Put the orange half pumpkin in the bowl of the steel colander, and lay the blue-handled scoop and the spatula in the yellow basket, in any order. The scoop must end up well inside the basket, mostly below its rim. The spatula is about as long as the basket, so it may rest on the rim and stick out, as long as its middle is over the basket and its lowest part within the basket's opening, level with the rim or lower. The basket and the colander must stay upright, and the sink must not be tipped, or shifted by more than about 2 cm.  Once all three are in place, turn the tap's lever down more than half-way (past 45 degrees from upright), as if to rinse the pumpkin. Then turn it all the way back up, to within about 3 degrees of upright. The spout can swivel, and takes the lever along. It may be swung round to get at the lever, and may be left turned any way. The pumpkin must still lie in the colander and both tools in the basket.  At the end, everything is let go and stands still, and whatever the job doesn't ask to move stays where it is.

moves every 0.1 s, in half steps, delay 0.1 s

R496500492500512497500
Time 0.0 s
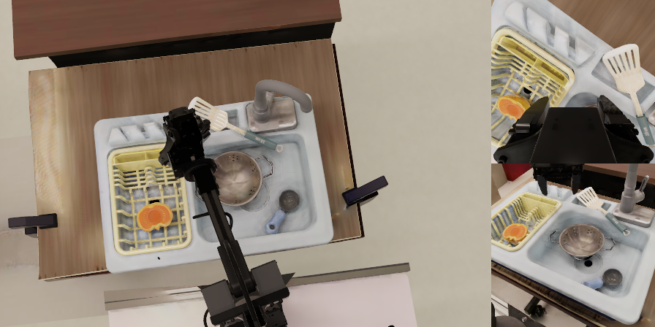C577 R473789322492600505425497434056

R489500484500524497500
R483504472496544495500
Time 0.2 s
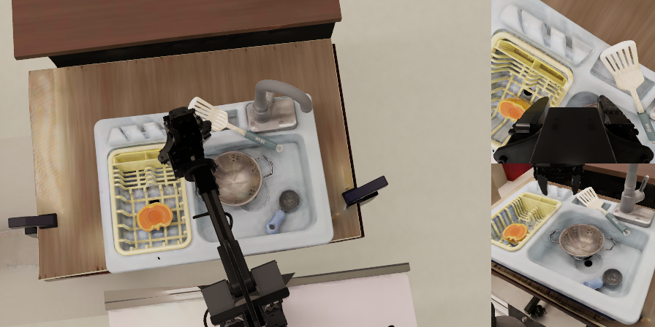C577 R473789322493600505419498441056

R475504461493560492500
R468504456492568491500
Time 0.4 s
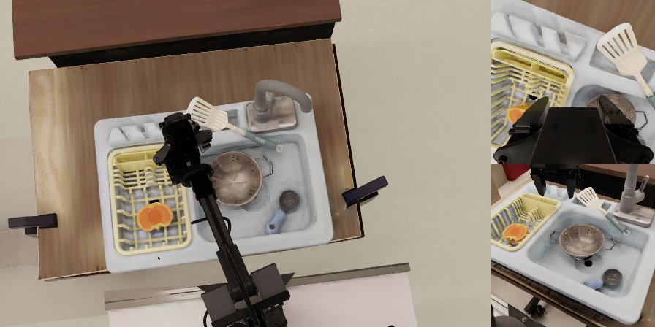C577 R472789319496600505408499461056

R467504455493574490500
R468504450492576491500
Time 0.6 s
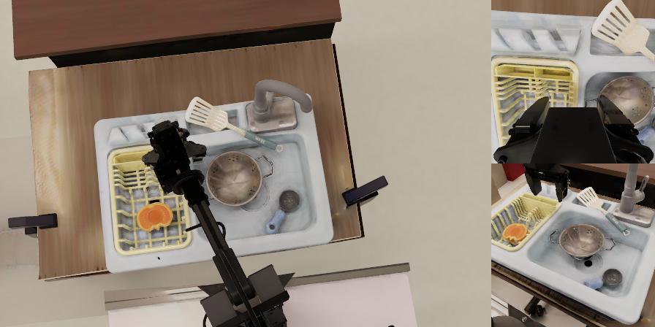C577 R469790316500600504401500490056

R468504450492574491500
R467508447488576489500
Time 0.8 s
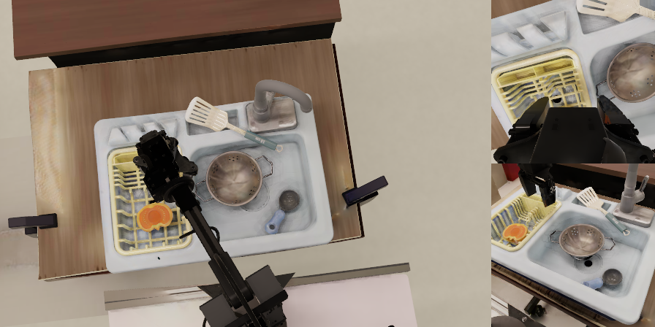C577 R466790312503600501402502522056

R466514446487576488500
R469516451488574489500
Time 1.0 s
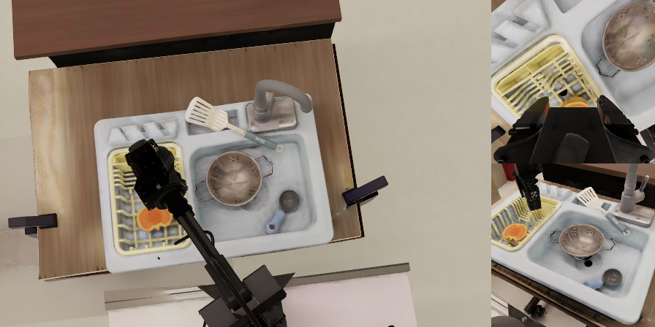C577 R463791308505600497414506551056

R474514455490572490500
R476522462491556496500
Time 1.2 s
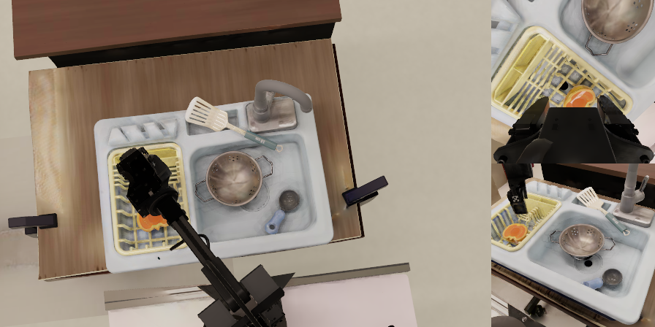C577 R461792304506600493433509574056

R476530472494540498500
R483536482494526498500
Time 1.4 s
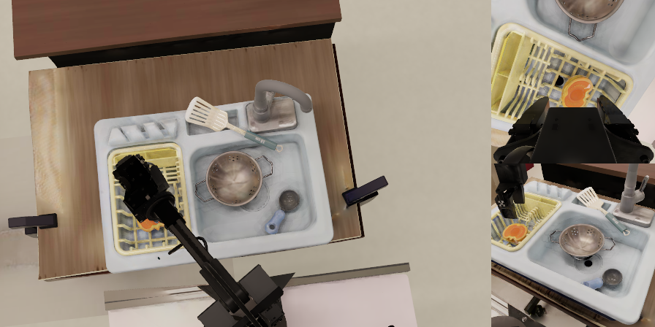C577 R460793301506599489450512586056

R488542489496514499500
R493528492496506499500
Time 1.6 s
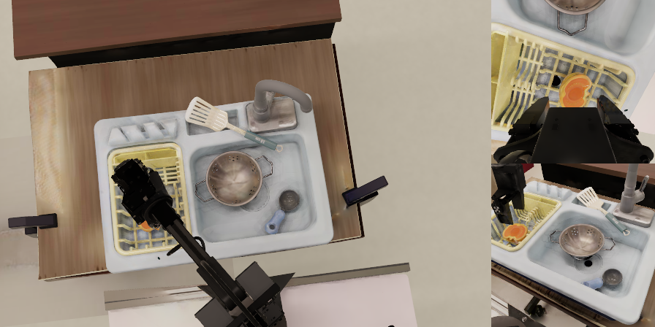C577 R459797300506599488457514589056

R492510494
R491504496
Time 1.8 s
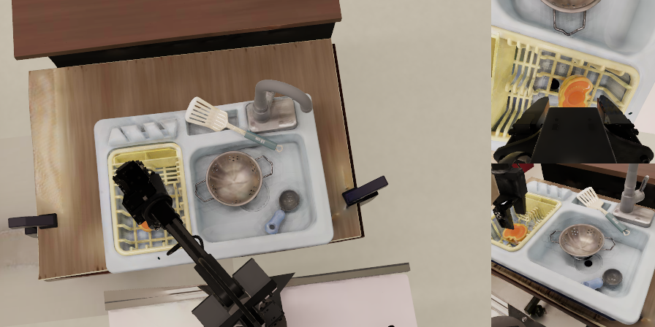C577 R459799299507599487459515590056

R492504494
R491502496
R491502496
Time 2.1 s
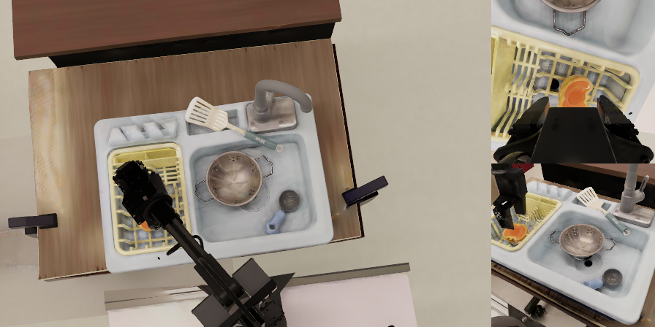C577 R459799299507599486459515590056

R494502495
R497502498
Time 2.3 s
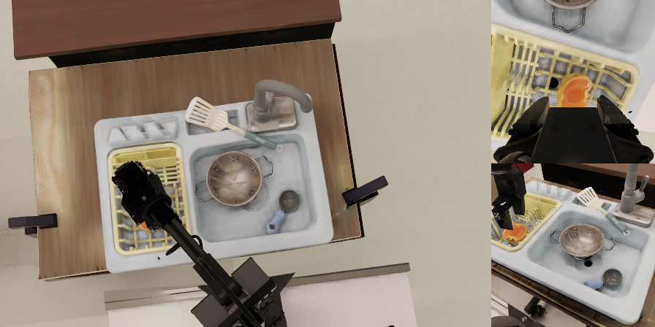C577 R459799299506599486459516590056

hold
hold
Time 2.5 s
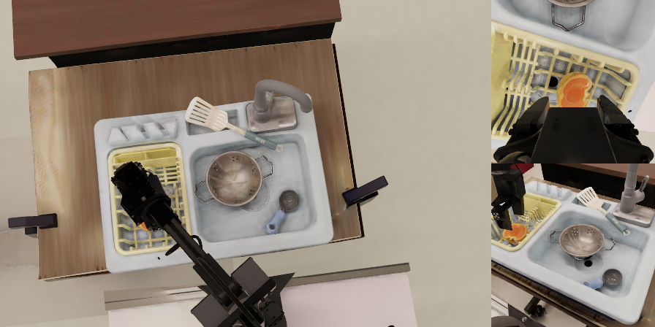C577 R458799299506599486459516590056

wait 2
R503514502500504500500
R509528504498508499500
R510532497498504499500
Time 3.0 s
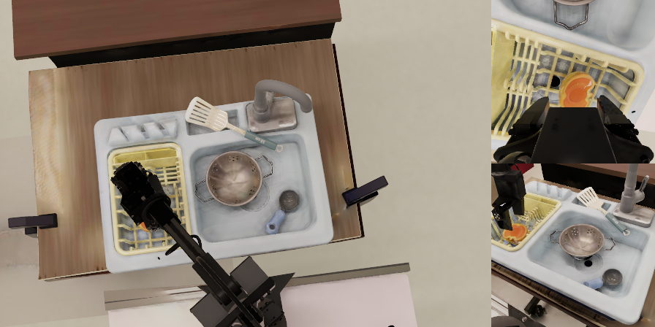C577 R458801299505599486459515590056

R504532491501500498500
R506520489507500500500
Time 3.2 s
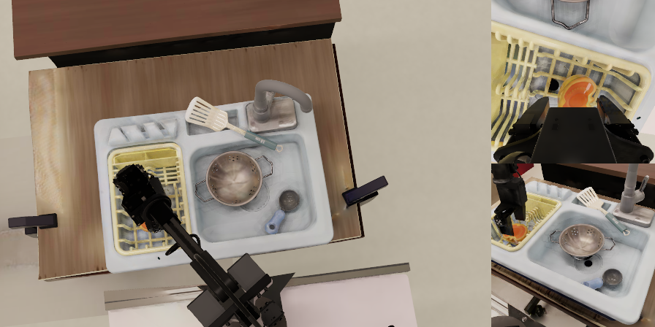C577 R458804299505599486459515590056

R510510490512500504500
R506510492516498505500
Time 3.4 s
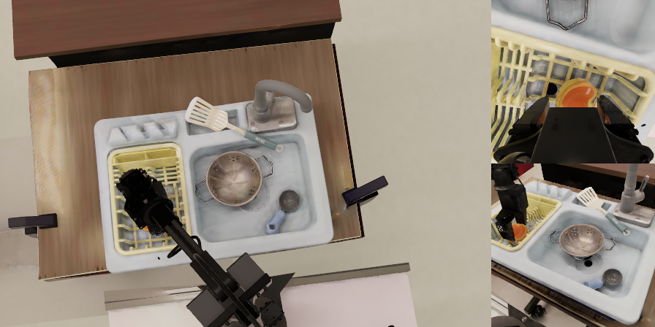C577 R459807298505599487460513591056

R504514498518500506500
R504506501512498504480
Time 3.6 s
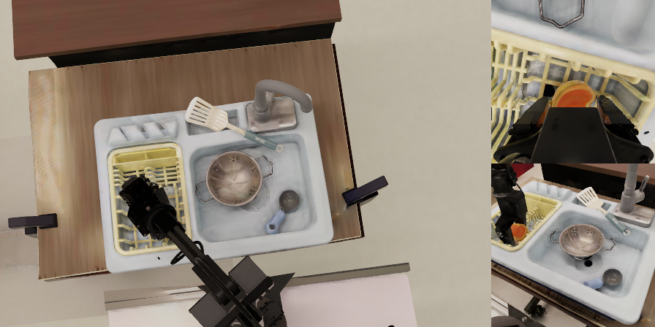C577 R459809297502600492460508592056

R506498499506498499480
R503496502504498498488
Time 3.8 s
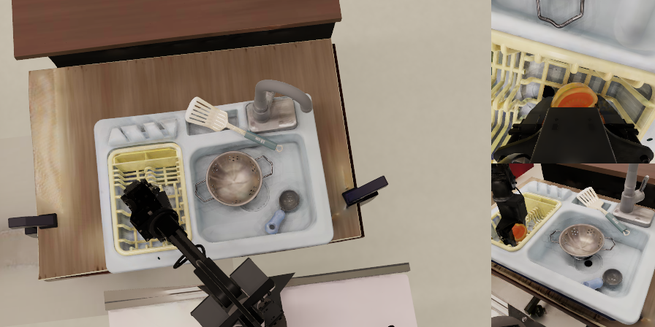C577 R459810297501600495460505592047

R502496501503498500490
R504496501503500500491
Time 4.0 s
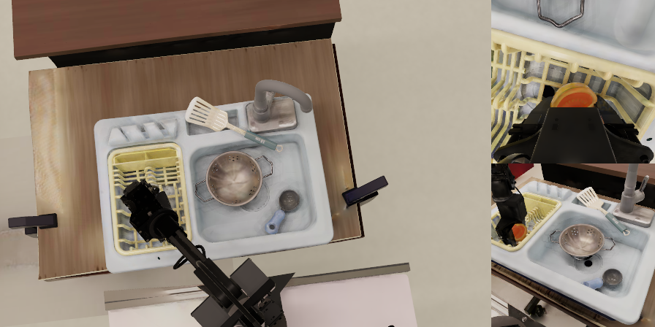C577 R459810297501600495460505592045

R503496502503500500491
R503498502
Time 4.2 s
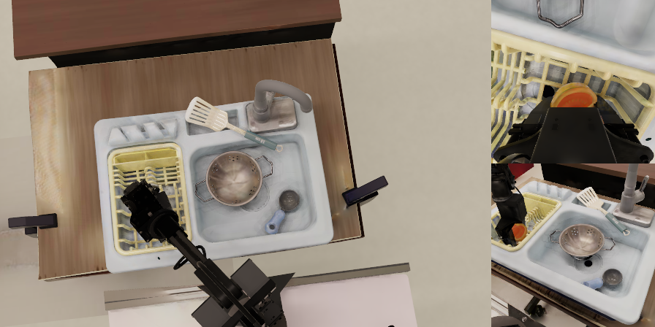C577 R459810297501600495460505592045

hold
hold
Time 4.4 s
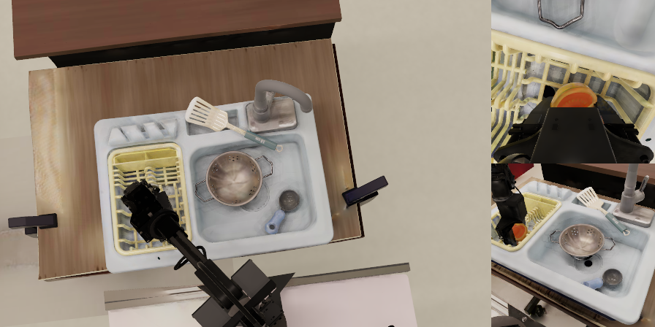C577 R459810297501600496460504591045

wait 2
R499476502500498500490
R498452503500494500490
R504424505
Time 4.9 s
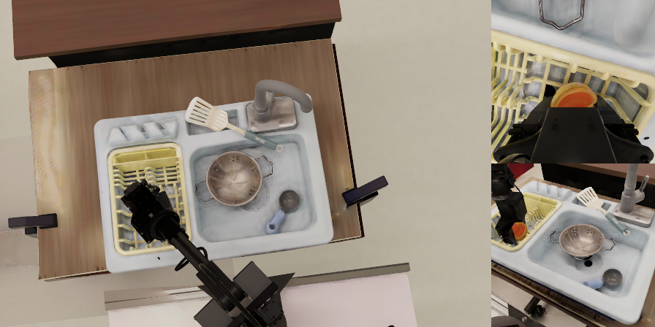C577 R459807297501600497460504591045

R507404508
R533424523503488502490
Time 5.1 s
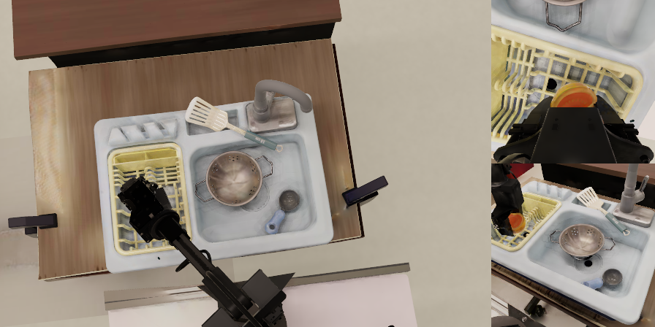C577 R459799297502600496458504591045

R559450535503476502490
R598482549500470500490
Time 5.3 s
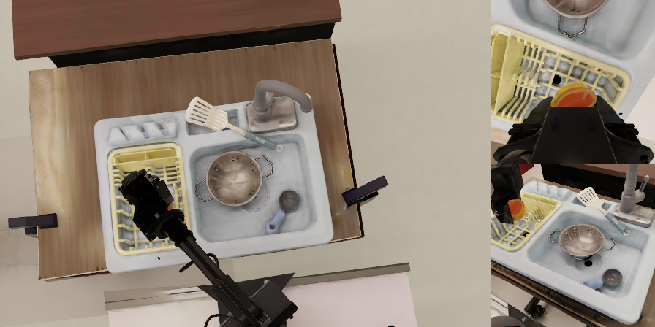C577 R463793299501600498450502587045

R619500558500464500490
R623506563500468500490
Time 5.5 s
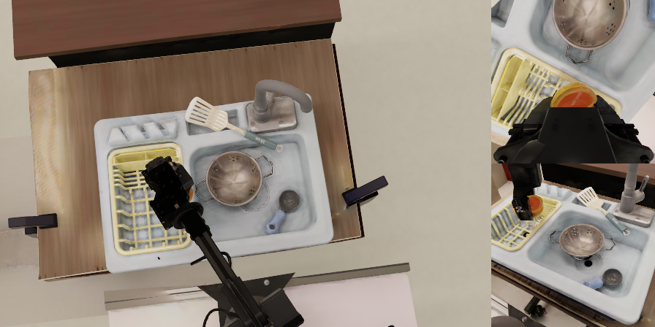C577 R472791305500600499436501577045

R614506561500470500490
R583526540497480500490
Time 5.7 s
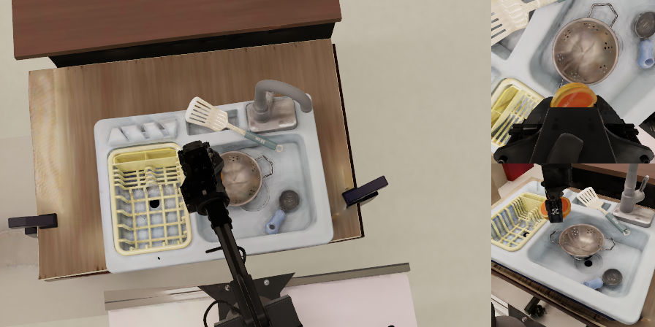C577 R484791310501600499426501567045

R554546521496490502490
R525552507494492501490
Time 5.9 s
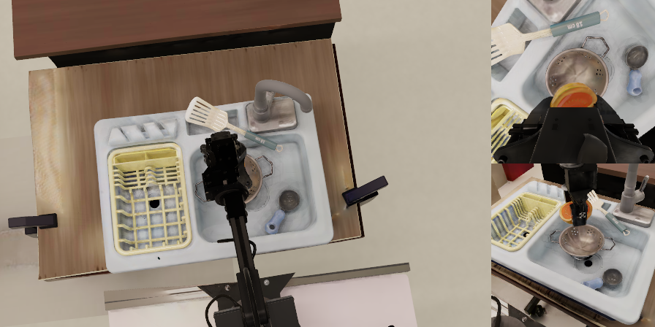C577 R491793314501600501421500561045

R510550500
R502532497
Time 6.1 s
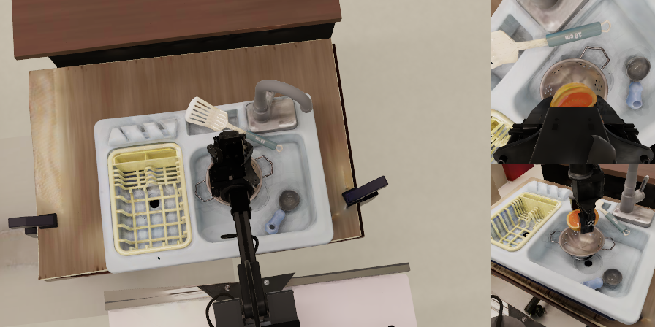C577 R493797315501600501420500560045

R502514497
R502504501
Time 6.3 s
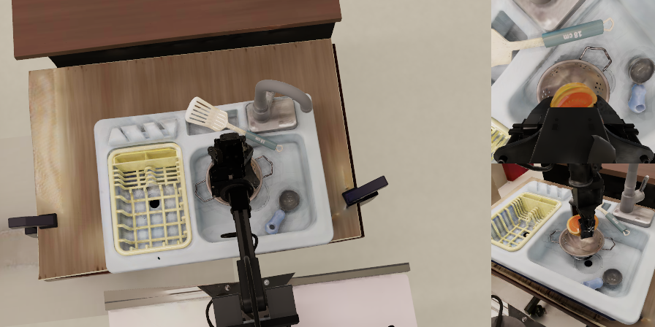C577 R493800314501600500420501560045

hold
hold
R500504500
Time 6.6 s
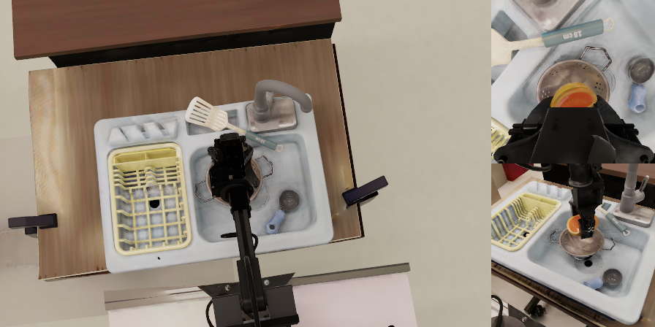C577 R493800314501600500420501559045

hold
hold
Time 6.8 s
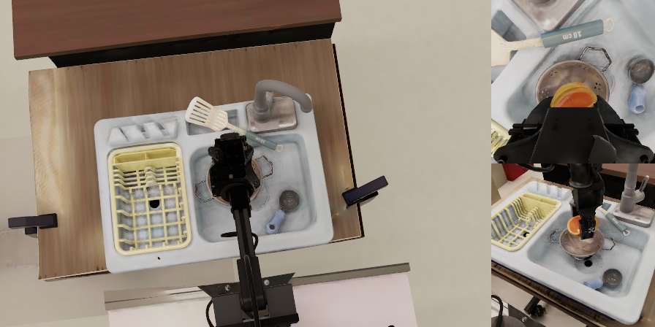C577 R494800314502600500419501559045

hold
hold
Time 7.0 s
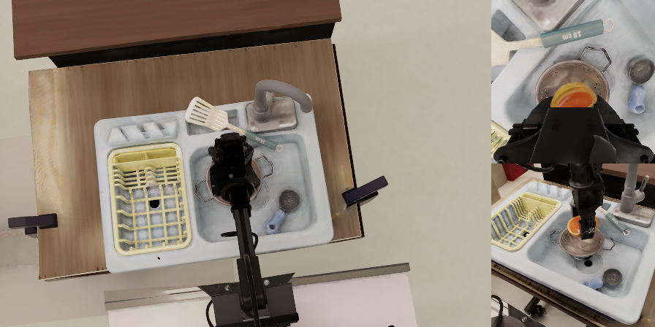C577 R494800314502600499419502559045

hold
R498514499
R501526498
R500536497
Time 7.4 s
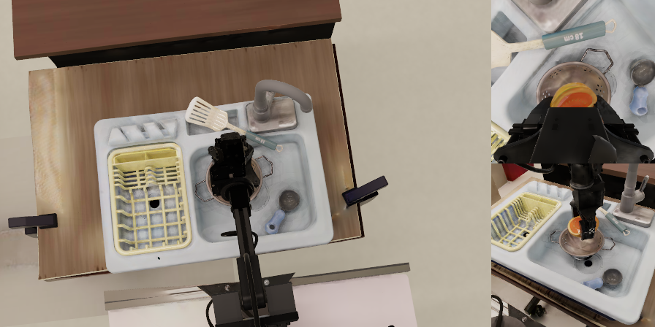C577 R494801315501600500419501559045

R500542497
R501536496499500502490
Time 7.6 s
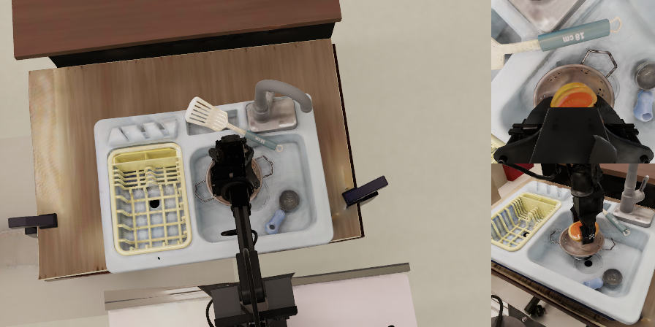C577 R494805315501600500419501559045

R501530496
R500516497499500502514
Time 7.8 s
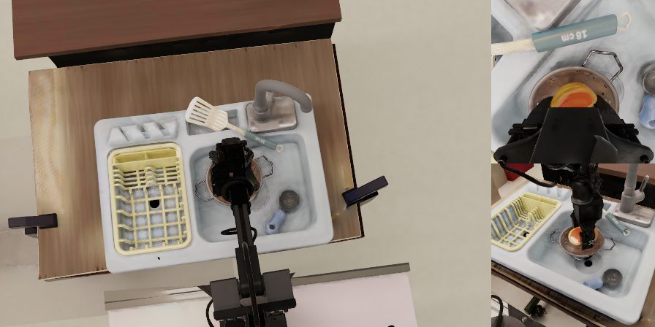C577 R493809315501600500419500559045

R500506497497500500509
R501502498500500500505
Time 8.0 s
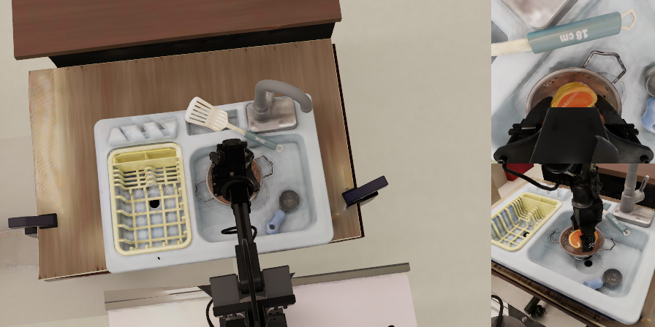C577 R493810315500600500419500559050

hold
hold
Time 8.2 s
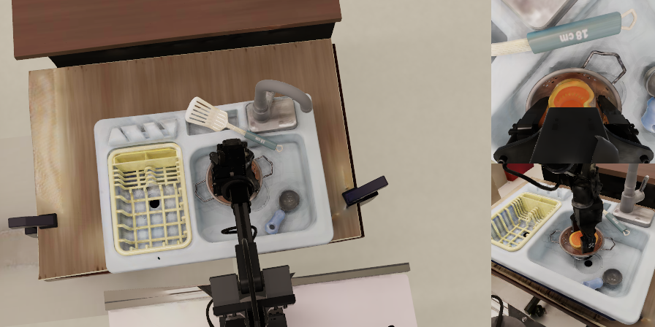C577 R493810315500600500419500559053

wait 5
R499474504
R498450506503500500500
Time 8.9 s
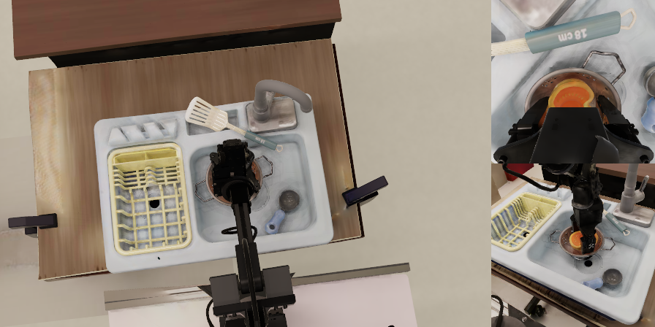C577 R494810314500600499419500559053

R508436496503492500500
R520426490504484501500
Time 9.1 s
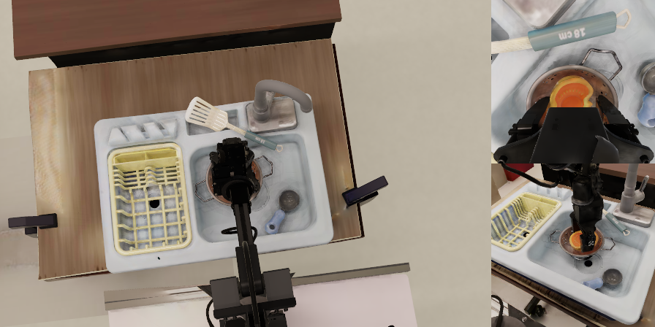C577 R494808314500600498419501559053

R549448465502466501492
R572472444500448500492
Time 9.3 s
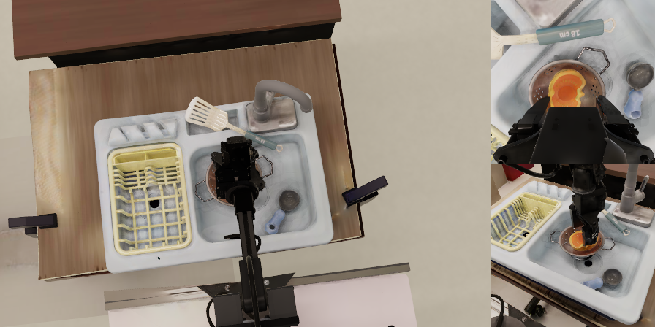C577 R496800313499600500413499549052

R568494446500458497492
R555506461501468498495
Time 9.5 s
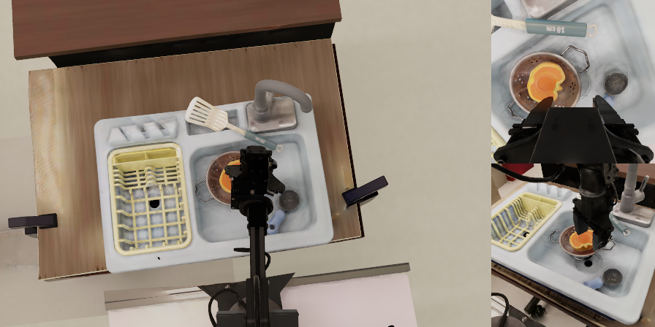C577 R503798308500600501405499530045

R533520480500482500500
R518530489497498500500
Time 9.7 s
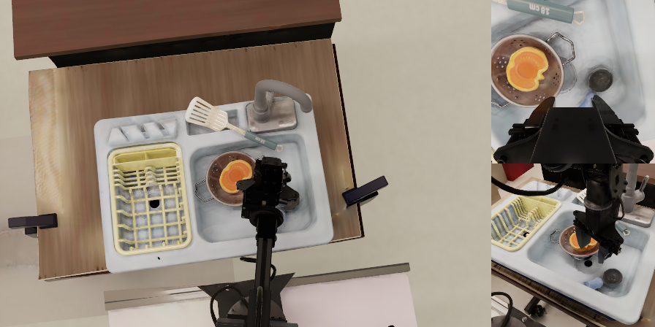C577 R508799304500600499402500520042

R506520495
R502506497
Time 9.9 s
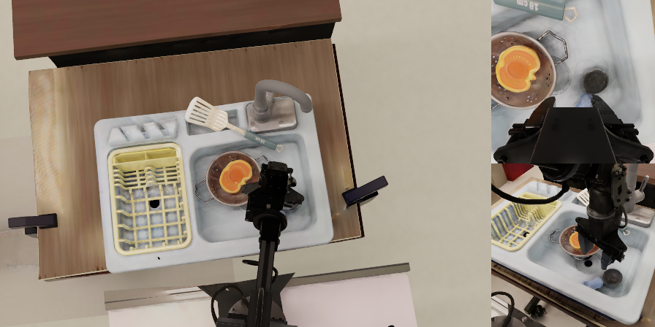C577 R509801303500600500402500519042

hold
hold
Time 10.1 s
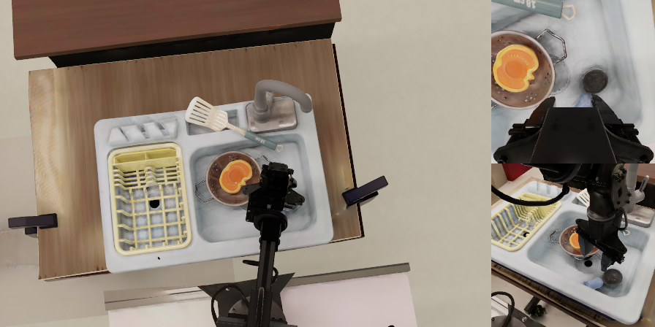C577 R509801303500600500402500519042

R508514486501500498500
R515526471
R513540472
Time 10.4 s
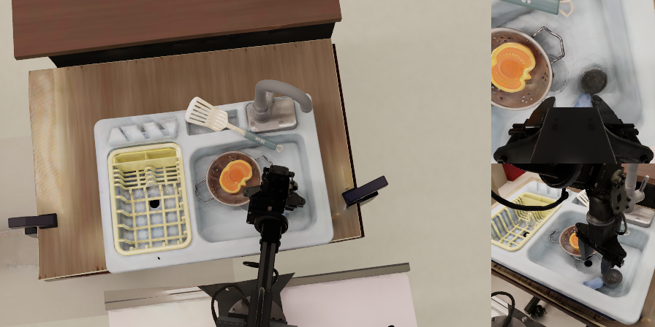C577 R510804301500600500402500518042

R511548483498502499500
R507544490
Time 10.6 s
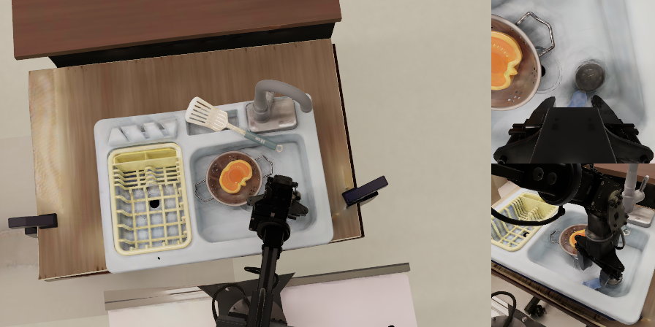C577 R511808299501600501402500519042

R505540494
R502524497497500500468
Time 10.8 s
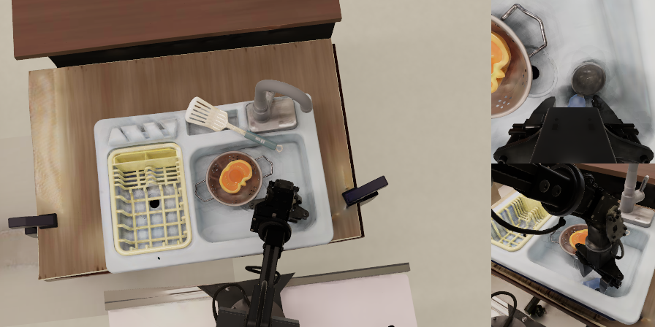C577 R512812298501600501402501519042

R500508497496500502468
R500502500499500502481
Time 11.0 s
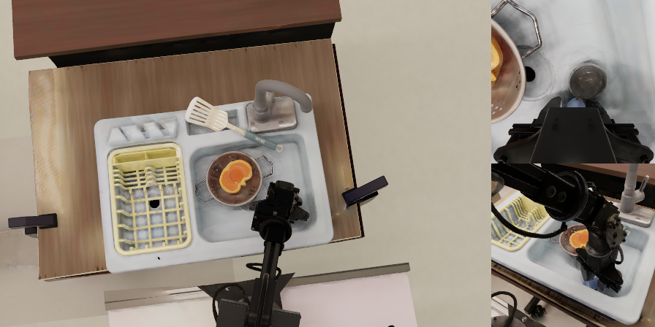C577 R512814298501600501402500519024

R502500497498500499491
R502500497498500499491
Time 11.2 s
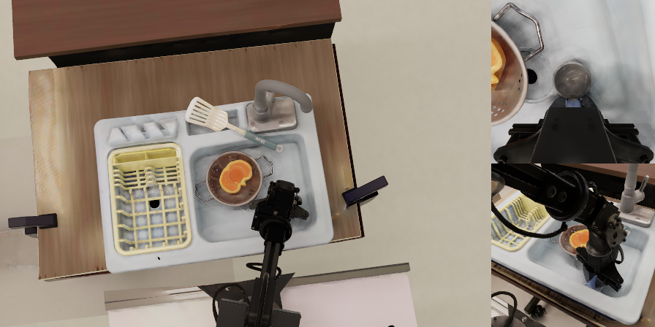C577 R512814299500600501402500519019

R501500496497500500491
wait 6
R498474506503500500490
R494446511506500499490
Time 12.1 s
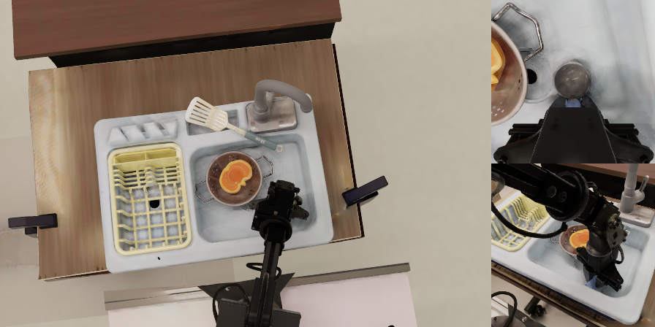C577 R512814299500600501402500519019

R491420506
R489398504
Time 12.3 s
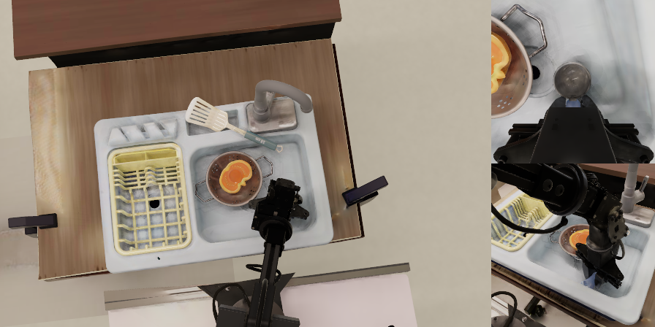C577 R512809298499600499402499520019

R470408503504500498490
R450422502507502498490
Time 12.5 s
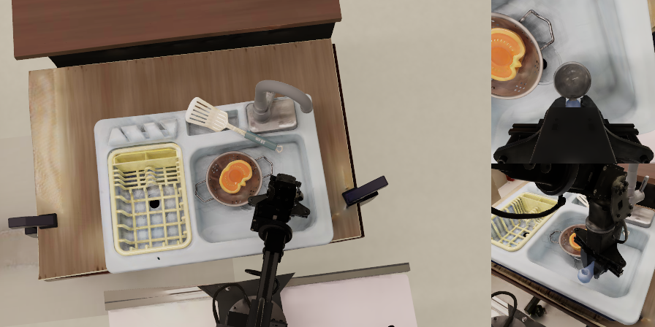C577 R511800298498600498402499522019

R406458499501502498490
R375486496501502498490
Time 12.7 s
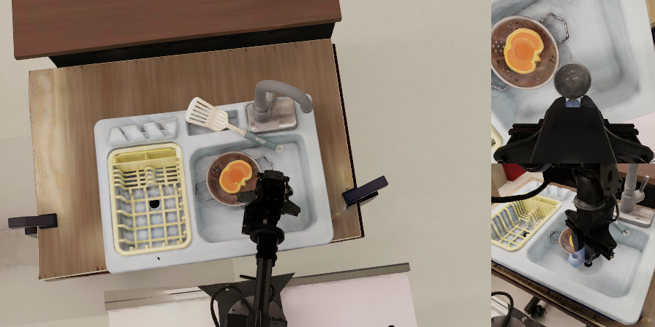C577 R505794298499600499404499527019

R354498490501498498490
R350496489501498498490
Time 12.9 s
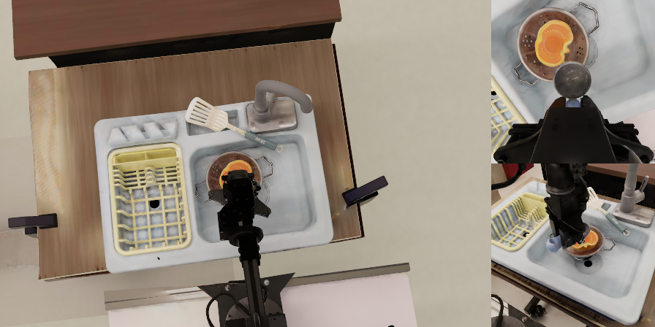C577 R492793297498600499405499532019

R354496490503496500490
R361498488501498498490
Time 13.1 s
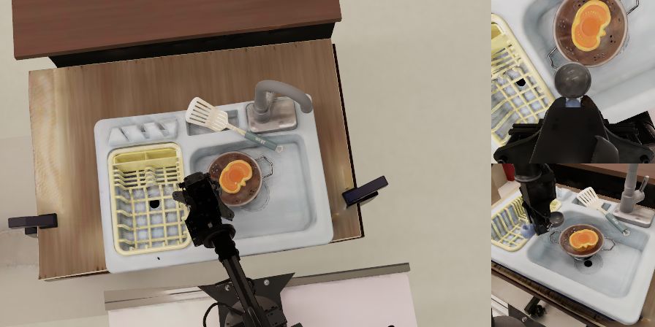C577 R478792297498600499406499535019

R396508489501498498490
R424520490501496498490
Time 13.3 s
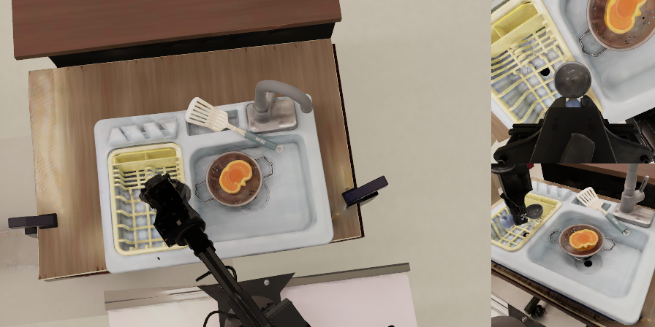C577 R466793296499600498407500537019

R460534493
R480542493501498498490
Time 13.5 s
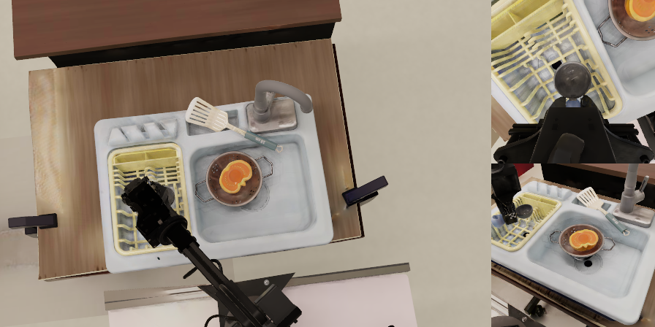C577 R460795295499600498407500537019

R492524494
R496510495
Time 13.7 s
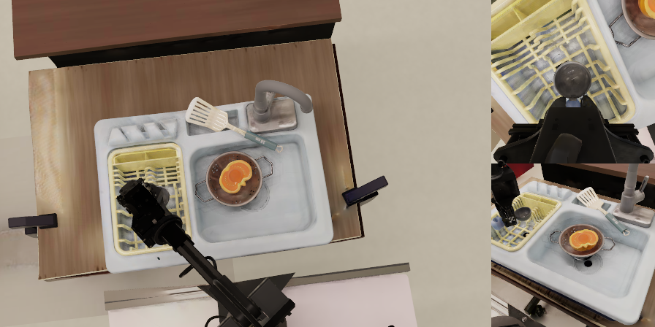C577 R459799295499600498407500537019

R493500500
R494498498
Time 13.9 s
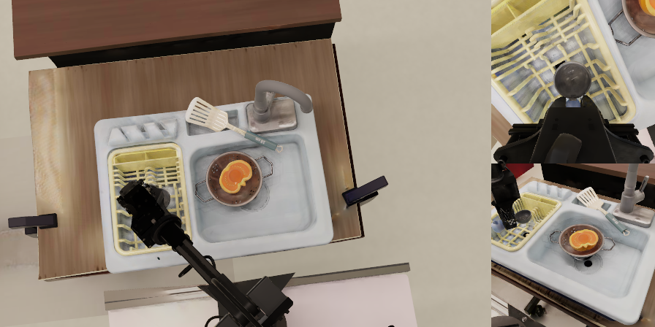C577 R459799295500600498407501537019

R494498498
R493498500
R496498499
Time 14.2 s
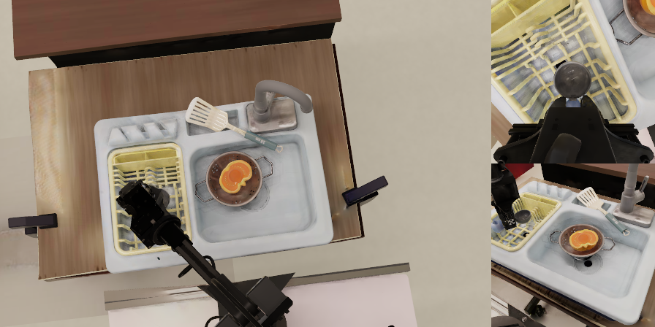C577 R458799295500600498407501537019

hold
hold
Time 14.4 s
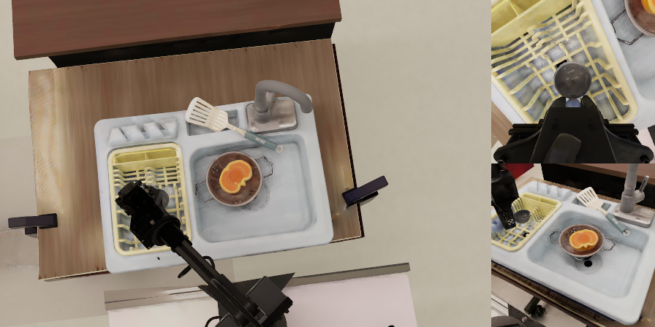C577 R458799295500600498407500537019

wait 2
R500514500
R500530500
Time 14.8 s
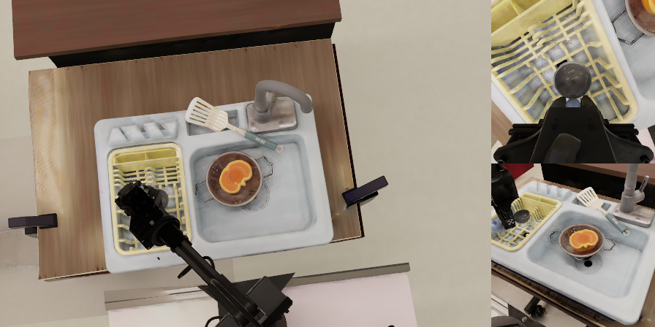C577 R458799295499600499407500536019

R502542497
R504548495
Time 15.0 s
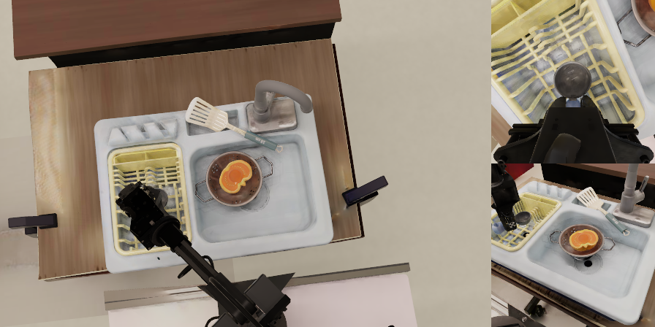C577 R457802295499600500407499536019

R504542495
R504536495
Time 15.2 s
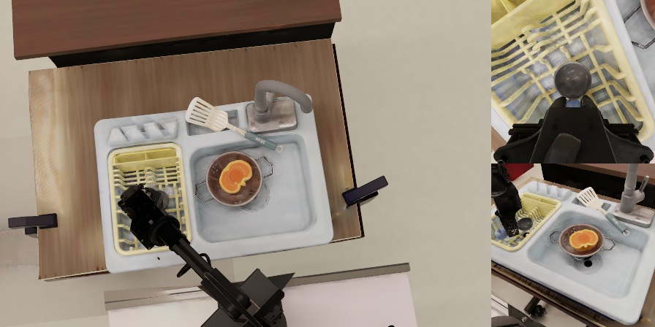C577 R458807295499600500407499536019

R502520497497500498516
R502508497497500498516
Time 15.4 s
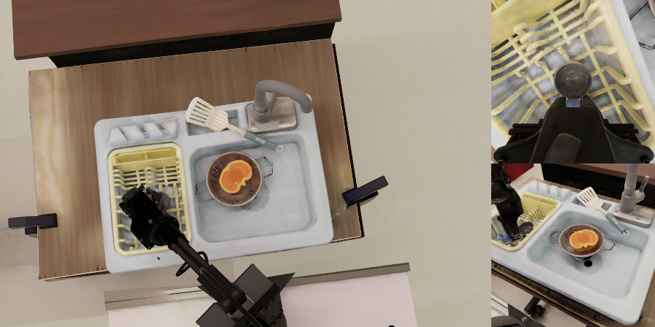C577 R458809295499600500407499536019

R501504496497500500511
R500502497
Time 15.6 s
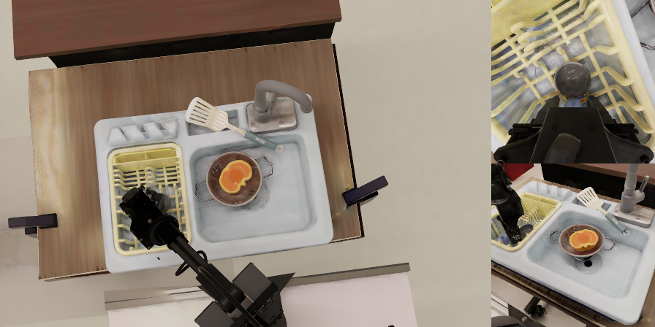C577 R458810295500600500407500536033

hold
R502502497
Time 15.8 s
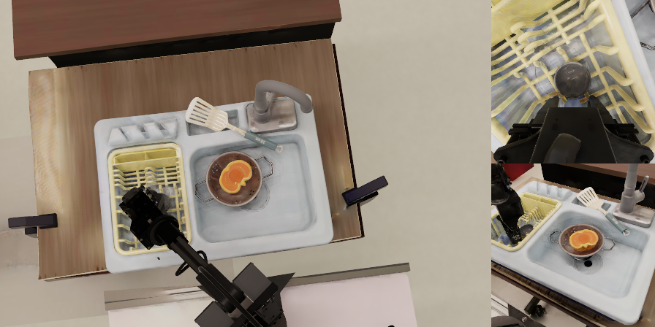C577 R458810295500600500407500536033

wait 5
R499476504503496500500
R497450508507492500500
R500426507506490499500
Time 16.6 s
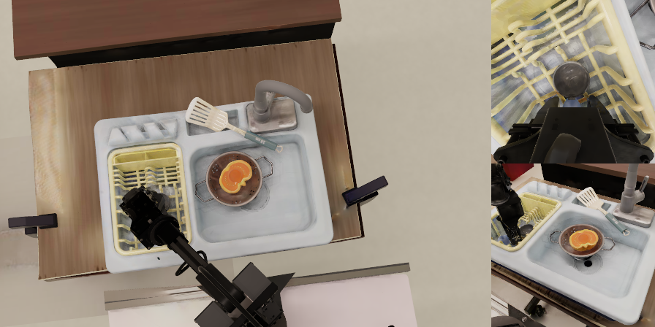C577 R458809295501600499407501536033

R500406507507488500500
R528424519512474497500
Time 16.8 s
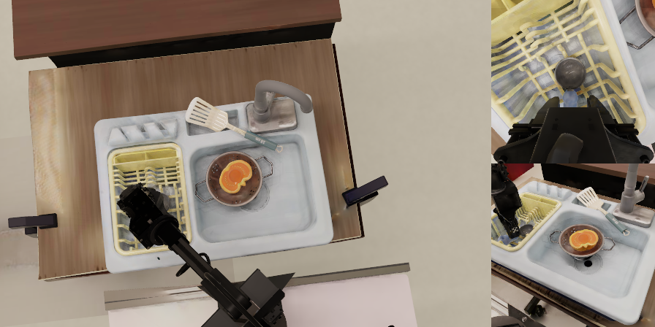C577 R458802295502600499406502533033

R558448526514458491500
R590468543520444487500
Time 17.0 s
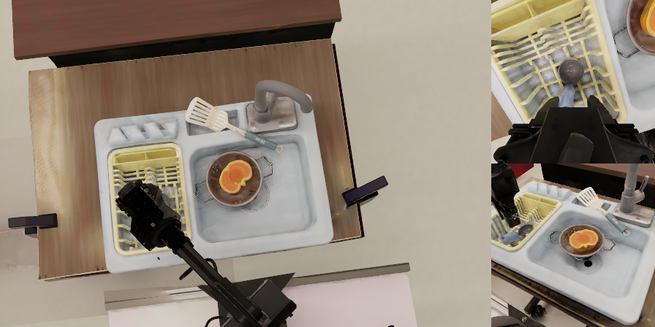C577 R461796296503600503402503518033

R608478559525430487500
R620484561528430483500
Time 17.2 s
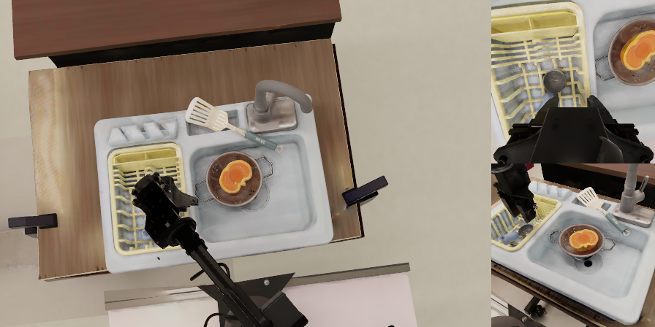C577 R470793301507599511401508491033

R620484561528430483500
R619484558526432485495
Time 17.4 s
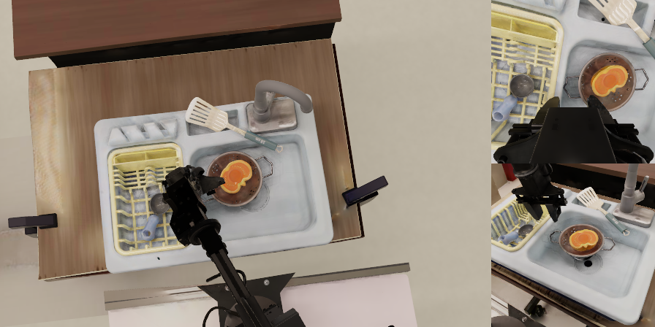C577 R481792307508597522409516462033

R618484560527434488495
R609486555523442490500
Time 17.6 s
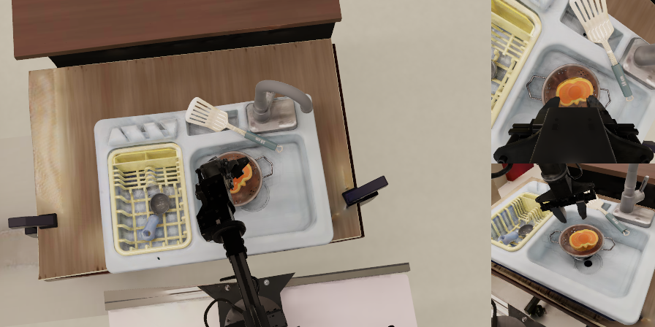C577 R493791313505594533427526437030

R600488553523450490500
R572504544518468493500
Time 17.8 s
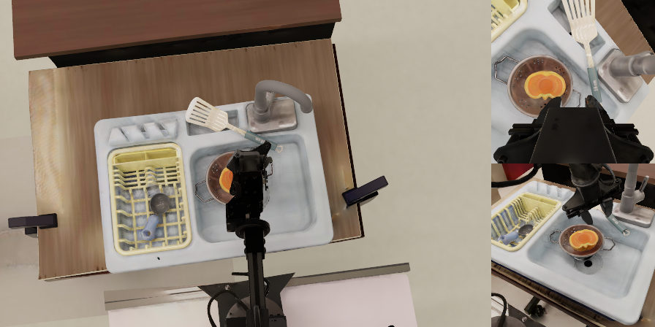C577 R502790317499591541446534423029

R548518536512482494500
R522530524505486496500
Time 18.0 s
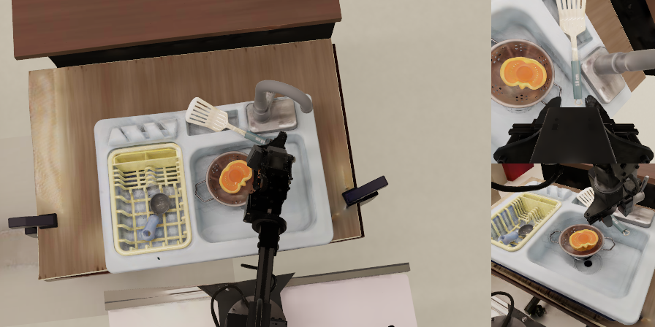C577 R508791321497589545457540419029

R511536516501492498500
R504522508
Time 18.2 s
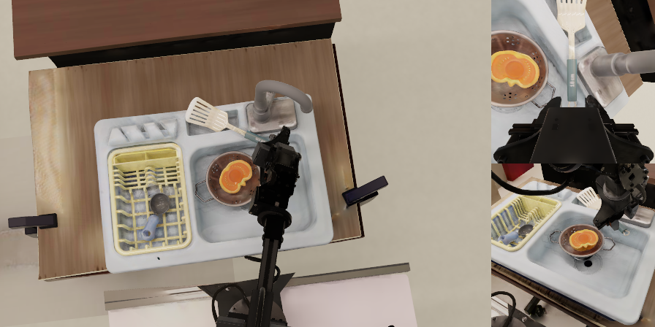C577 R510794324495588547462542418029

R505506504
R503498502
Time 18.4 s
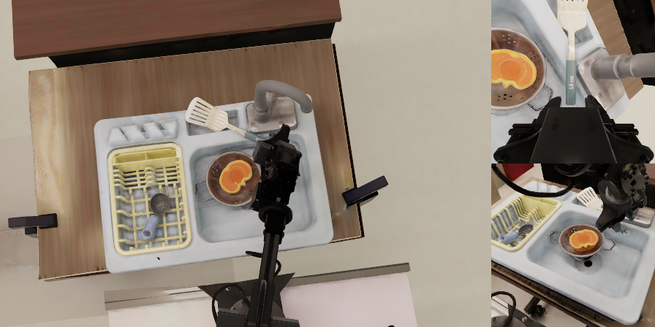C577 R510795325495588547463542417029

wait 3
R500516507
R494532511
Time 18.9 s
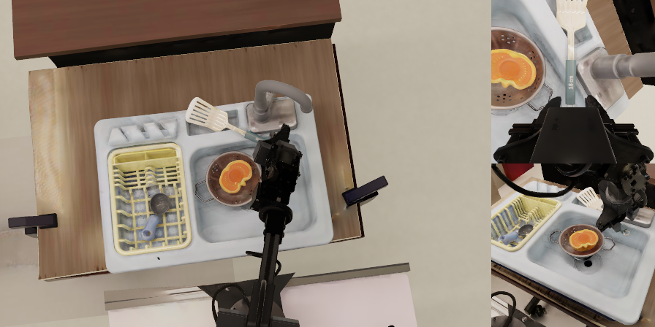C577 R510795325495588547463542417029

R494540508
R494536508
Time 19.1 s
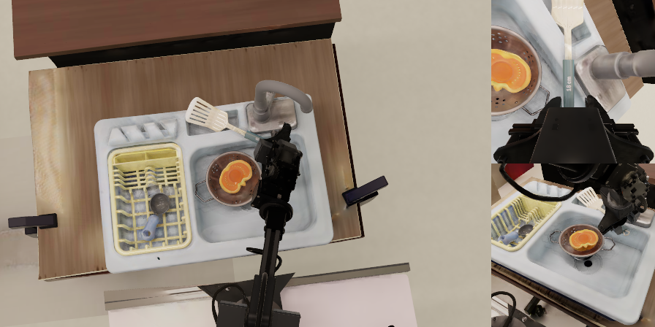C577 R511799326496587548461543419029

R495520504497498500471
R493508500497496500471
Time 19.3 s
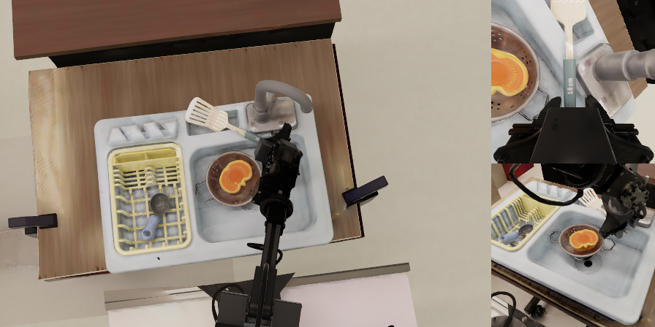C577 R511802327496588548461543419022

R493500500499496502485
R494500501499498502488
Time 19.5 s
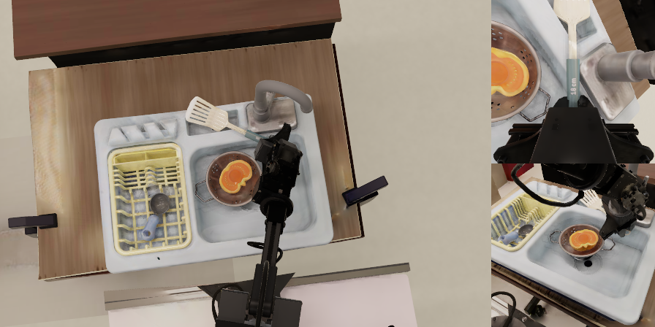C577 R511802327496588548461542418013

R496500499498498499488
R496500499498498499488
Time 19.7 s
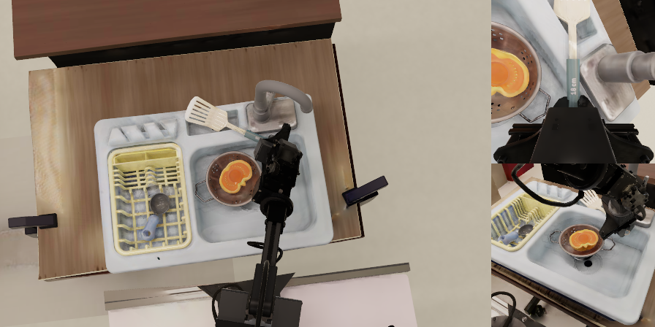C577 R511803327495588548461542418013

R496500499
hold
hold
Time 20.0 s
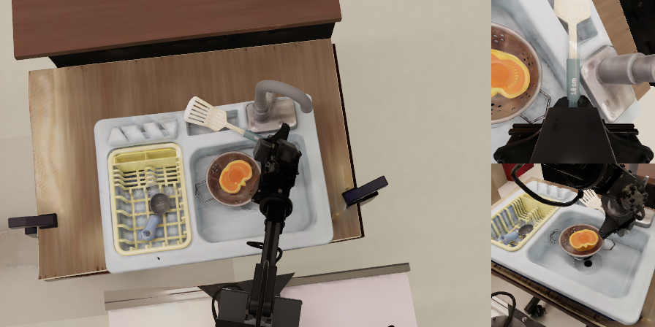C577 R510803327495588548462542418013

hold
hold
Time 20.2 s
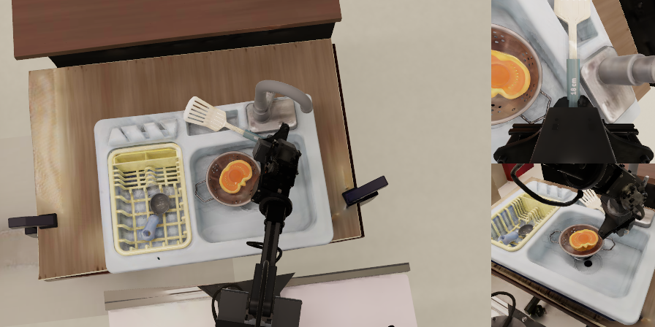C577 R510803327495588547461542418013

hold
R502470504503500500490
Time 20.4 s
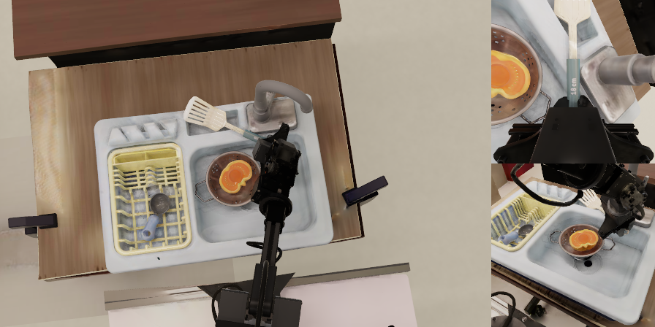C577 R510803327495588547461542418013

R504442505504500498490
R497440475497510500490
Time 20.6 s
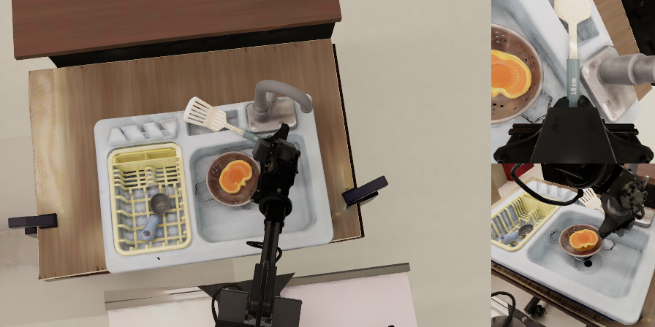C577 R510801327495589546462541417013

R490442450494522505490
R463456419487536508490
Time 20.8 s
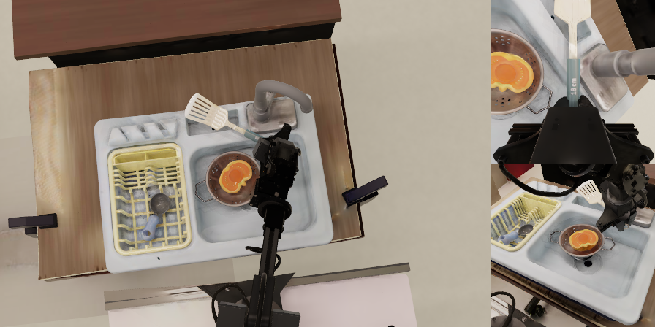C577 R510796324497590544455538419013

R445466400483548509490
R412480401484542511490
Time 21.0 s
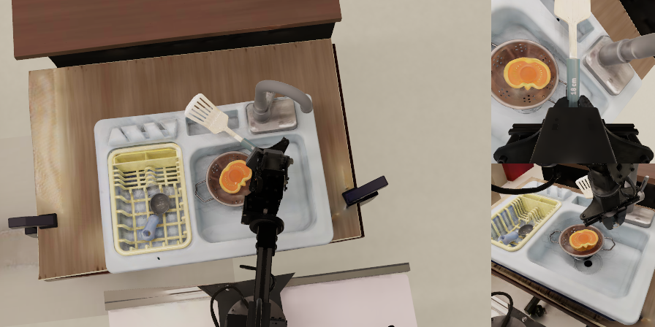C577 R506792316501592538439531427013

R395488410486540509490
R381490415484536511490
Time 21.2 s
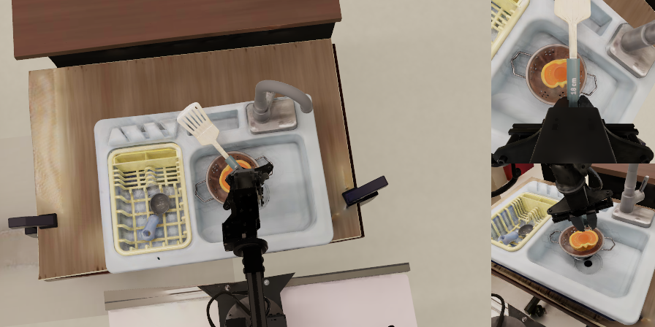C577 R497790306504595532424524440013

R380488419486534512490
R381494415483534512490
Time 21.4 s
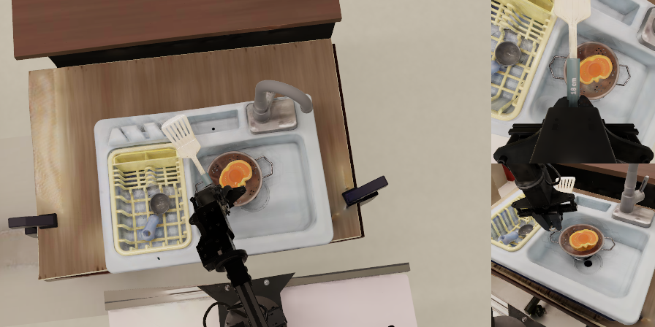C577 R485790297504597525413516453013

R385502410479534511490
R404504425480528510490
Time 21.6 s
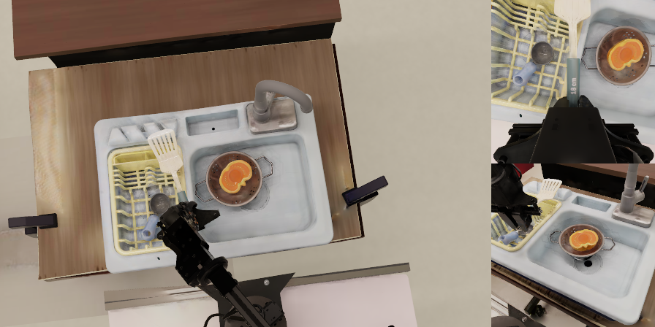C577 R474789289502598520406508468013

R423506436482522507490
R456516459488516503490
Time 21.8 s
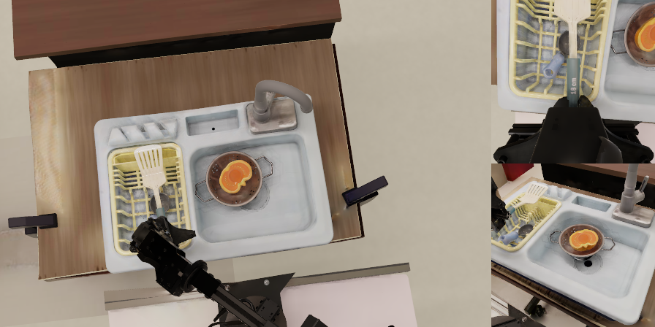C577 R464789283500599514402503478013

R479528474490510503490
R492520487493508502490
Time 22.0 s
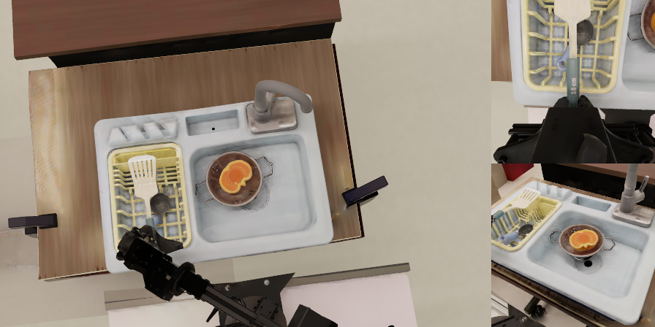C577 R461790280500599511402502482013

R496508492
R497504498
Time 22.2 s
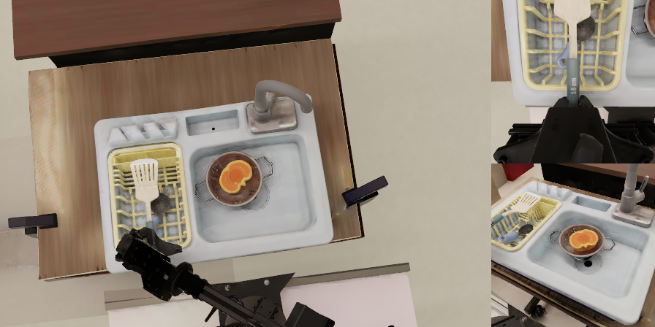C577 R460792279500600509401501485013

R497502498
R497502498
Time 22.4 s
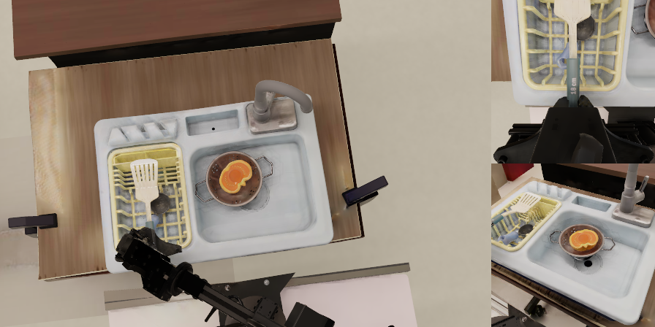C577 R460792279500600509401501485013

hold
hold
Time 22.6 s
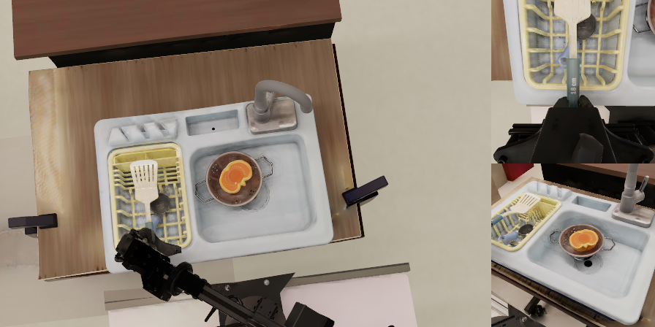C577 R460792278499600508401501485013

hold
hold
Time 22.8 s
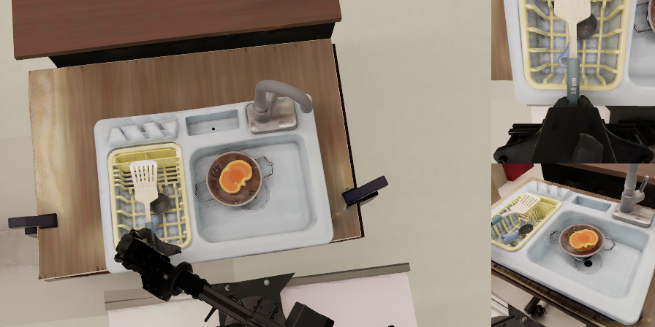C577 R460792278499600508401500485013

R499510502501498488490
R502518504503498477490
R503528502501496483490
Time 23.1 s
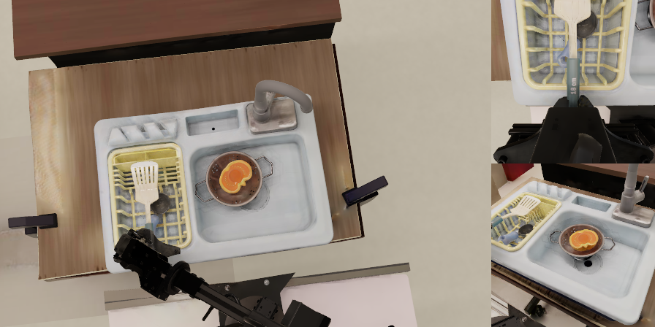C577 R460794278503600507401504486013

R503532500500496493490
R506518499501498496520
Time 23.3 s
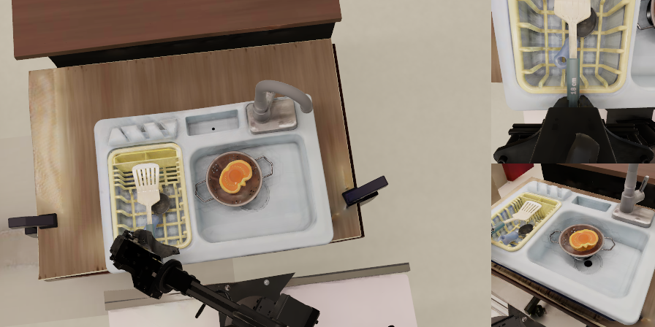C577 R460797278507599507401508485013

R504506501501498496520
R502502501501498498515
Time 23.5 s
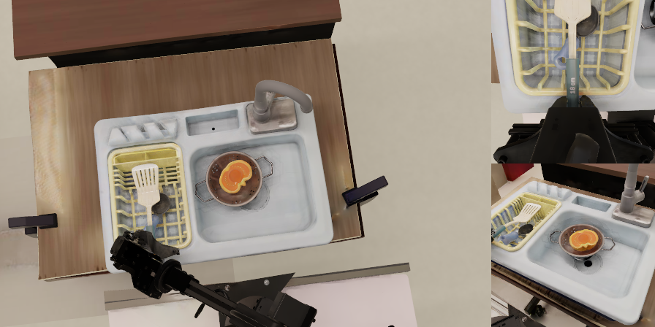C577 R460798278508599507402509485023

hold
hold
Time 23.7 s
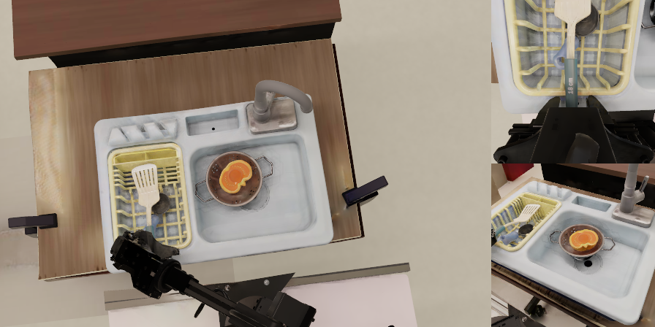C577 R460798278508599507402509485031

hold
hold
hold
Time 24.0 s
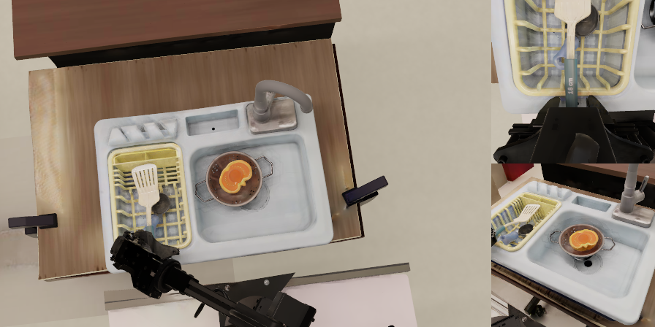C577 R460798278508599507402509485031

hold
hold
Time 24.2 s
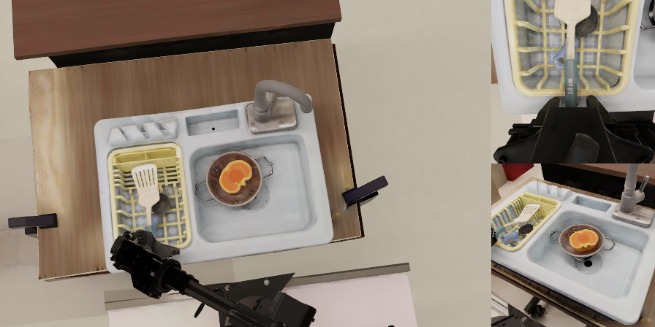C577 R460798278508599507402509485031

hold
R506472502500502503500
R511446506500504507500
R545448519496510512500
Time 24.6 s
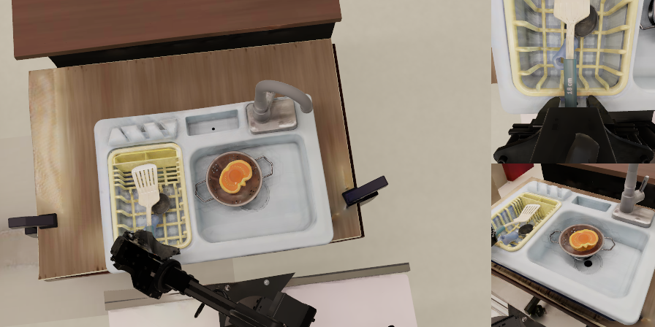C577 R461797278509599507402510484031

R576456532493516520500
R608474552492528527500
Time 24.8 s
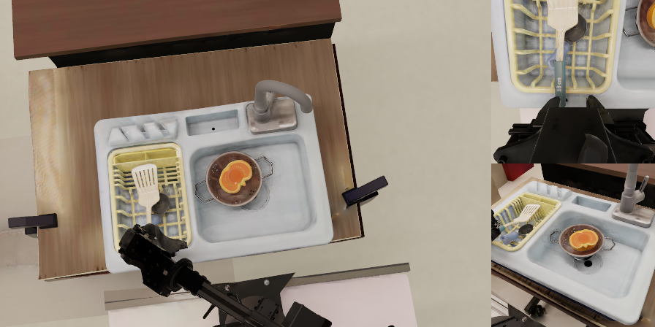C577 R465792281504600507401505484031

R625488567496534532500
R633490576495540534500
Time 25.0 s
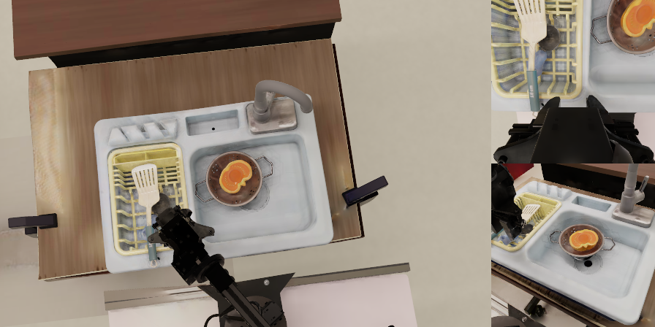C577 R476790286495600504401496489031

R642488578492540534500
R651490585492540534500
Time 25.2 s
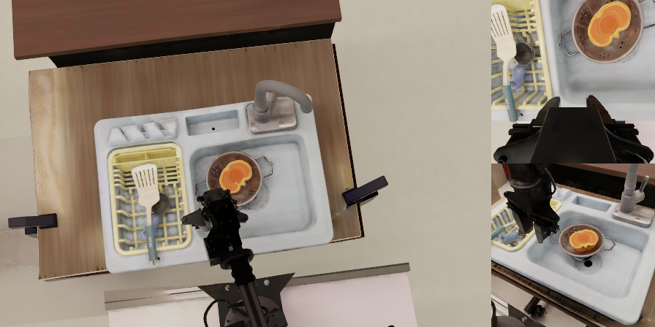C577 R487789293486599503401486497031

R659494585489542537500
R657504587489540534500
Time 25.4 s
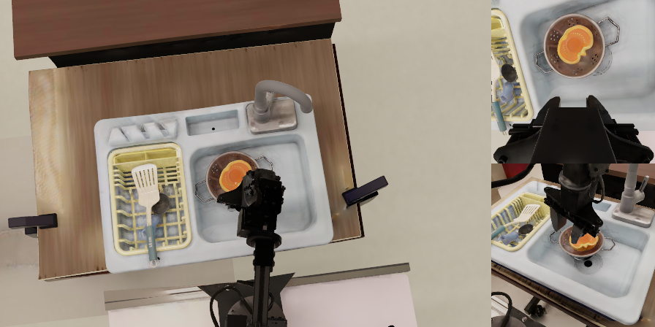C577 R501788301476597504403476506031

R645510583489534527500
R625512583492524527500
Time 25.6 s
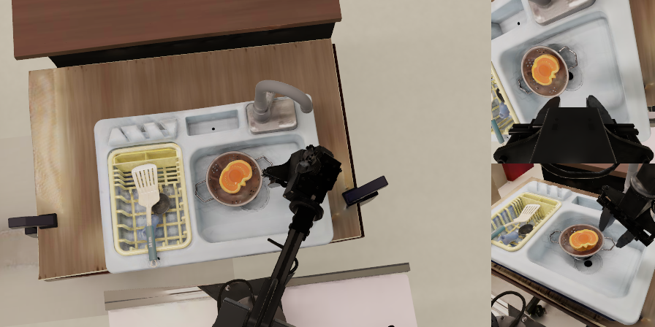C577 R516788310468594504407467518031

R620514586493520525500
R582510597494514518500
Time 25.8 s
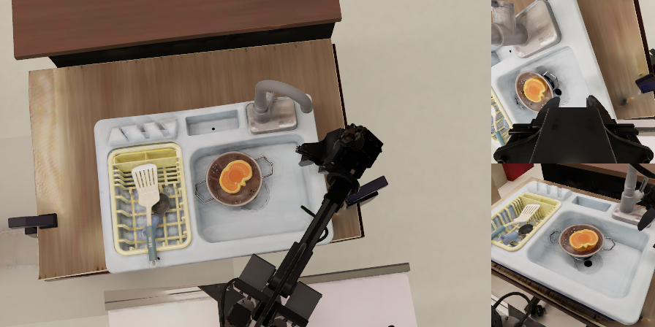C577 R529788319461592505411461525031

R543504608496508512500
R490486603498502509500
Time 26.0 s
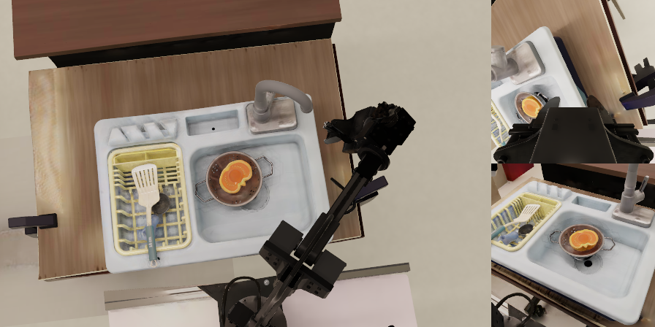C577 R538789329457590506415458531031

R452476597498498506500
R413460565500494503500
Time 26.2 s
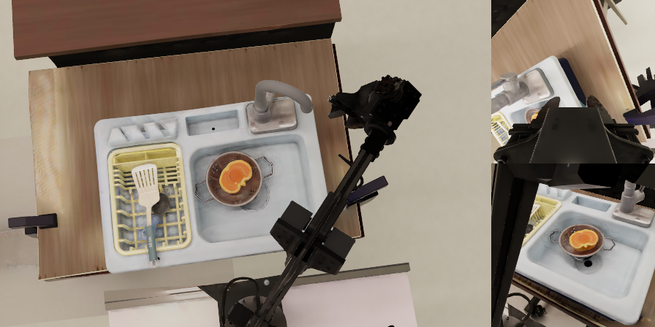C577 R537787339456590506416457533031

R389454537503494502500
R393454525505496504500
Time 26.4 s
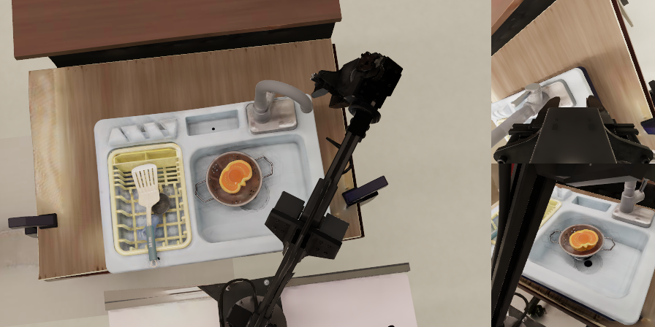C577 R528785346456589505416457533031

R406458521506496502500
R431484515
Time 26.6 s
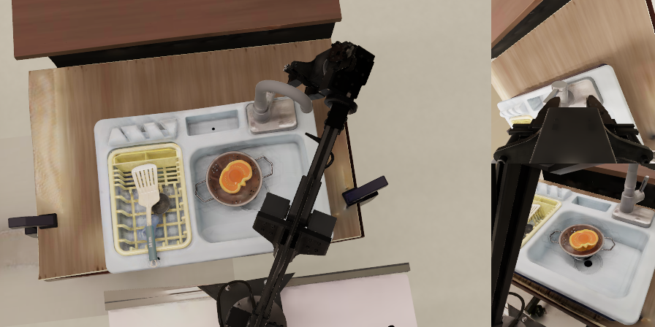C577 R518781348455589503416456532031

R446506512502498504500
R470524503
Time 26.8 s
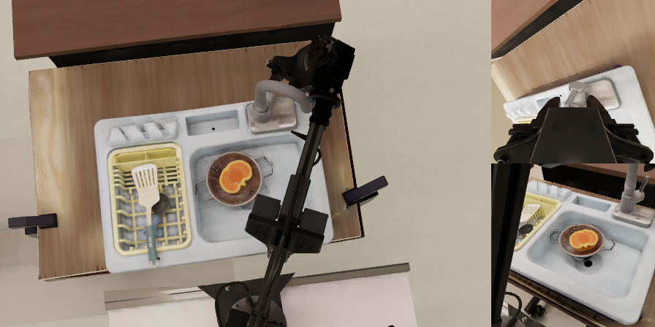C577 R512781349455589504415456530031

R489536502498498503500
R497524500
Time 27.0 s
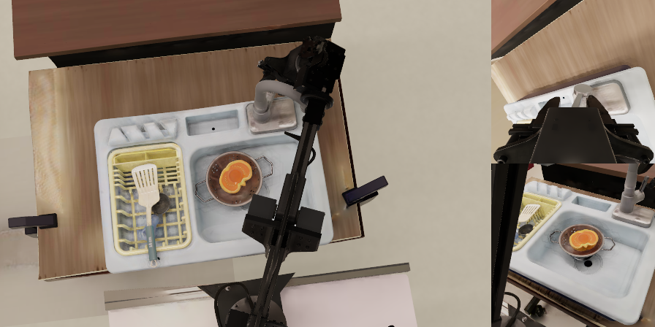C577 R509784350455589503416456531031

R499504502
hold
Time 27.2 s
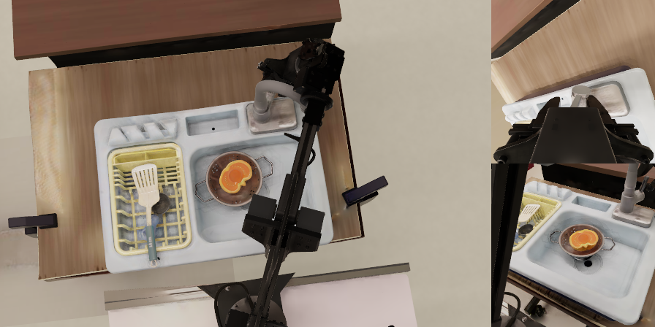C577 R509785350455589503416456531031

hold
R512496497504502505500
R526494492508502509500
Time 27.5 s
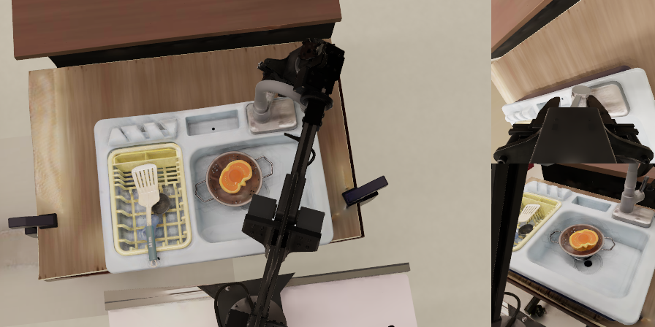C577 R509785349454589503416455530031

R529506492506504515500
R534516491505506519500
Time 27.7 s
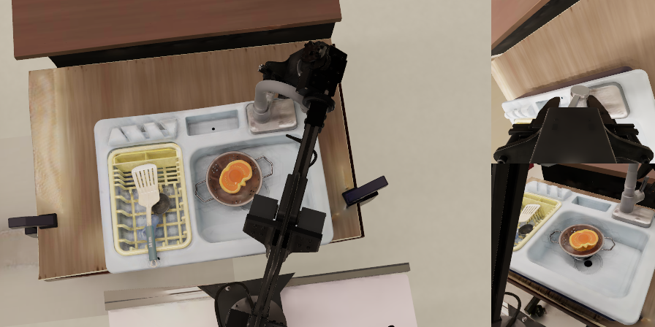C577 R510786349451587504417452528031

R532518491506504522500
R532516491507506523500
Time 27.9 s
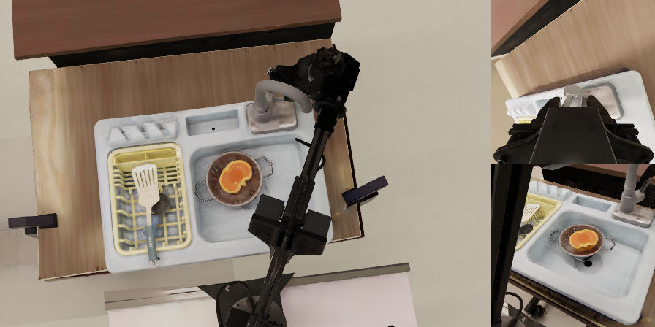C577 R513787348445583507421445527031

R528518493509506527500
R528524493508506529500
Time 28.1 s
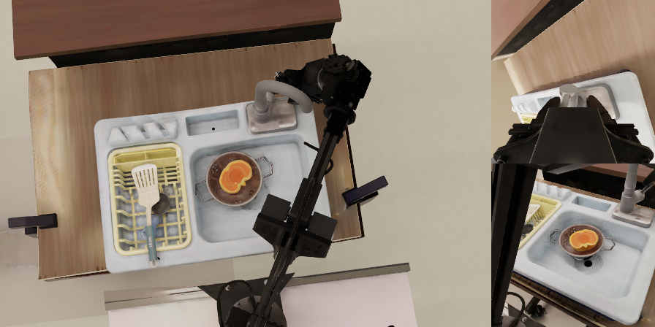C577 R515788347438578510426438525031

R520526493508504526500
R515524494506502525500
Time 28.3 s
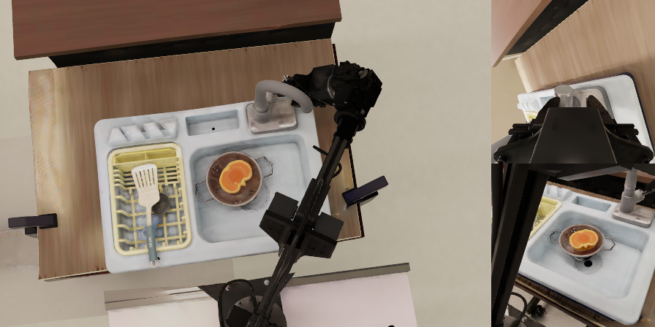C577 R516790347431571513432430522031

R509514494502502514500
R507506498498502506500
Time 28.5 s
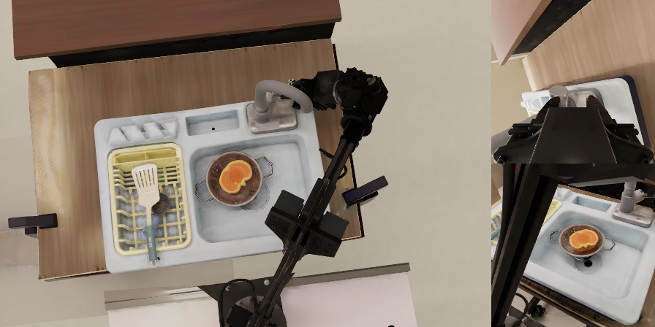C577 R517792346427566514437425521031

R504500498
R504498498
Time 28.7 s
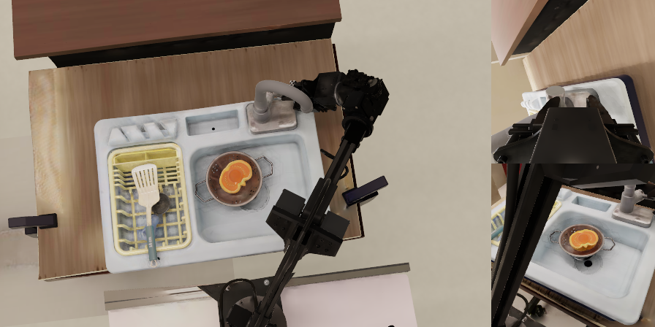C577 R518793346426566514437425521032

R504498498
R504498498
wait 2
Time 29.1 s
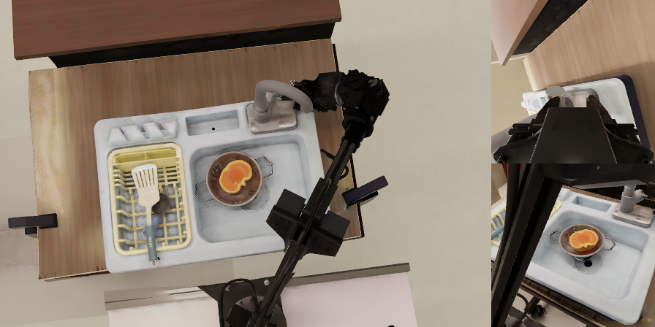C577 R518793346426566515438425522032

hold
hold
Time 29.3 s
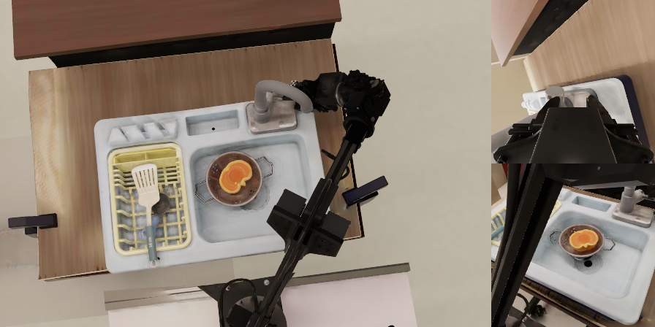C577 R518793346426565515438425522032

hold
R491482506500500493500
R482462511499498484500
R474458511497498480500
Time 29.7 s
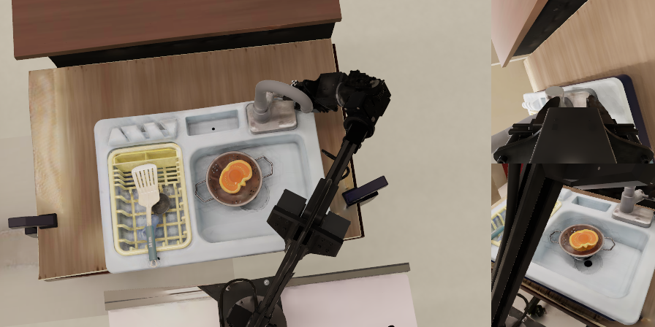C577 R518793347427566515438426524032

R468458509497496480500
R466460509495494476500
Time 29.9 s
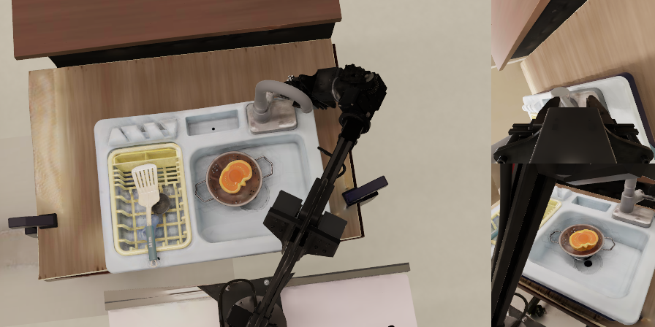C577 R517791347429569514435429527032

R469466511493496470500
R462470511493496467500
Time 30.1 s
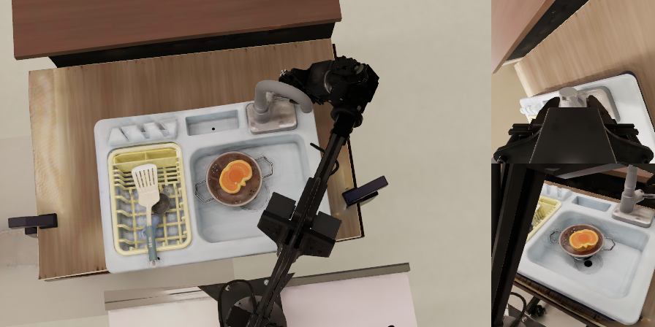C577 R515787349437577512428437530032

R454474511491494466500
R457490510491494473500
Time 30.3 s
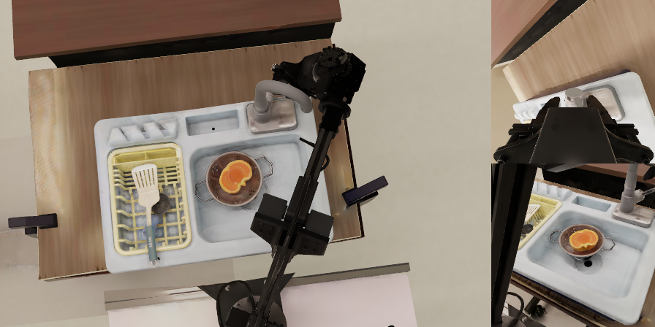C577 R513785350447584508422447532032

R464502508490492480500
R472506504490494480500
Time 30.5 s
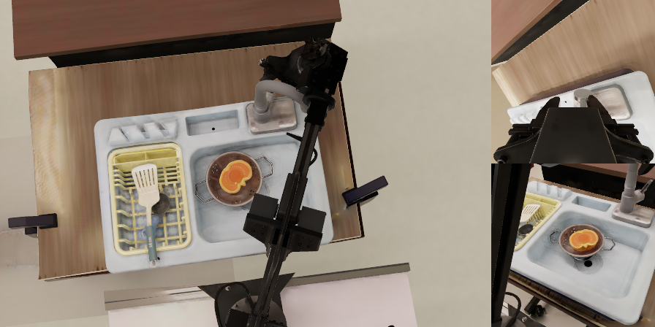C577 R510784351452588506418453532032

R474498505495496481500
R478498503496496489500
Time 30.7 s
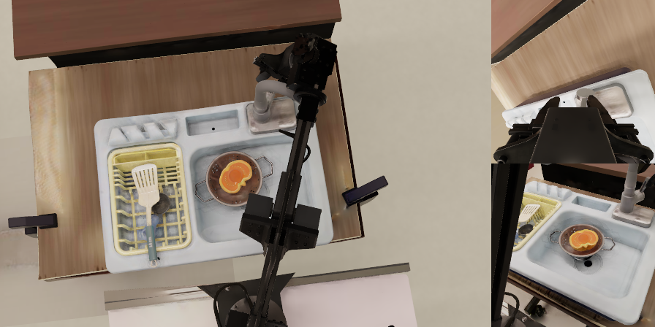C577 R508784351460592504414461533032

R483500499
R486500499
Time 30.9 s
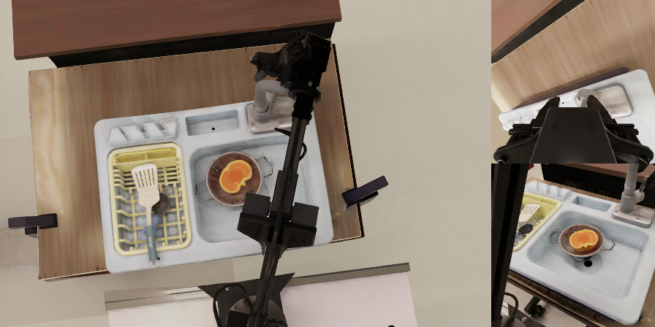C577 R507784352462593503413464534032

R486498499
R486498499
R486498499
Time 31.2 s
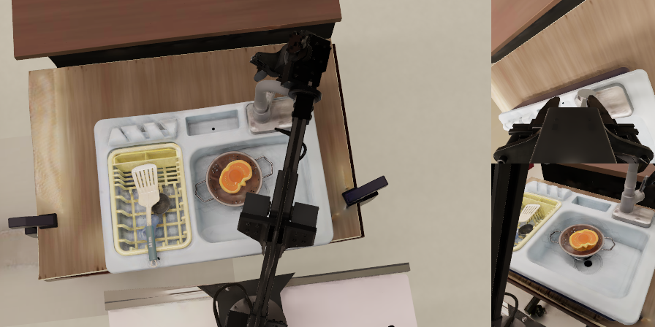C577 R507784352462593503413464534032

R487498500
R489498502
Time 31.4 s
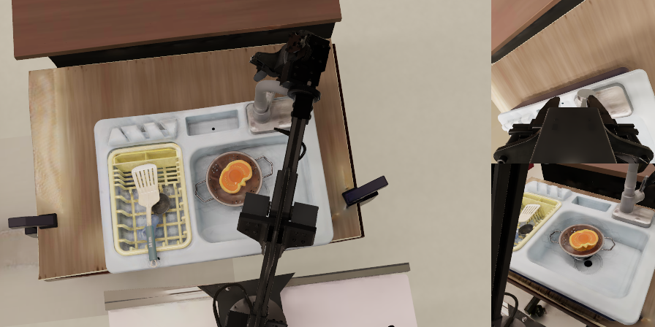C577 R507784352463593502413465534032

R493498500
R494498498
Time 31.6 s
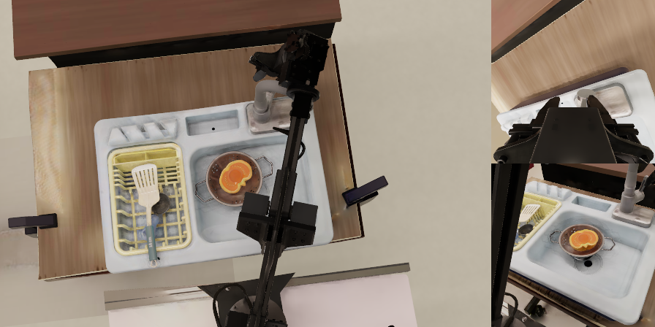C577 R507784352464593502412465533032

R494500498
R494500501
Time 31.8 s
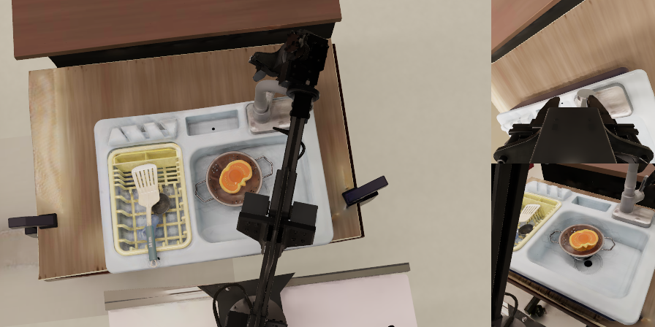C577 R507784352464593502412465533032

R496498499
hold
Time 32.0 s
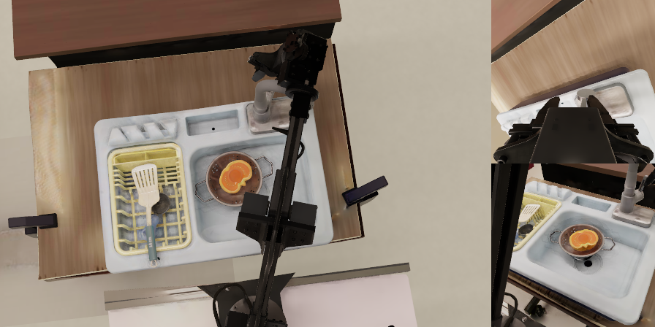C577 R507784352464593502412465533032

hold
hold
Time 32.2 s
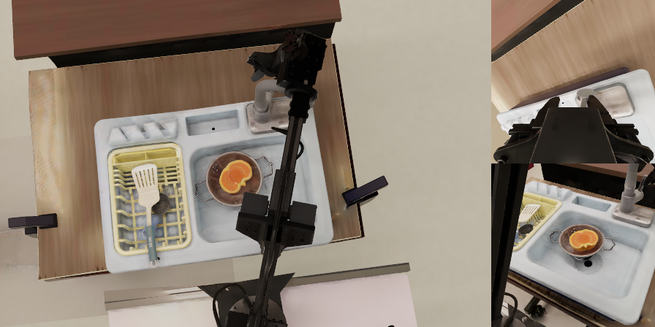C577 R506784352464593502412465533032

hold
hold
R508488499503500500515
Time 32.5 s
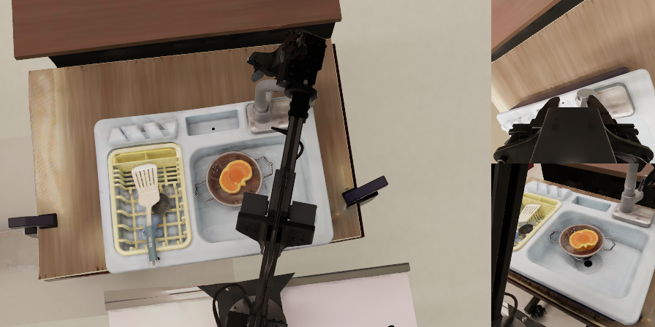C577 R506784352464593502412465533032

R518476496506502499515
R523470500502504501514
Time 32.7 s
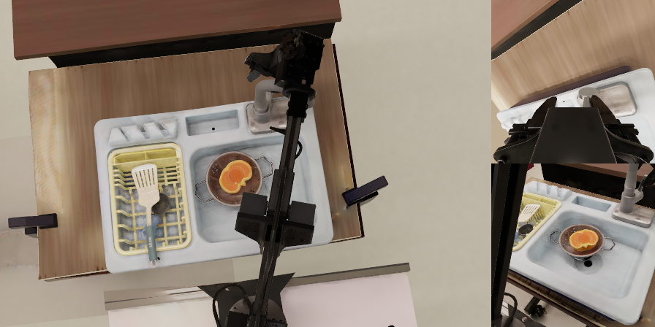C577 R505784351464593500412465532042

R530468503499506502507
R543468503502506501507
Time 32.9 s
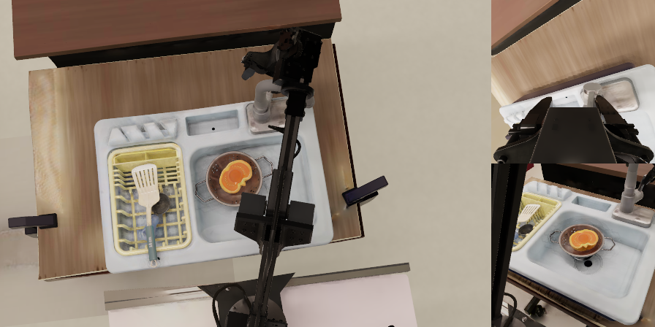C577 R504780351463593499411465530050

R562472497503506500500
R569484495503506500500
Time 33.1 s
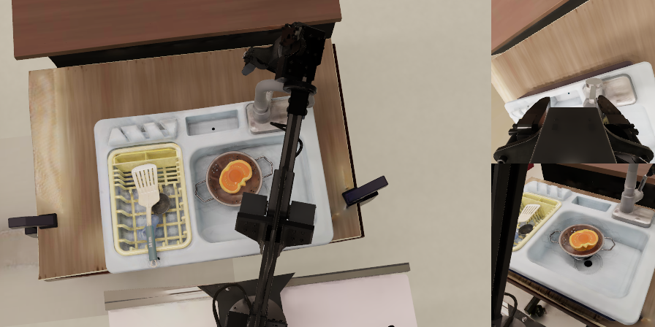C577 R506776351463593500411464530054

R569496495501506498500
R548502496501506498500
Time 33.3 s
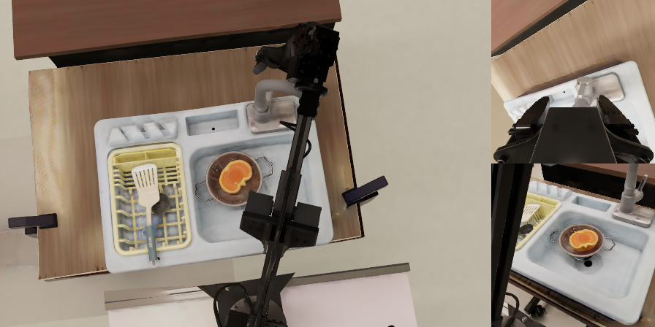C577 R510774350463593501412464530055

R533504500501506498500
R527504501
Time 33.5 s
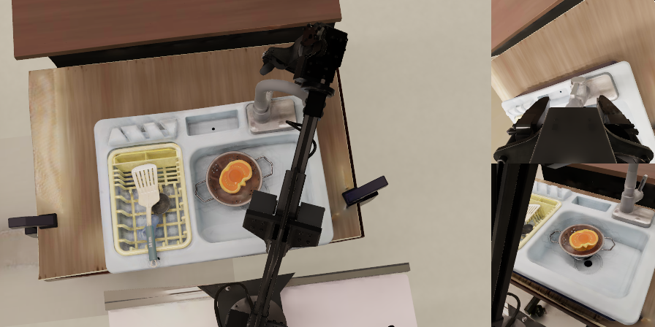C577 R512774350463593500412464531055

R526504499
R526504499
R526504499
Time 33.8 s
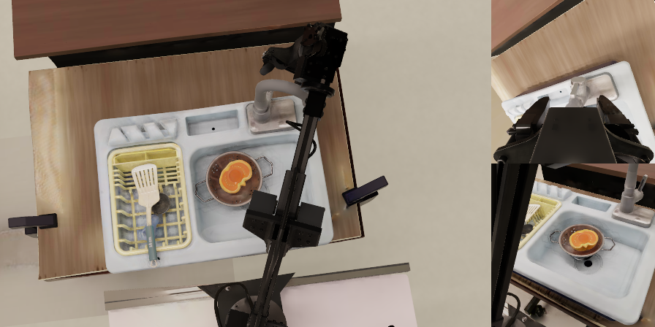C577 R513774350463593501412464531055

R522502501
R513502500
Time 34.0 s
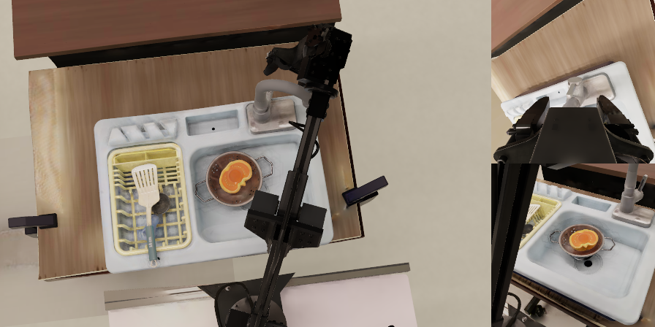C577 R514774350463593501412464532055

R504502501
hold
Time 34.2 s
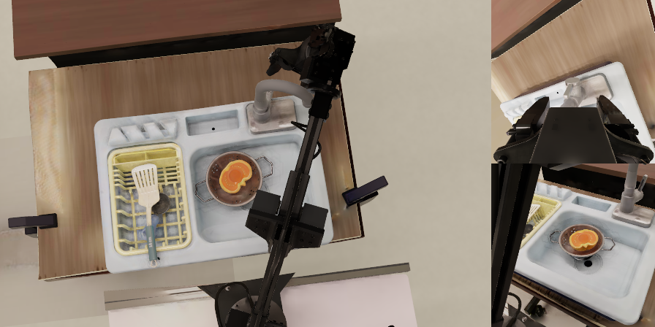C577 R515775350463593501412464532055

hold
hold
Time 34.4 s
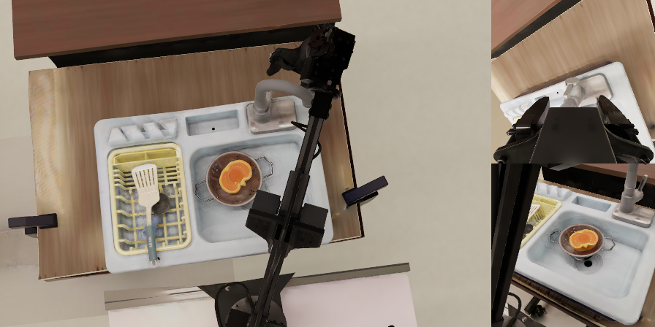C577 R515775350463593501412464532055

hold
hold
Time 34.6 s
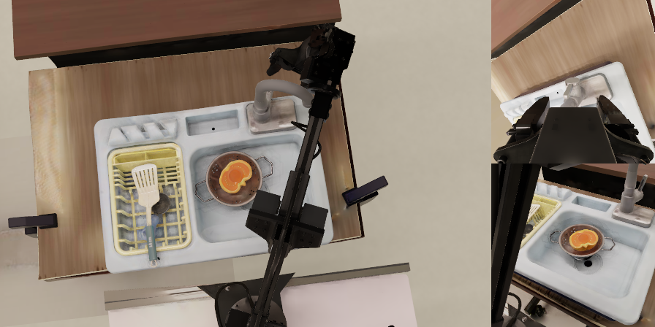C577 R515775350463593501412464532055

hold
hold
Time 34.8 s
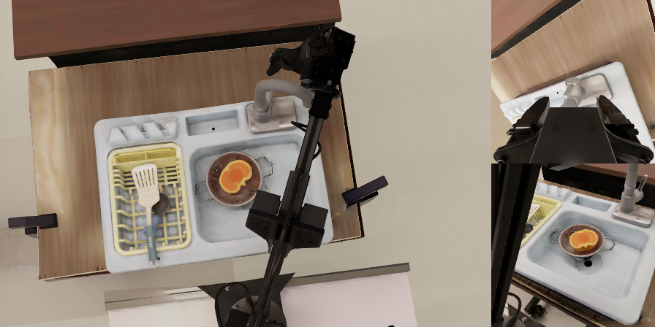C577 R515775350463593501412464532055

hold
hold
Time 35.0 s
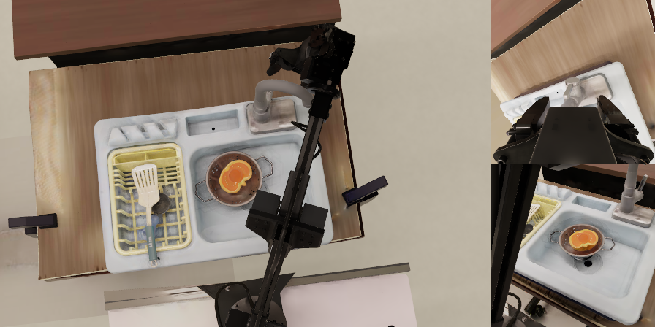C577 R515775350463593501412464532055

hold
hold
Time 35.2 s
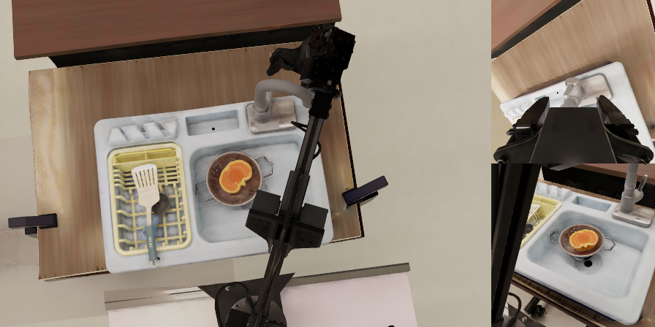C577 R515775350463593501412464532055

hold
hold
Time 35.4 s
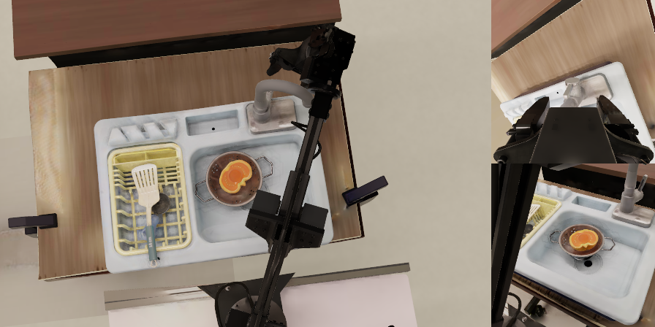C577 R515775350463593501412464532055

done
